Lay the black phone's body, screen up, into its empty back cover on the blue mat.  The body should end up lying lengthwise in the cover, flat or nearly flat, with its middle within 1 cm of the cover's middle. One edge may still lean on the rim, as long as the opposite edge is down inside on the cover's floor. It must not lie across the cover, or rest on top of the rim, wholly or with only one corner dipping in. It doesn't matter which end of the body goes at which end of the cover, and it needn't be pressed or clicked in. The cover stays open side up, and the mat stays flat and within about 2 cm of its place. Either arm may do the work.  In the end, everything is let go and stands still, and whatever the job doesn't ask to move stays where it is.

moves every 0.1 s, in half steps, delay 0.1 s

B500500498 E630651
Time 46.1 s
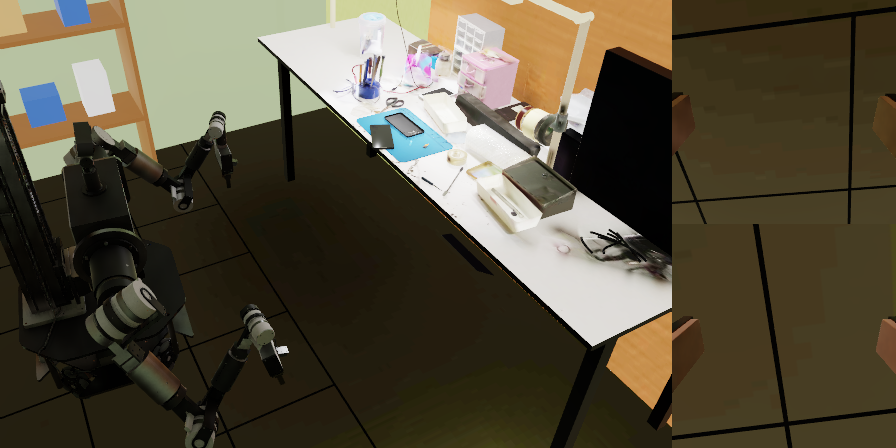C538 R455900567521597507533500406075e404892522 L387876798499600501535501406074e344871783 E503512

E630651
E587608
E525538
hold
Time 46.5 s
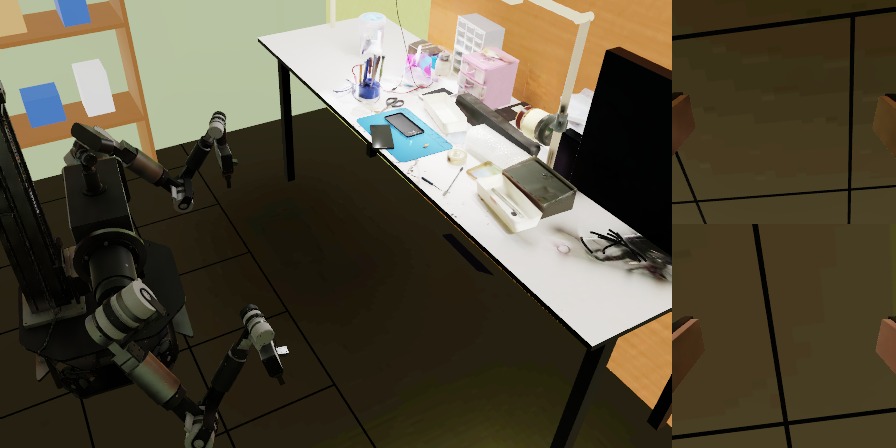C538 R455900567522597507533500406075e404892522 L388876798499600501535501406074e344871783 E526537

hold
R500486500e500486500 L500486500e500486500
R500472500e500472500 L500472500e500472500
R503466500e493462498 L501466501e496462498
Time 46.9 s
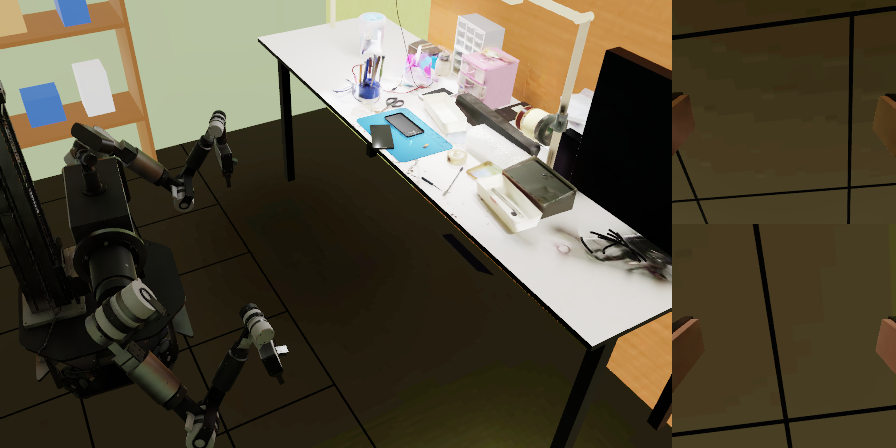C538 R455897567522597507533500405075e405889522 L388874798499600501535501406074e344868783 E526538

R500464500e492458500 L500464500e496460498
R499464501e497462500 L500464500e499462499
R500464500e500464500 L500464500e500464500
R501466499e490460498 L500466500e496462498
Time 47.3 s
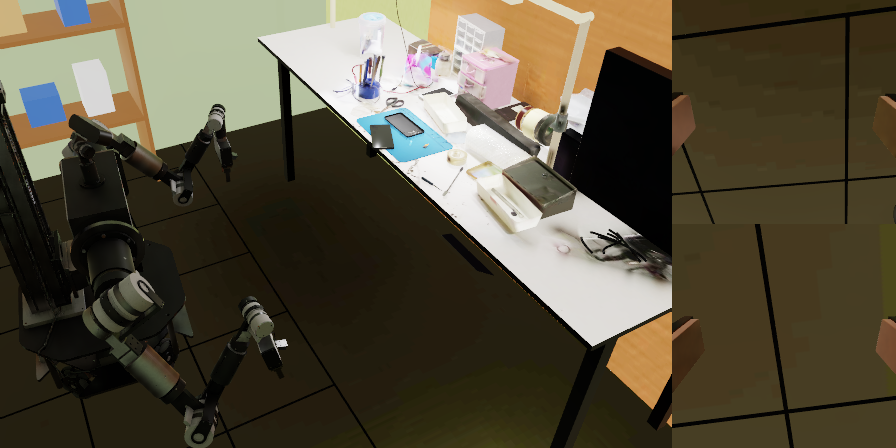C538 R455890567522597507533500405075e405883522 L388867798499600501534501406074e344861783 E526538

R499464499e490458498 L500464500e494460497
R500464500e497462500 L500464500e499462499
R500464500e500464500 L500464500e500464500
R501466501e492462500 L500466500e496462498
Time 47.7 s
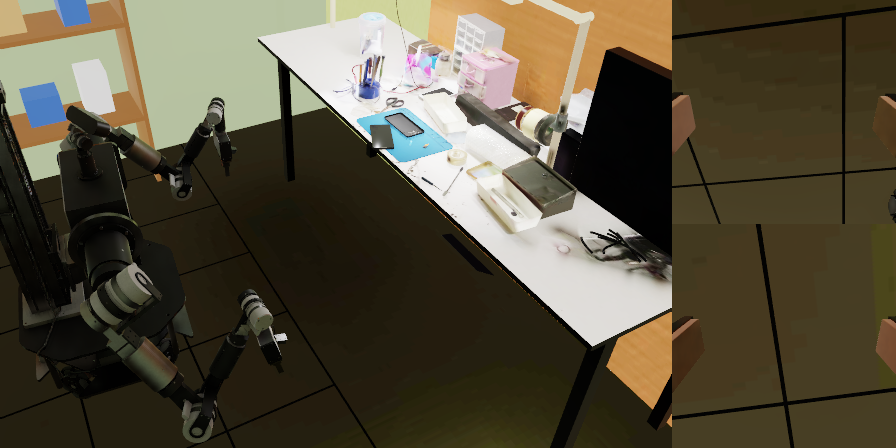C538 R455883567522597507533500406075e405876522 L388860798499600501535501406074e344854783 E526538

R500464500e492458500 L500464500e494460497
R500464500e496462498 L500464500e499462499
R500464500e500464500 L500464500e500464500
R500466500e490462498 L501466501e496462498
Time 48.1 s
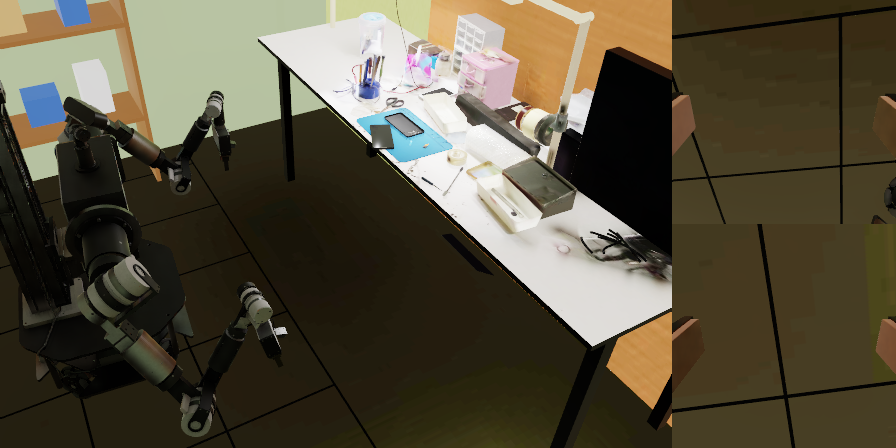C538 R455876567522597507533500405075e405869522 L388853797499600501535501406074e344847783 E526538

R499464499e490458498 L500464500e496460498
R500464500e497462500 L499464499e499462499
R500464500e500464500 L500464500e500464500
R501466501e493460498 L501464501e496462498
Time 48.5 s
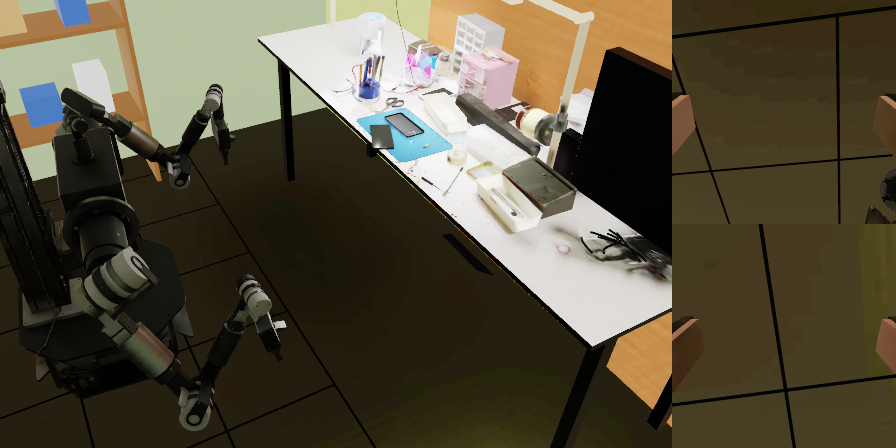C538 R455869567522597507533500405075e405862522 L388846797499600501535501406074e344840783 E526538

R500464500e490458498 L500464500e494460497
R499464499e497462500 L500464500e499462499
R500464500e500464500 L500464500e500464500
R501466501e493462498 L500466500e496464498
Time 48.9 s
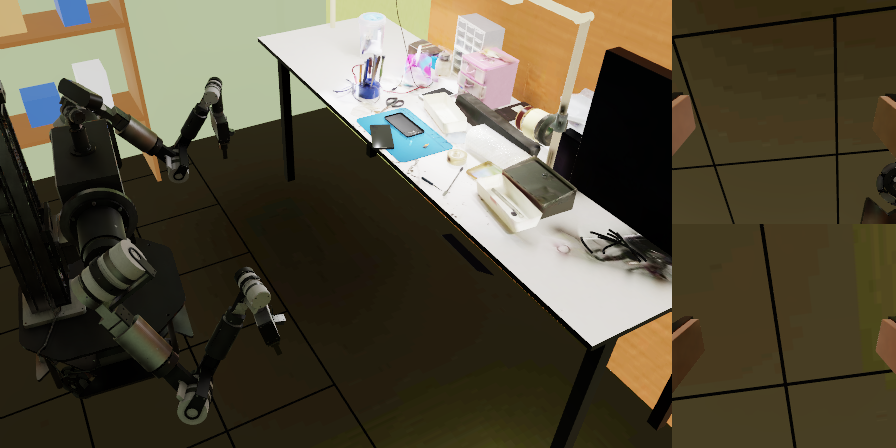C538 R455863567521597507533500406075e405855522 L388840798499600501534501406074e344834783 E526538

R500464500e492460500 L499464499e496462498
R499464499e497462500 L500464500e499462499
R501466501e490460498 L501466501e496462496
R500464500e490458498 L500464500e494460497
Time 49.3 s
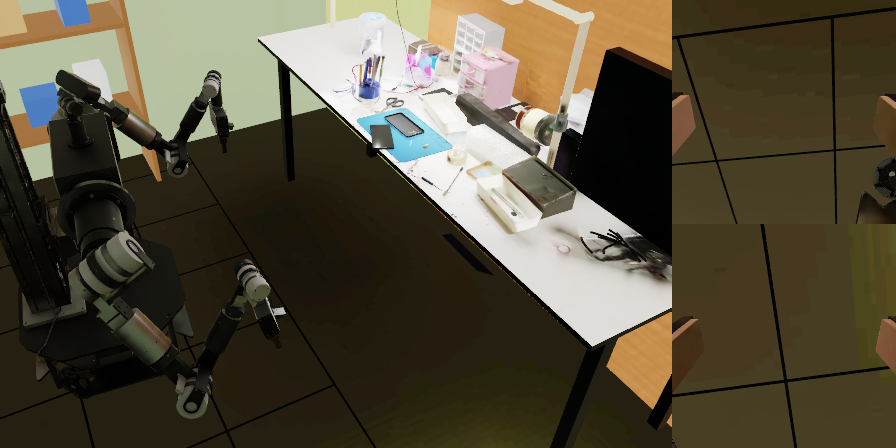C538 R455855567522597507532500405075e405848522 L388832798499600501535501406074e345827783 E526538

R499464499e496462498 L500464500e497462500
R500464500e500464500 L500464500e500464500
R501466501e492462500 L500466500e496462498
R500464500e490458498 L500464500e496460498
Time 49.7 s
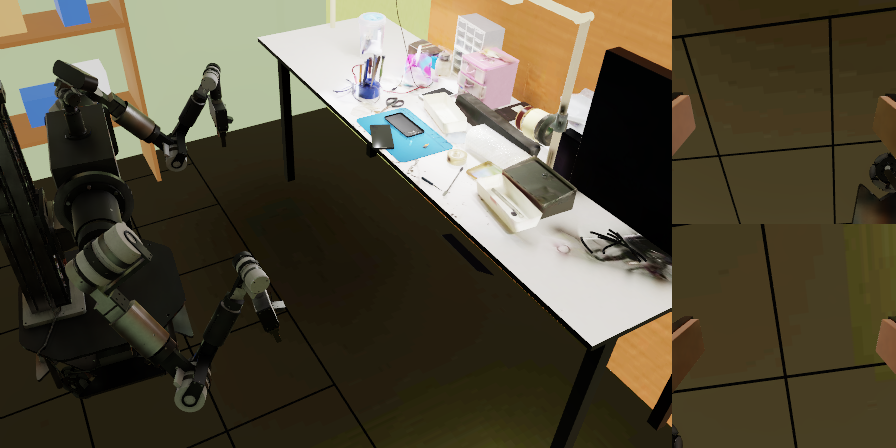C538 R455848567522597507533500405075e405841522 L388825797499600501535501406074e345820783 E526538

R500464500e497462500 L500464500e499462499
R500464500e500464500 L500464500e500464500
R500466500e493462498 L500464500e496462498
R499464499e490458498 L500462500e496460498
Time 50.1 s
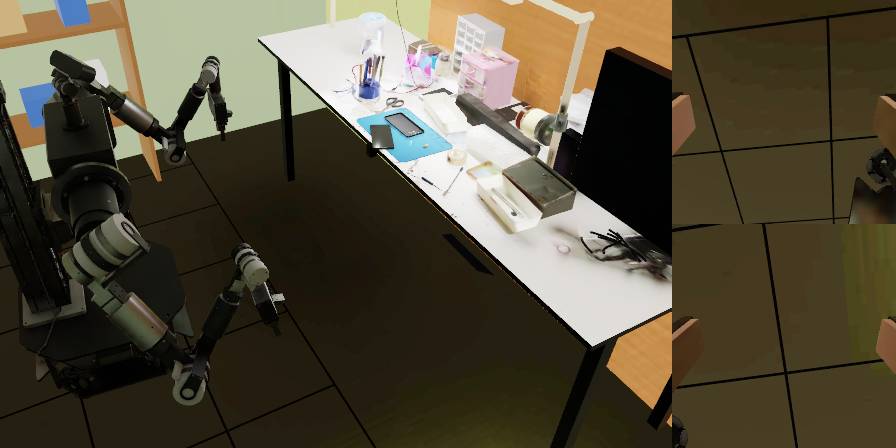C538 R455841567522597507533500405075e405834522 L388818797499600501535501406074e345813783 E526538

R500464500e497462500 L500464500e499462499
R500464500e500464500 L500466500e500466500
R501466501e493462498 L500466500e496464498
R500464500e492458500 L499464501e494460497
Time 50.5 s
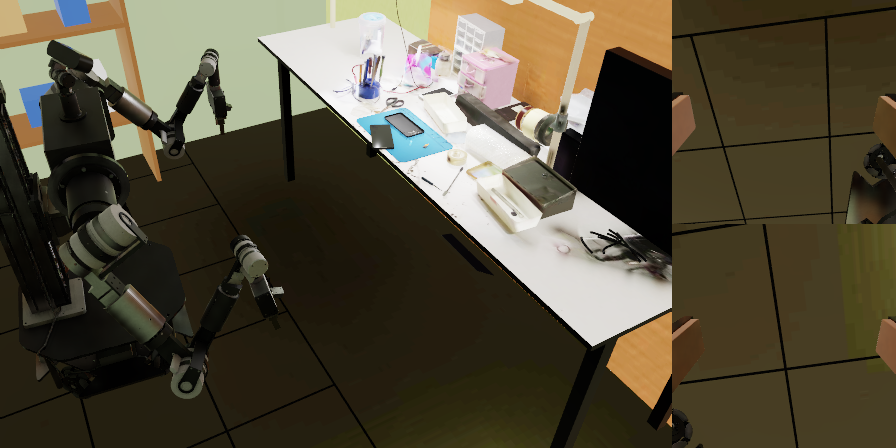C538 R455834567522597507532500405075e405827522 L388811797499600501535501406074e345806783 E526538

R499464499e497462500 L500464500e499462499
R500464500e500464500 L500464500e500464500
R503466500e493462498 L501466501e496462498
R499464499e490458498 L500464500e496460498
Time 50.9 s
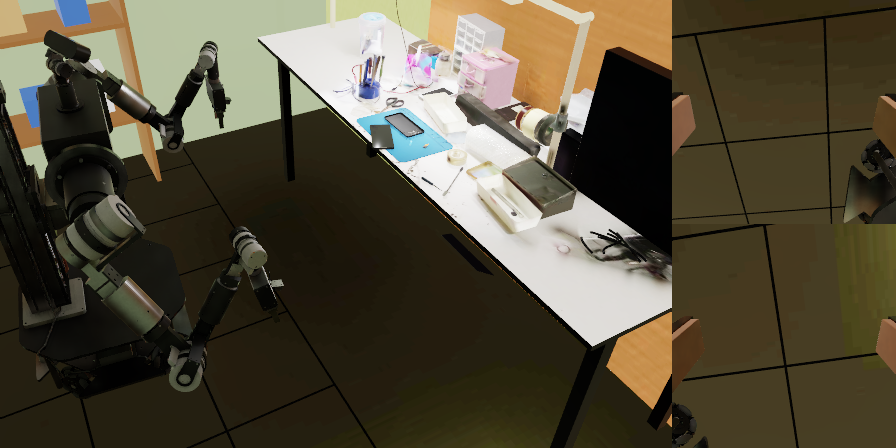C538 R455827567522597507533500405075e405820522 L388804798499600501535501406074e345799783 E526538

R497464500e497462500 L499464499e499462499
R500464500e500464500 L500464500e500464500
R503466500e493462498 L501466501e497462497
R500464500e492458500 L500464500e494460497
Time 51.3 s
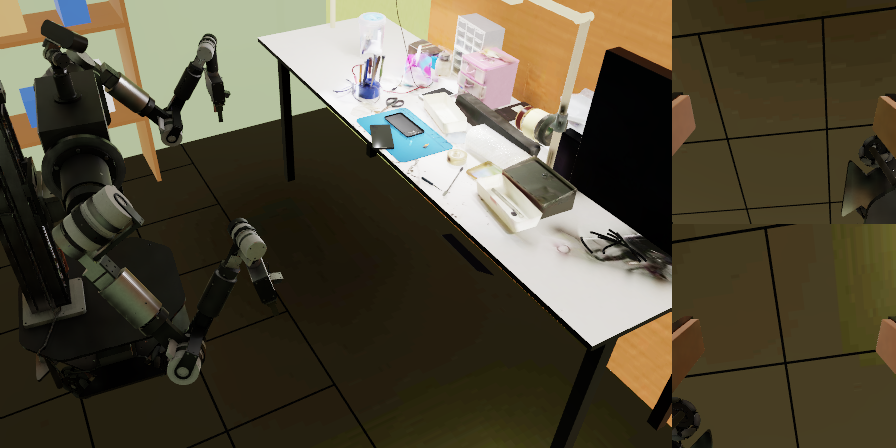C538 R455820567522597507533500405075e405813522 L388797798499600501535501406074e345792783 E526538

R500464500e497462500 L499464499e499462499
R500464500e500464500 L500464500e500464500
R501466501e493462498 L501466501e496462498
R500464500e490458498 L500464500e496460498
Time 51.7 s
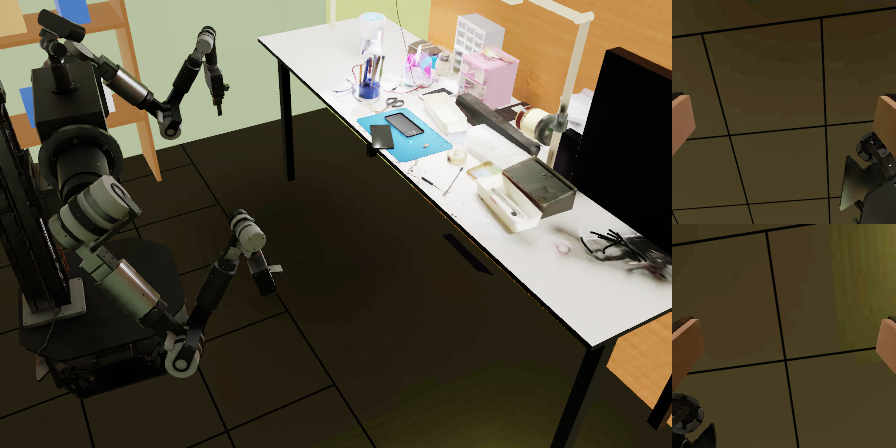C538 R455813567522597507532500405075e405806522 L388790798499600501535501406074e345785783 E526538

R499464499e497462500 L500464500e499462499
R500464500e500464500 L500464500e500464500
R501466501e493462498 L500466500e496462498
R499464499e490460498 L500464500e496460498
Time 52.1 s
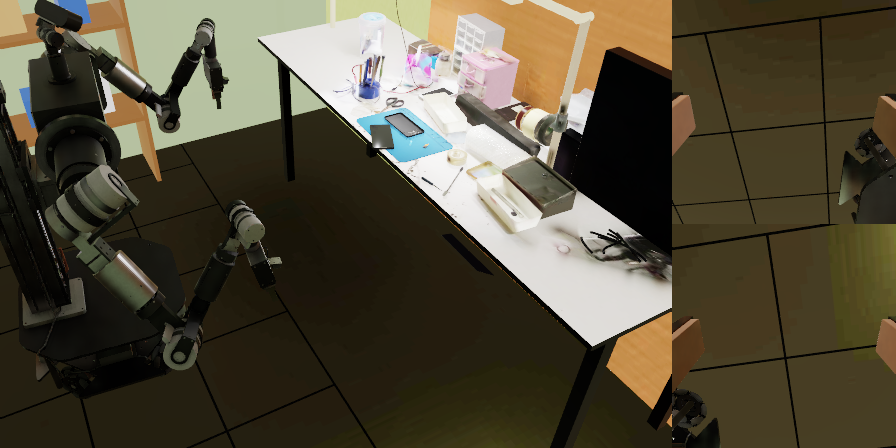C538 R455806567522597507532500405075e405799522 L388783797499600501535501406074e345778783 E526538

R499464499e497462500 L500464500e499462499
R501466501e490460498 L500464500e494462497
R500478500e490472498 L500476500e494474497
R500492500e494490500 L500492500e499490499
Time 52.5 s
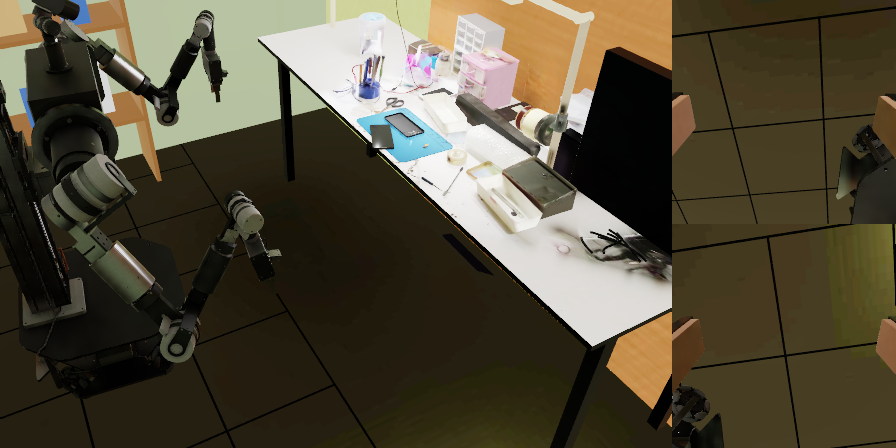C538 R455800567522597507533500405075e404793522 L388776798499600501535501406074e344772783 E526538

Re497498500 Le499498499
Re497498500 Le499498499
Re497498500 Le499498499
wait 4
L503494500500504500500
L507490502500510500500
L511480503500518500500
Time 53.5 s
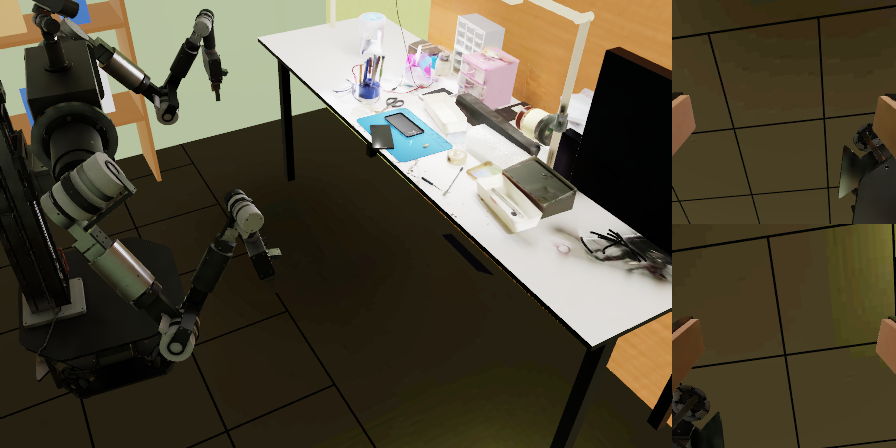C538 R455800567522597507533500405075e404792522 L389776798499600501531501405074e345770784 E526538

L514474503500524500500
L520466504500528500500
L524460505500534500500
L527454505500540500500
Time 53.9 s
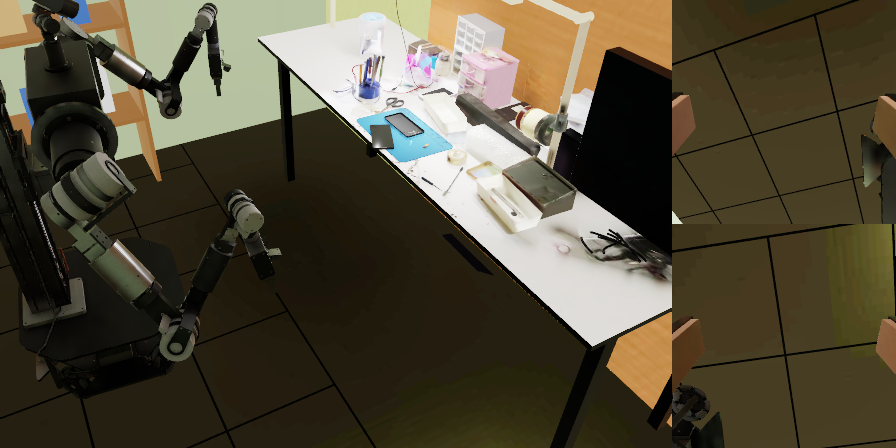C538 R455800567522597507533500405075e404792522 L393769798499600500509501400074e348763788 E526538

L528452507500542500500
L531448507500546500500e512442546
L531446507500548500500e511436550
L531444510501548499500
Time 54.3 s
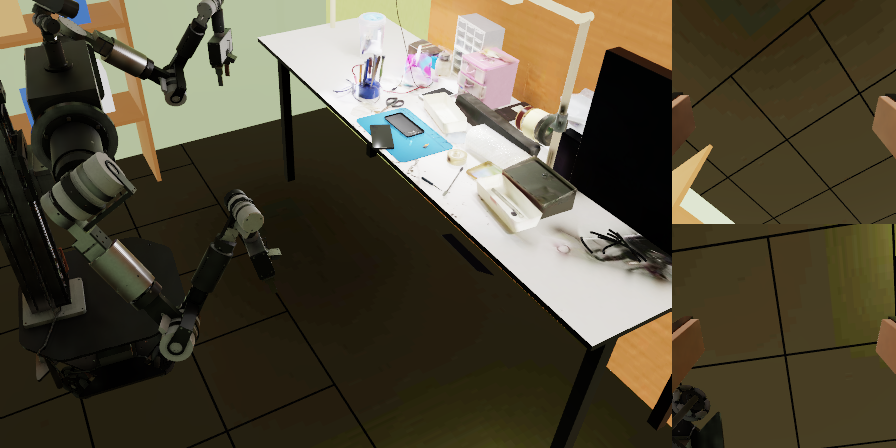C538 R455800567522597507533500405075e404792522 L399758799499600500473500404074e352752796 E526538

L532442508501548499500
L532442508500550500500
L532444508500548500500
L531446507500546500500e506428533
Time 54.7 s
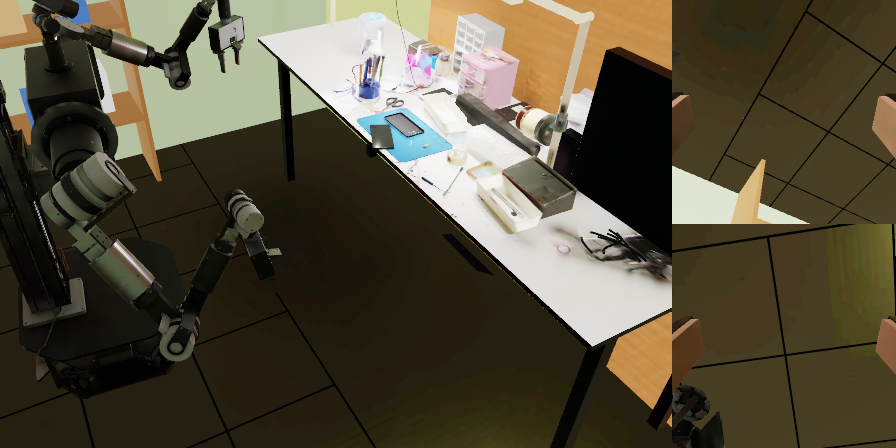C538 R455800567522597507533500405075e404792522 L405748800500600500443500418074e354739802 E526538

L528448507500544500500e506428530
L524454508500538500500
L524458505500536500500
L521464505500530500500
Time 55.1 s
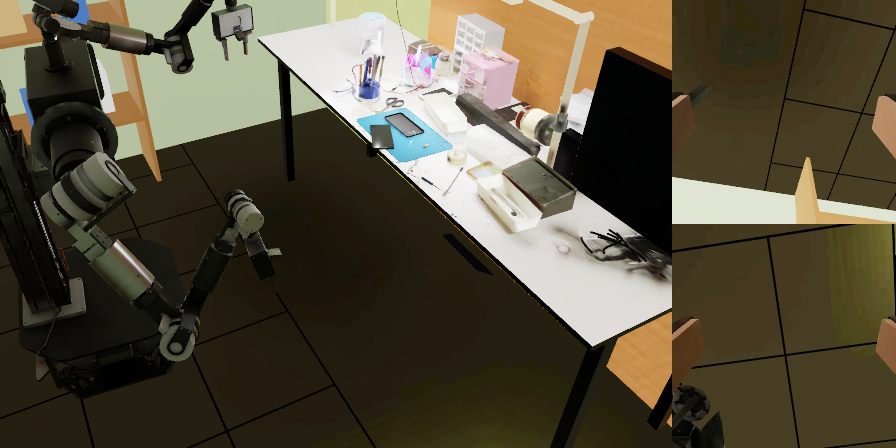C538 R455800567522597507533500405075e404792522 L412737802500600500417500444074e356725807 E526538

L518468505500526500500
L511476503500518500500
L507484502500512500500
L504492502500506500500e506498492
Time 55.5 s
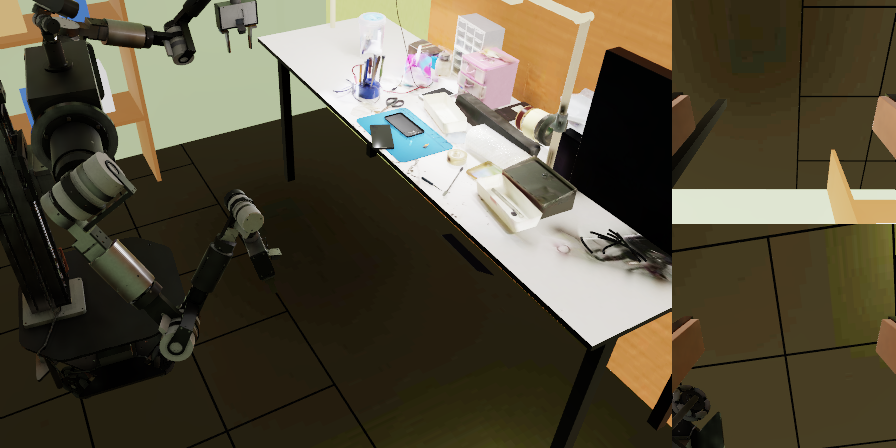C538 R455800567522597507533500405075e404792522 L415732802500600500410500457074e357718807 E526538

Le506504492
hold
hold
B503496497
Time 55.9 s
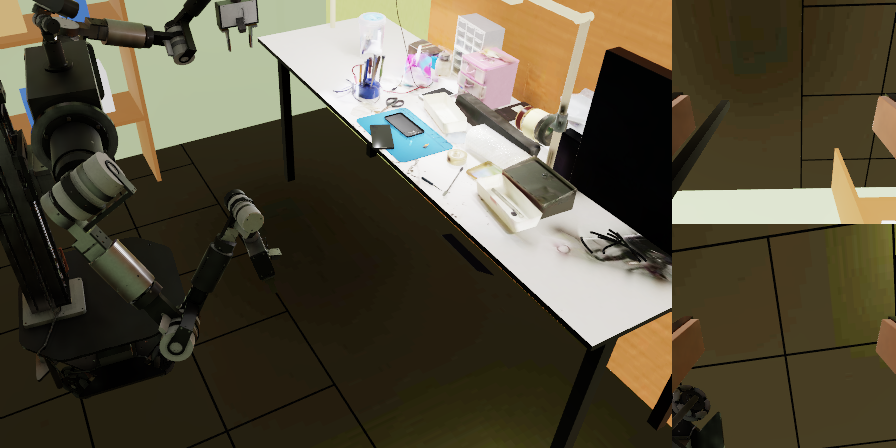C538 R455800567522597507533500405075e404792522 L415732802500600500410500457074e359718806 E526538

B506492493
B510489491
B512486489
B514485488
B514484487
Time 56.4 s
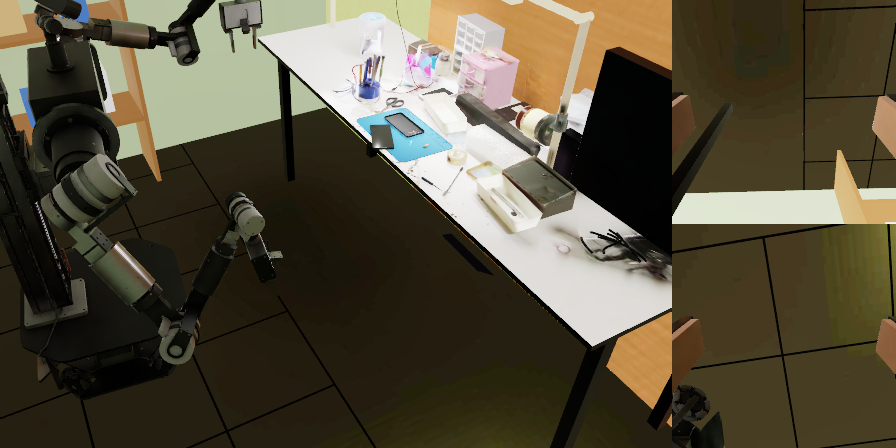C538 R457800563522597507531500405075e405792519 L421732799500600500409500458074e364718804 E526538

B514484486
B514484486
B514485486
B514485487
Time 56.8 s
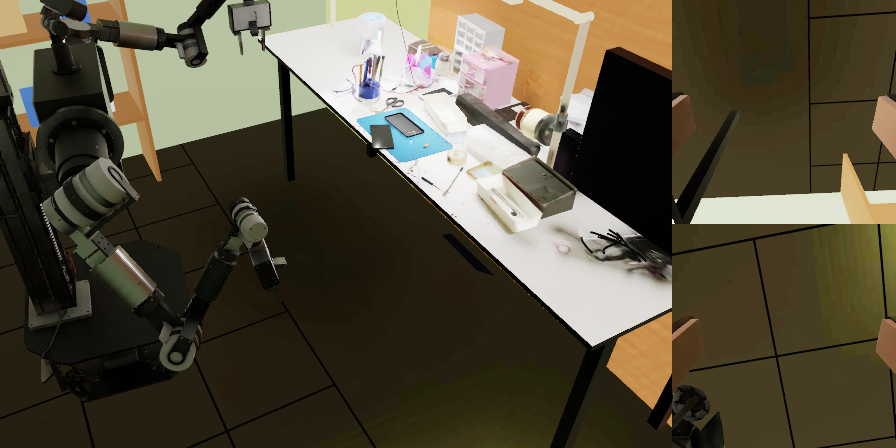C538 R459800557522597506529500404075e407792515 L428732794500600500408500460074e371718800 E526538

B514485487
B514485487
B514484486
B514484486
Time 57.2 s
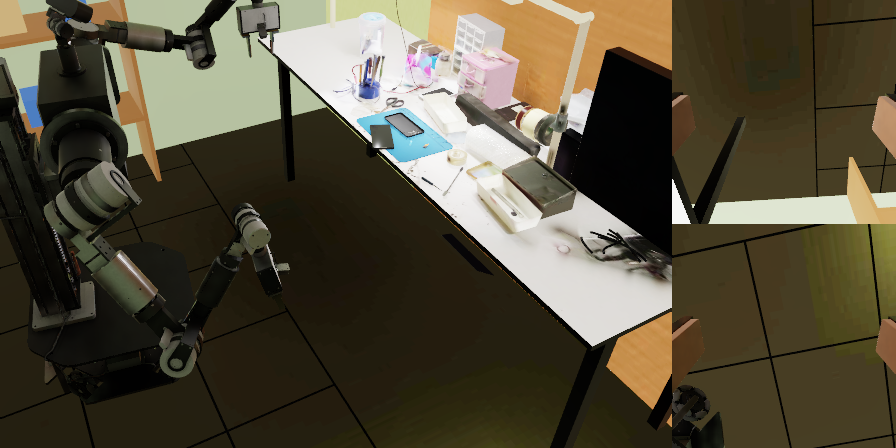C538 R462800551522597506527500404075e408792509 L437732788500600500407500463074e381718796 E526538

B514484486
B514484486
B514485487
B514485487
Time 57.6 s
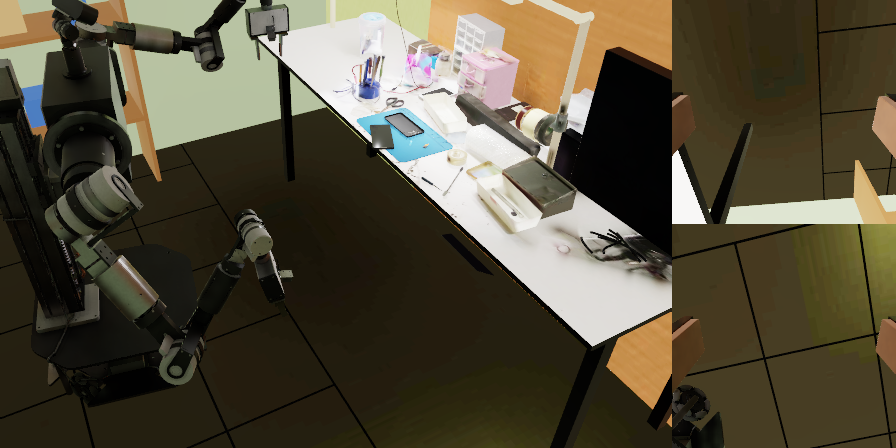C538 R464800544522597505524500403075e410792504 L445732782500600500406500465074e389718792 E526538

B514485487
B514485487
B514484486
B514484486
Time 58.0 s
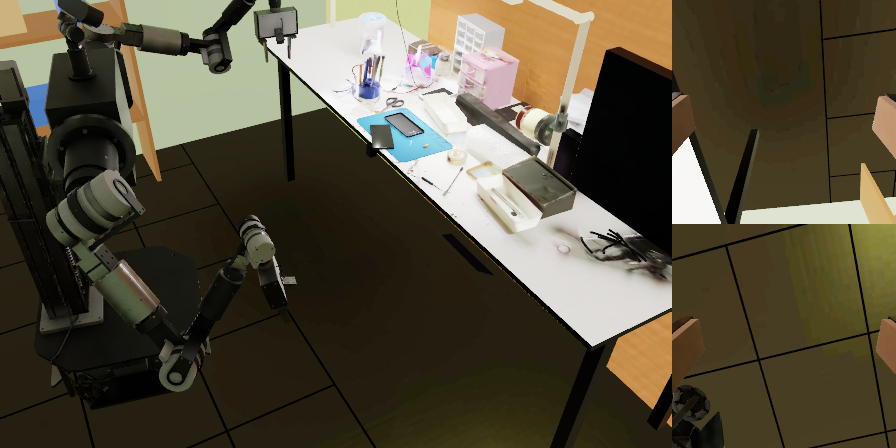C538 R467800538522597505522500402075e411792499 L453732777500600500406500467074e397718787 E526538

B515484486
B515485486
B515485487
B514485487
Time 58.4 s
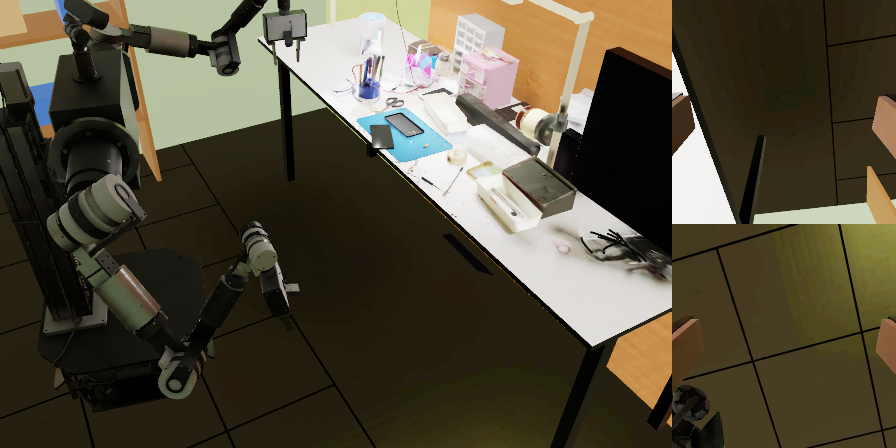C538 R469800532522597504520500402075e412792494 L461732771500600500405500469074e405718783 E526538

B514485487
B514485486
B514485486
B514484486
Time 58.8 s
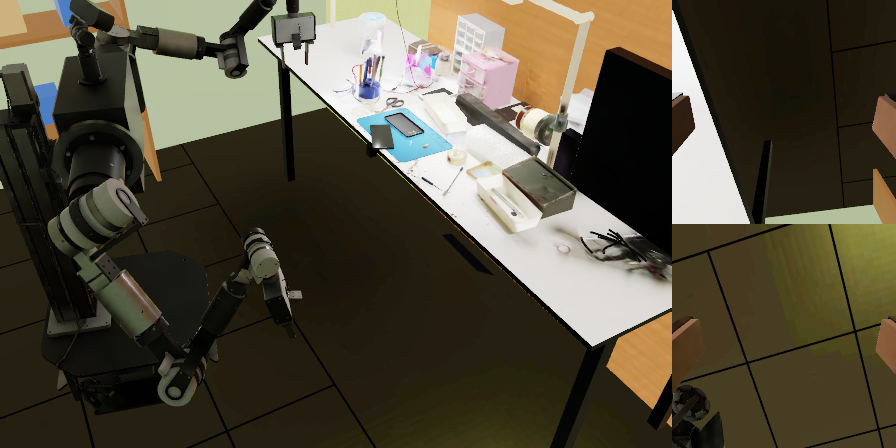C538 R471800526522597504517500402075e414792490 L468732765500600500404500472074e413718778 E526538

B514484486
B514484487
B514485487
B514485487
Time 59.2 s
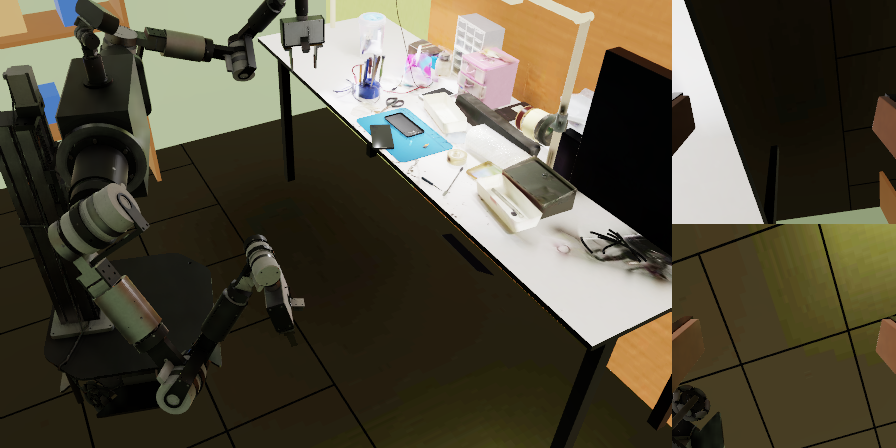C538 R473800519523597503515500401075e414792485 L476732758500600500403500474074e420718773 E526538

B514485487
B514485486
B515485486
B515485486
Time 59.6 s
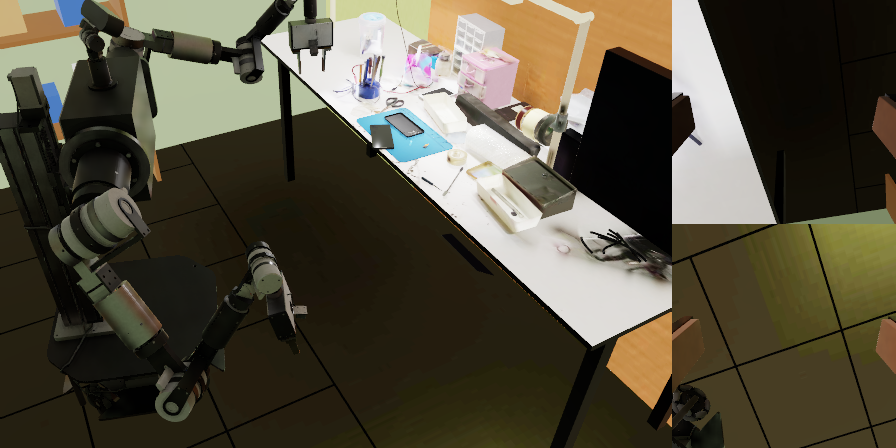C538 R474800513523597503513500401075e415792480 L483732752500600500403500476074e428718768 E526538

B515485486
B514484486
B514484487
B514484487
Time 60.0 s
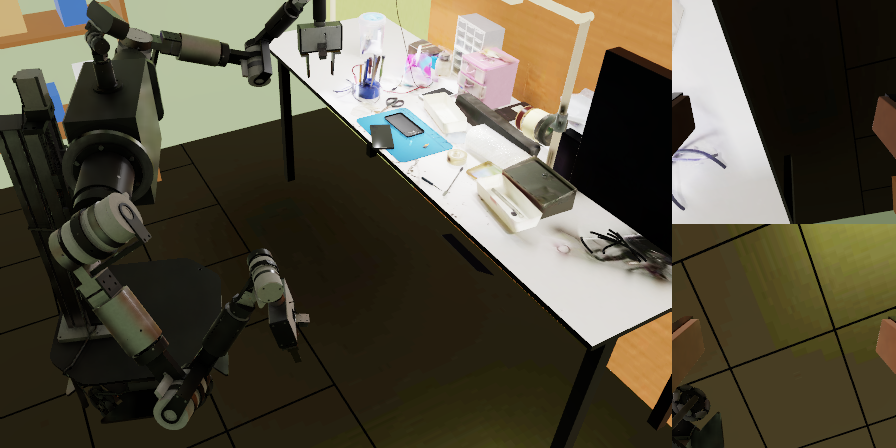C538 R476800506523597502510500401075e416792475 L490732745500600500402500479074e436718762 E526538

B514485487
B514485487
B514485486
B514485486
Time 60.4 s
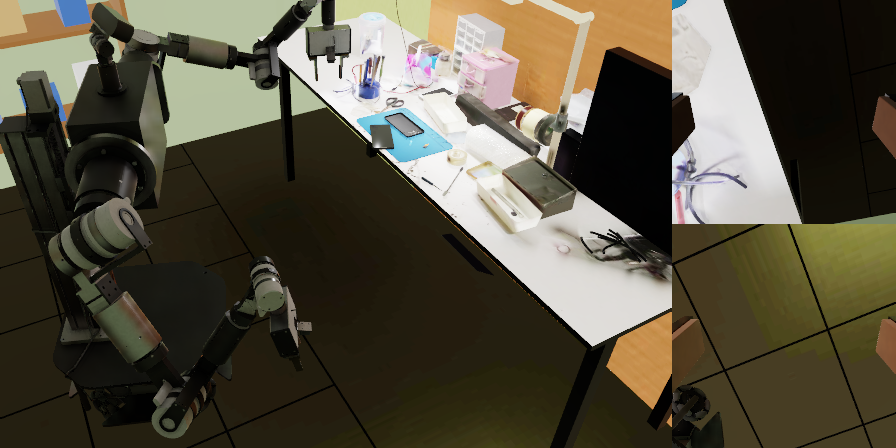C538 R477800500523597502508500400075e417792469 L497732738500600500402500481074e443718756 E526538

B514485486
B515485486
B515485487
B515485487
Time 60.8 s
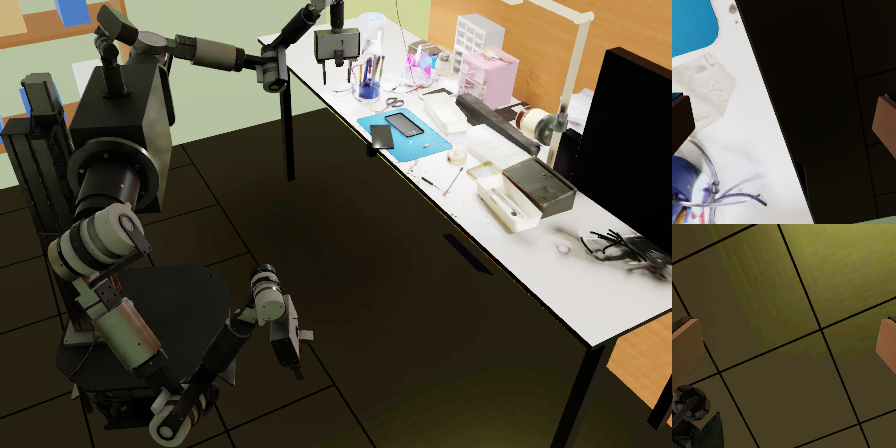C538 R478800494523597501506500400075e417792465 L503732732500600500401500483074e449718751 E526538

B514485487
B514485486
B514485486
B514485486
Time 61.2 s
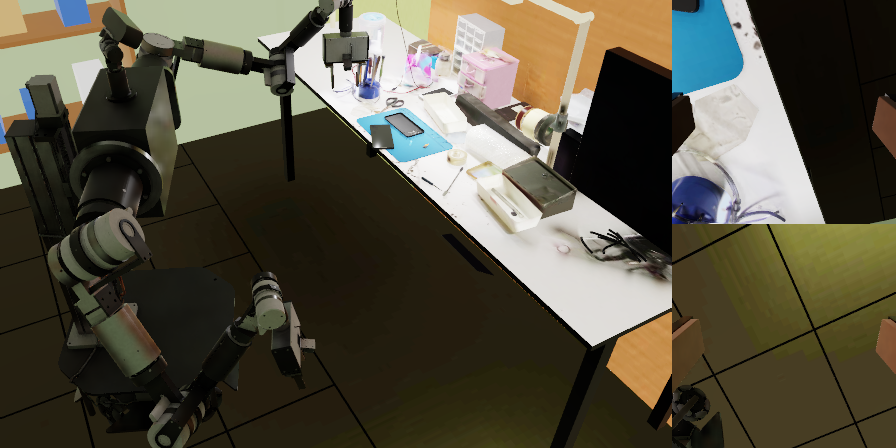C538 R479800487523597501503500400075e418792459 L510732724500600500401500485074e457718745 E526538

B514485486
B514485487
B514485487
B514485487
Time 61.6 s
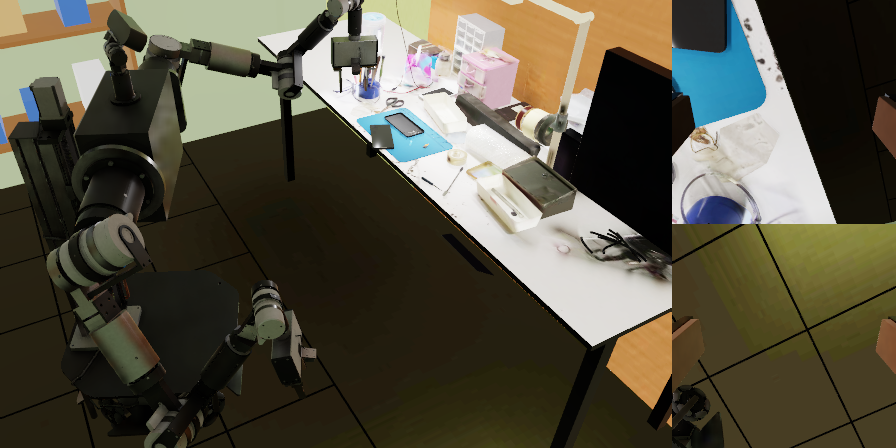C538 R480800481523597500501500400075e418792455 L516732718500600500401500488074e464718739 E526538

B515485486
B515485486
B515485486
B514485486
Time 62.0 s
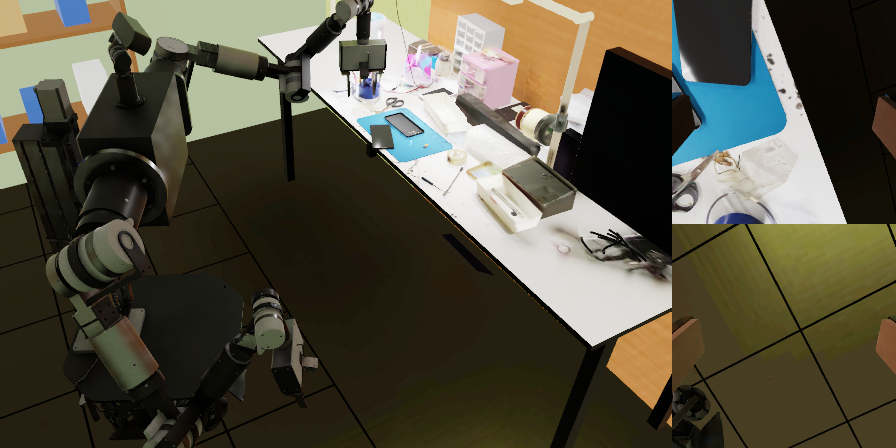C538 R481800475523597500499500400075e418792450 L522732710500600500401500490074e470718733 E526538

B514485487
B514485487
B514485487
B514485486
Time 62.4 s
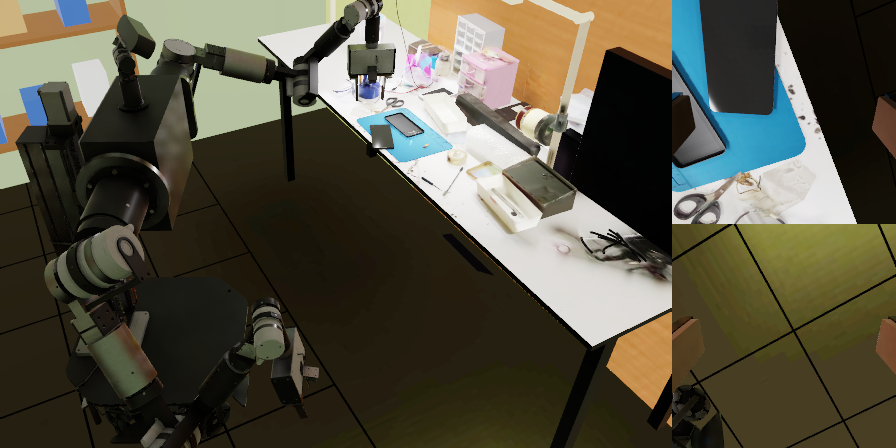C538 R481800468523597499497500400075e418792445 L528732703500600500400500492074e477718727 E526538

B515485486
B515485486
B515485486
B514485487
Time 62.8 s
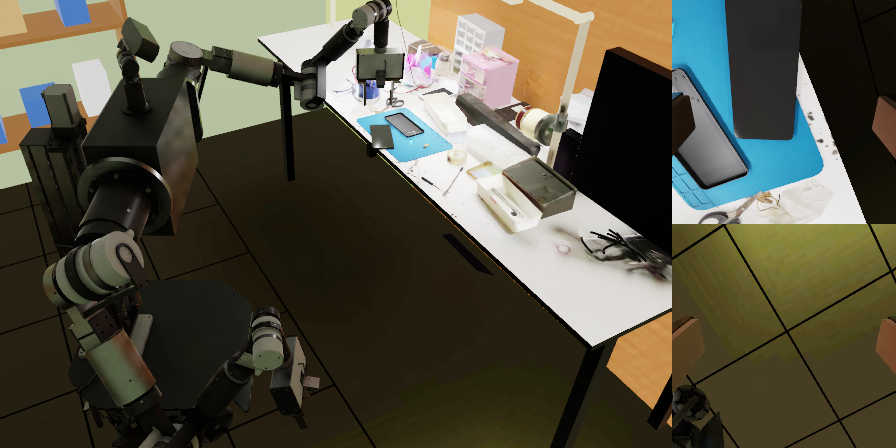C538 R482800461523597498494500400075e418792439 L535732694500600500400500495074e484718719 E526538

B514485487
B514485487
B511489490
B508492493
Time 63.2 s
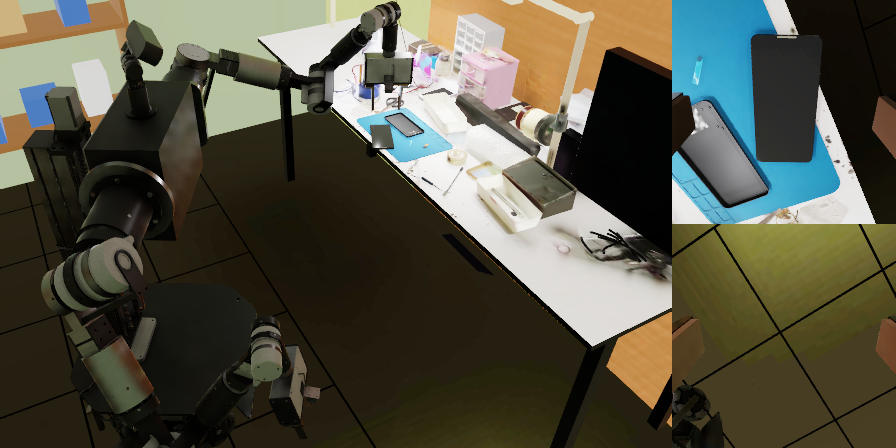C538 R482800455523597498492500400075e418792435 L540732687500600500400500497074e489718714 E526538

B505496496
hold
hold
hold
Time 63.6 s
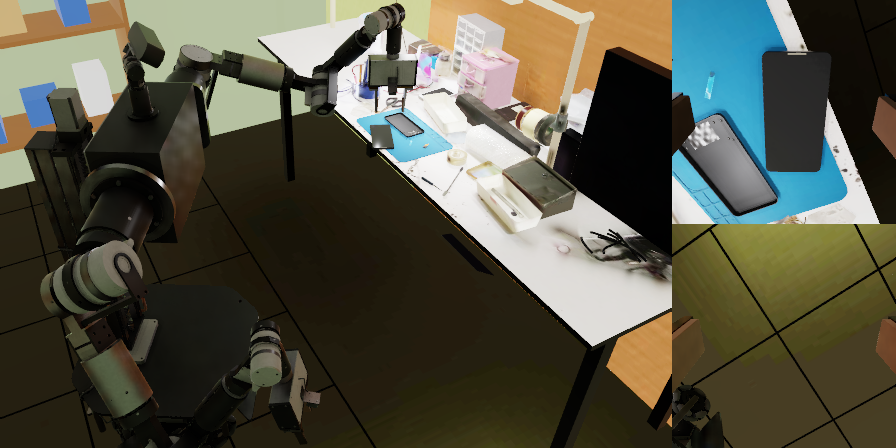C538 R482800453523597498491500400075e418792433 L542732684500600500400500498074e492720712 E526538

hold
L497516507
L492534514
L488558523
L487576529
L489584526
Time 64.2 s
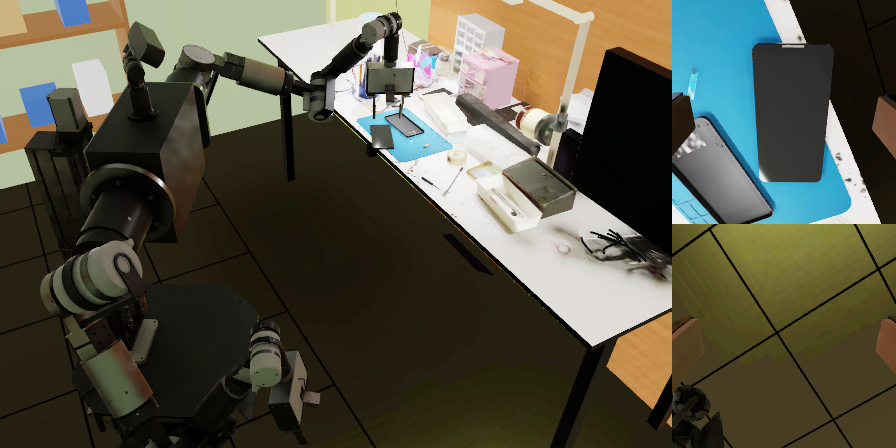C538 R482800453523597498491500400075e418792433 L540744688500600500400500498074e489728715 E526538

L490586519e471574516
L493568512e477560508
L496550505
L499526502
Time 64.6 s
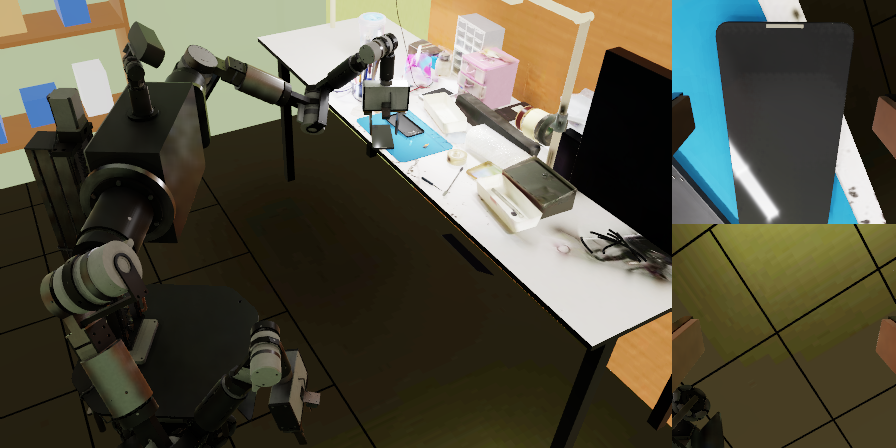C538 R482800453523597498491500400075e418792433 L539758691500600500400500498074e485739718 E526538

L500506500
hold
hold
L499504502
L499508502
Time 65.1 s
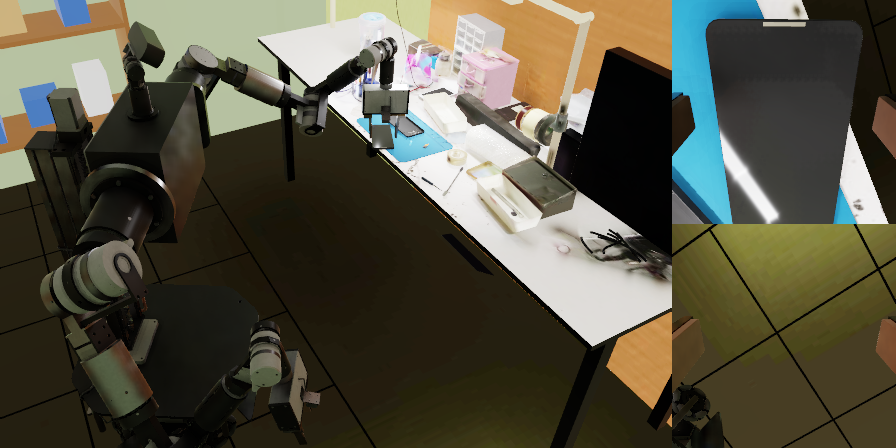C538 R482800453523597498491500400075e418792433 L539759691500600500400500498074e484741719 E526538

L500512500
L500514500
L500514500
L500512500
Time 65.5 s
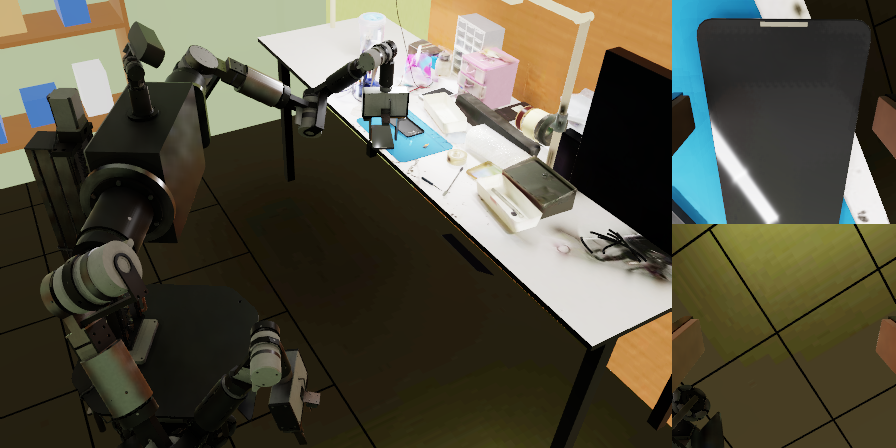C538 R482800453523597498491500400075e418792433 L539762691500600500400500498074e483742719 E526538

L500510500
L499510502
L499508502
L500506500
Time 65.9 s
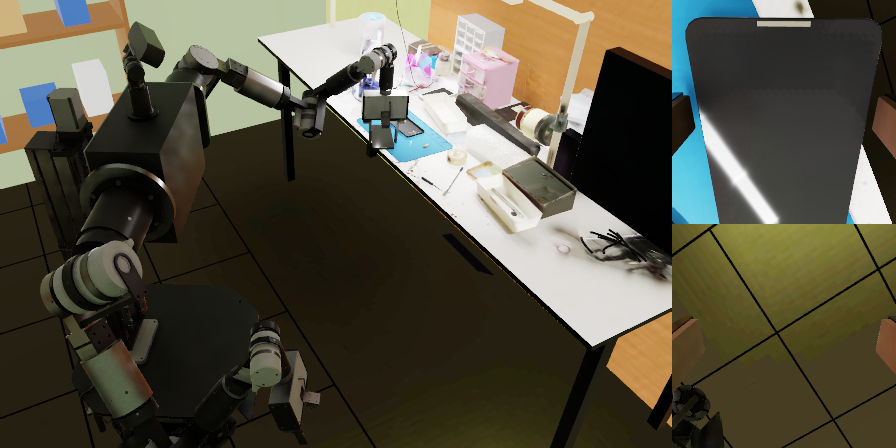C538 R482800453523597498491500400075e418792433 L539764691500600500400500498074e482743720 E526538

L500504500
L500504500
hold
hold
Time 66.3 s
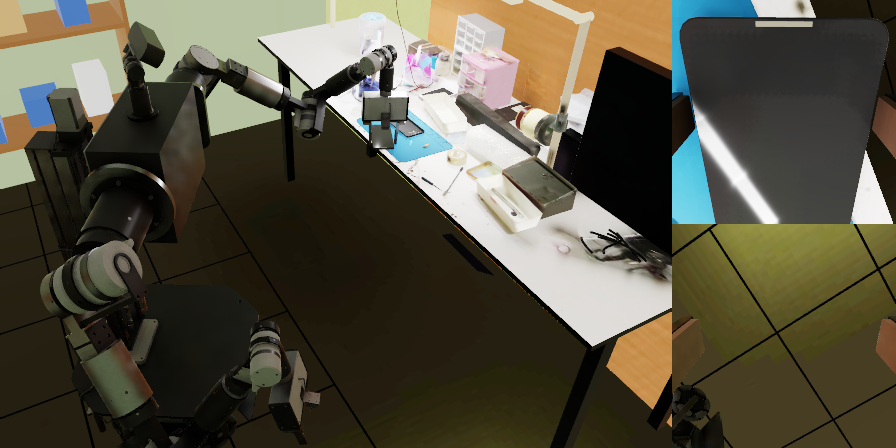C538 R482800453523597498491500400075e418792433 L539765691500600500400500498074e482744720 E526538

hold
hold
L500498500499500497460
L500498500499500497460
L500500500500500500460
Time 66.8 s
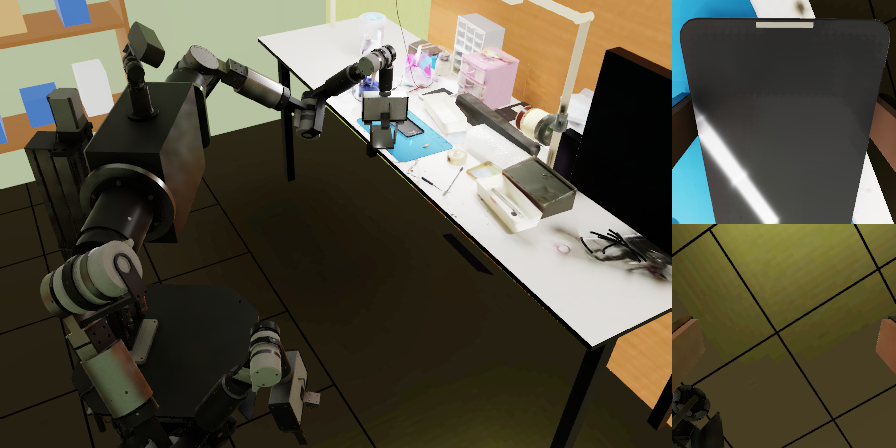C538 R482800453523597498491500400075e418792433 L539765691501600500400501498068e482744720 E526538

L500500500500500500460
L500500500500500500460
L500490500
L501478503
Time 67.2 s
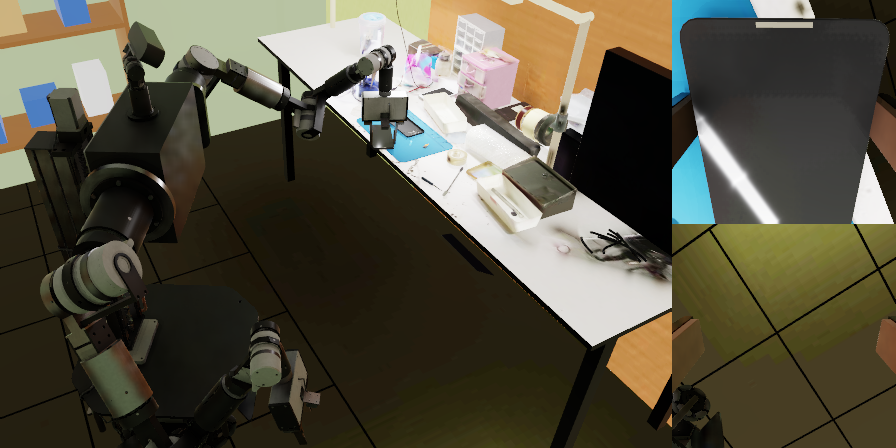C538 R482800453523597498491500400075e418792433 L539764691501600500400501498068e482743720 E526538

L509464508497492501490
L518456514495486502490
L532462527491478505490
L545472538489470506490
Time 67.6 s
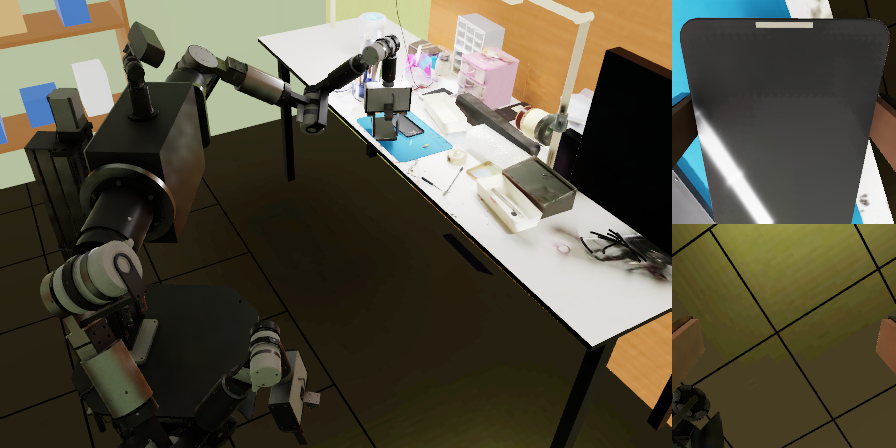C538 R482800453523597498491500400075e418792433 L543757695498600496401498488068e485737720 E526538

L549484543487466505490
L550494545487466505490
L546500541489470506490
L537502535491474505490
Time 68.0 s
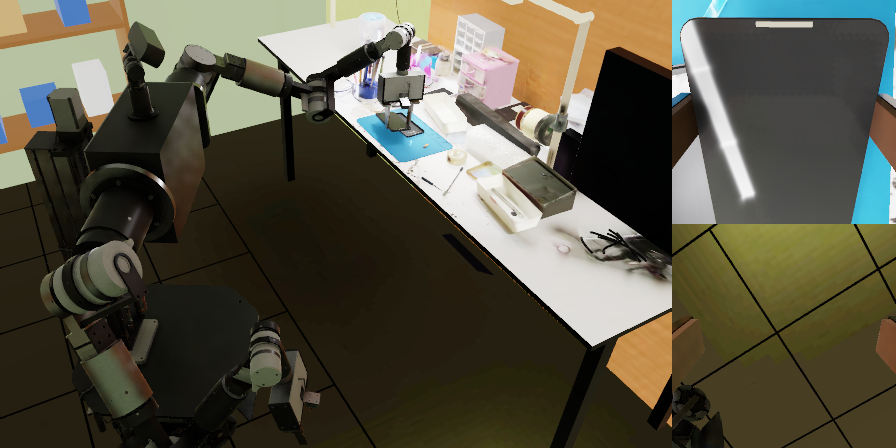C538 R482800453523597498491500400075e418792433 L552756703497599487406492467068e487729721 E526538

L528502525494482504490
L519502517495488502490
L509500508497494501490
hold
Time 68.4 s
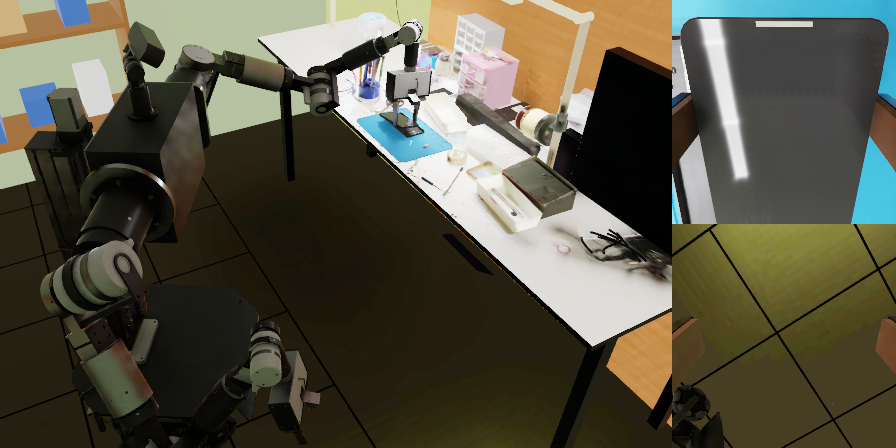C538 R482800453523597498491500400075e418792433 L558756708496598482411488456068e488723722 E526538

hold
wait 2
L506500502
L510500502
L514500504
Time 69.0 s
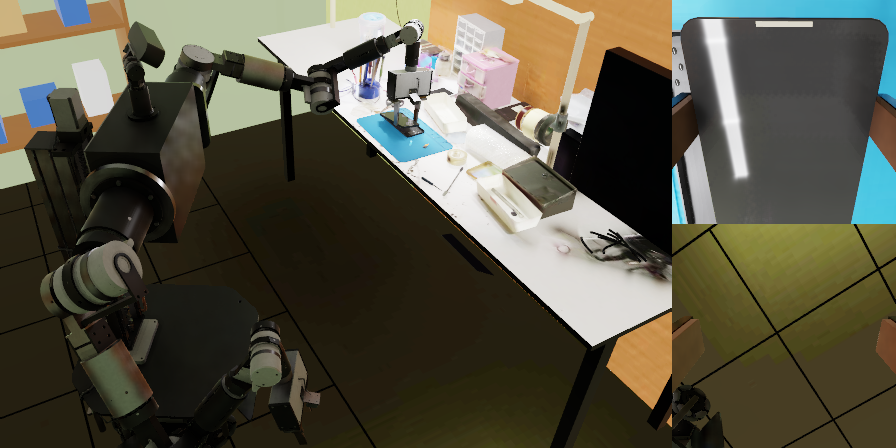C538 R482800453523597498491500400075e418792433 L559757708496598482411488456068e488722721 E526538

L517502507
L514504508
L512504507
L509506504
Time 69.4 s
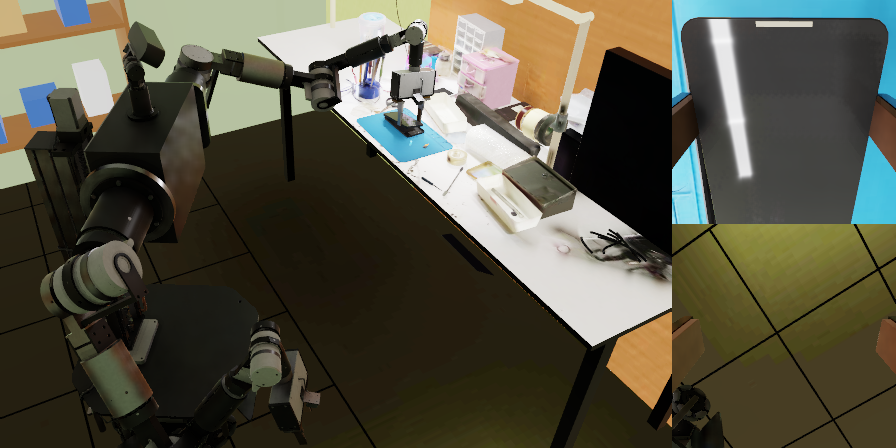C538 R482800453523597498491500400075e418792433 L562758710496598482411488456068e489719721 E526538

L506506502
L504506502
L502504501
L503502503
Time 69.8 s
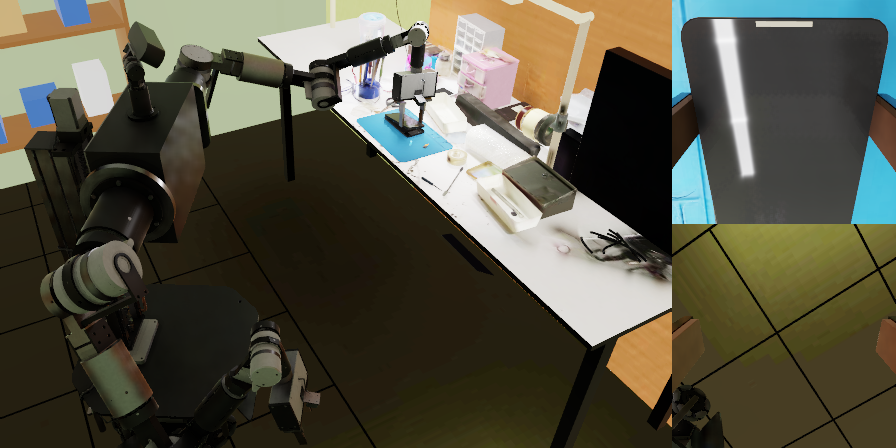C538 R482800453523597498491500400075e418792433 L563759710496598482411488456068e489718720 E526538

L503502503
L503502503501500498490
L503502503502500494490
L500506504506500492490
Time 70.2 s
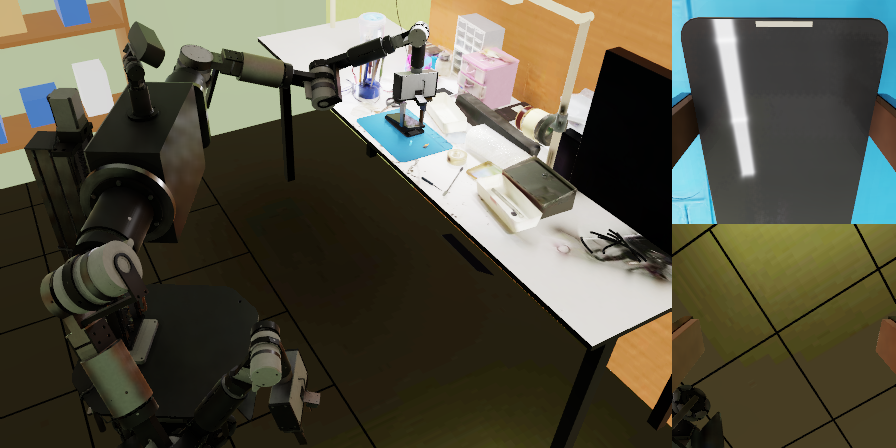C538 R482800453523597498491500400075e418792433 L564759711498598483411490456068e489720721 E526538

L498508504508500491490
L499508502508500491490
L499508502507498490490
L497510503506498496490e497524492
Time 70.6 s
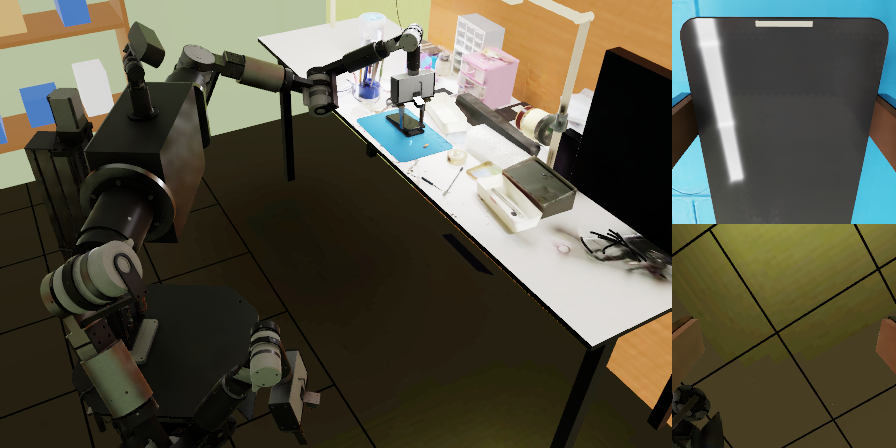C538 R482800453523597498491500400075e418792433 L564760711505599488410499456068e487725722 E526538

L497512503507500503490e504506484
L500510500507502505490
L499508502507500503490
L499506502506500502490
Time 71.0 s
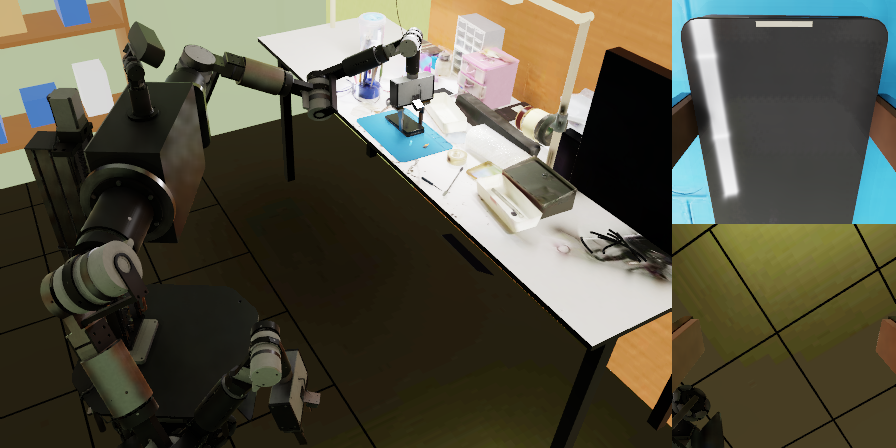C538 R482800453523597498491500400075e418792433 L564763712504600494411500455068e487727721 E526538

L497506501506500502490
hold
hold
hold
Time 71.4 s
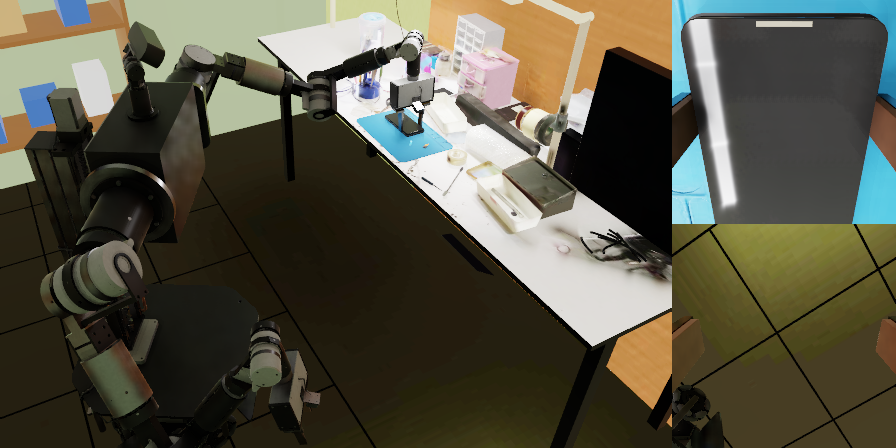C538 R482800453523597498491500400075e418792433 L563763712503600496410501455068e487728720 E526538

hold
L500500500499500502514
L500500500500500500507
L500498500500500500506
hold
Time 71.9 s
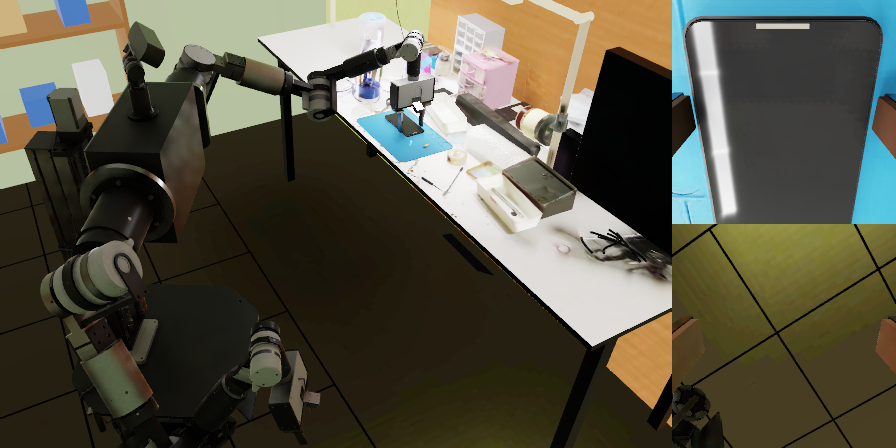C538 R482800453523597498491500400075e418792433 L563764712502600496411500455074e488727720 E526538

hold
hold
L500486500
L500472500
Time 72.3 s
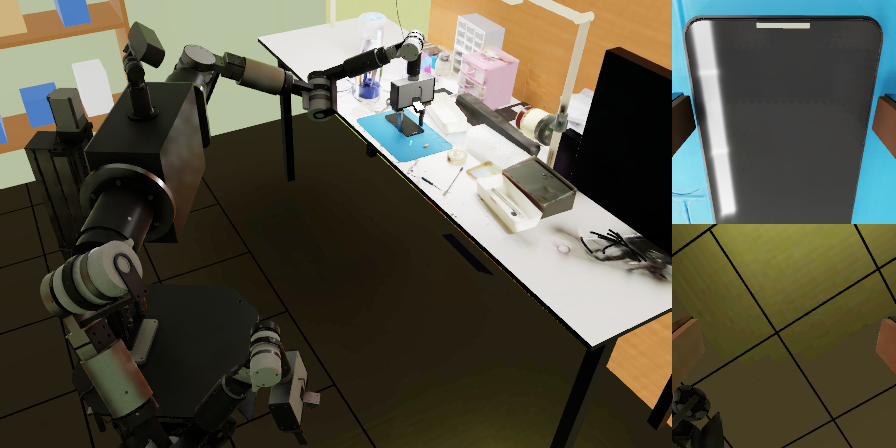C538 R482800452523597498491500400075e418792433 L563762712502600496411500455074e488726720 E526538

L498454499502500501500
L497442497504498502500
L495436491
L490438487504498502500
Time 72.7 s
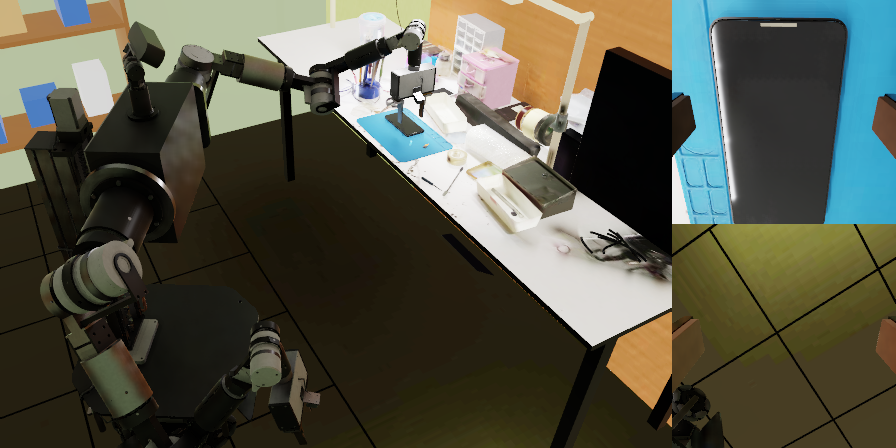C538 R482800453523597498491500400075e418792433 L562751712501600498411500454074e490720719 E526538

L490452487
L492466488
L496484494
L501496498
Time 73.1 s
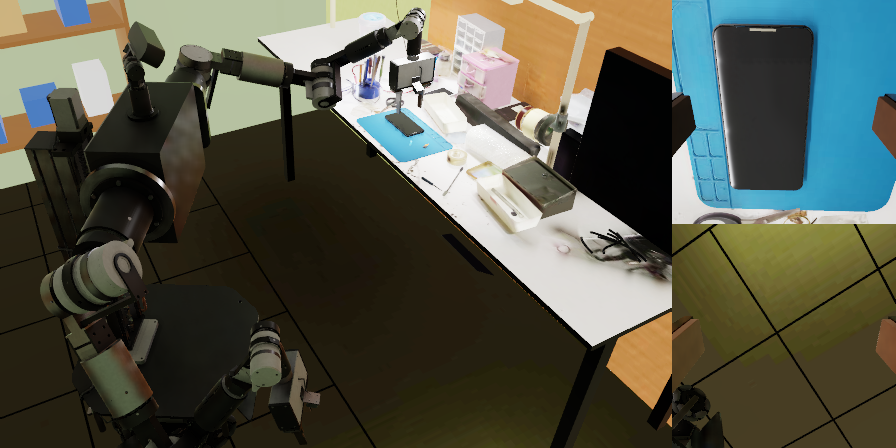C538 R482800453523597498491500400075e418792433 L560744709500600500411500454074e491715717 E526538

hold
hold
hold
hold
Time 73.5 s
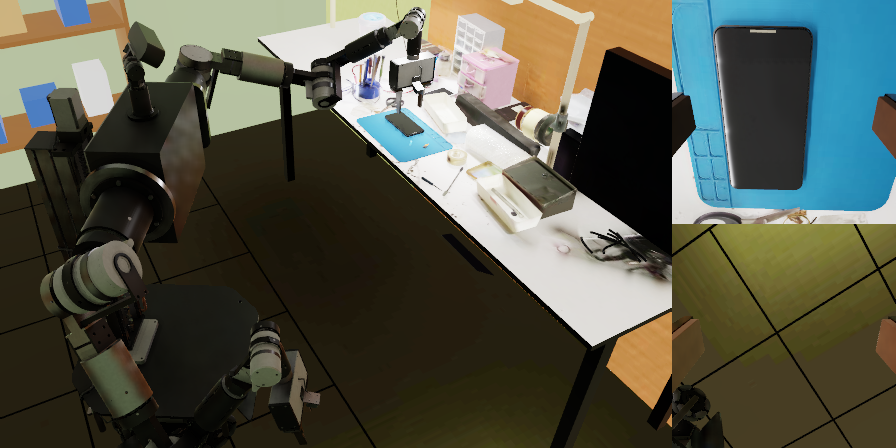C538 R482800453523597498491500400075e418792433 L561744709500600499411500454074e491715717 E526538

hold
hold
hold
hold
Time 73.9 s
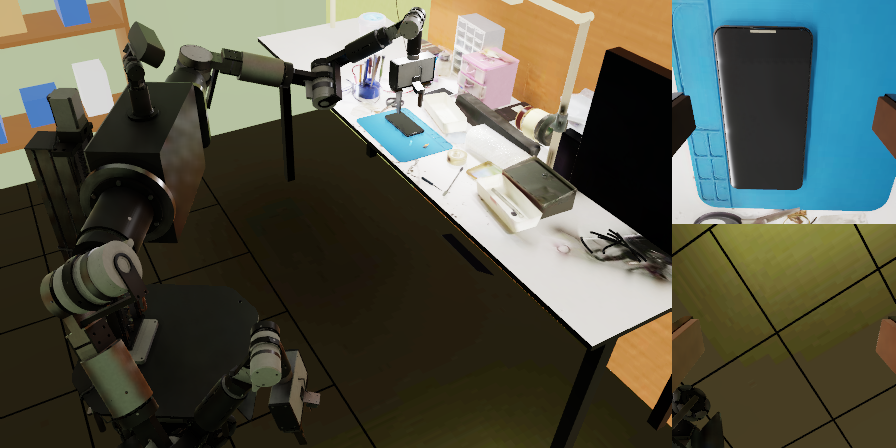C538 R482800453523597498491500400075e418792433 L561744709500600499411500454074e491715717 E526538

hold
hold
hold
hold
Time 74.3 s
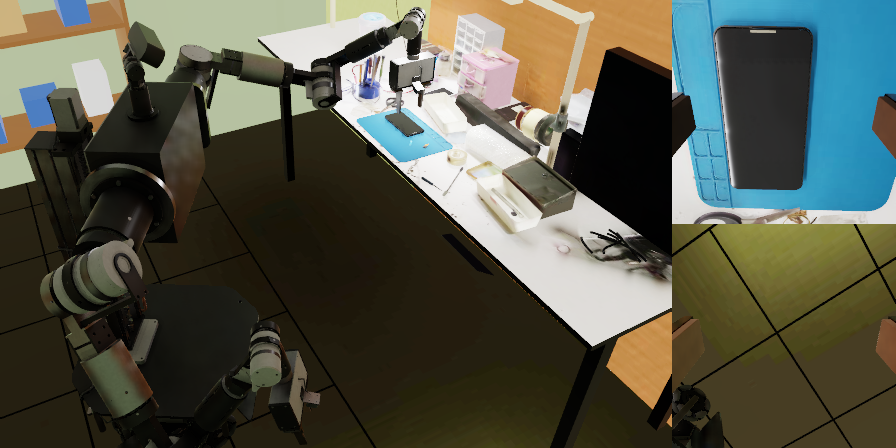C538 R482800453523597498491500400075e418792433 L561744709500600499411500454074e491715717 E526538

done
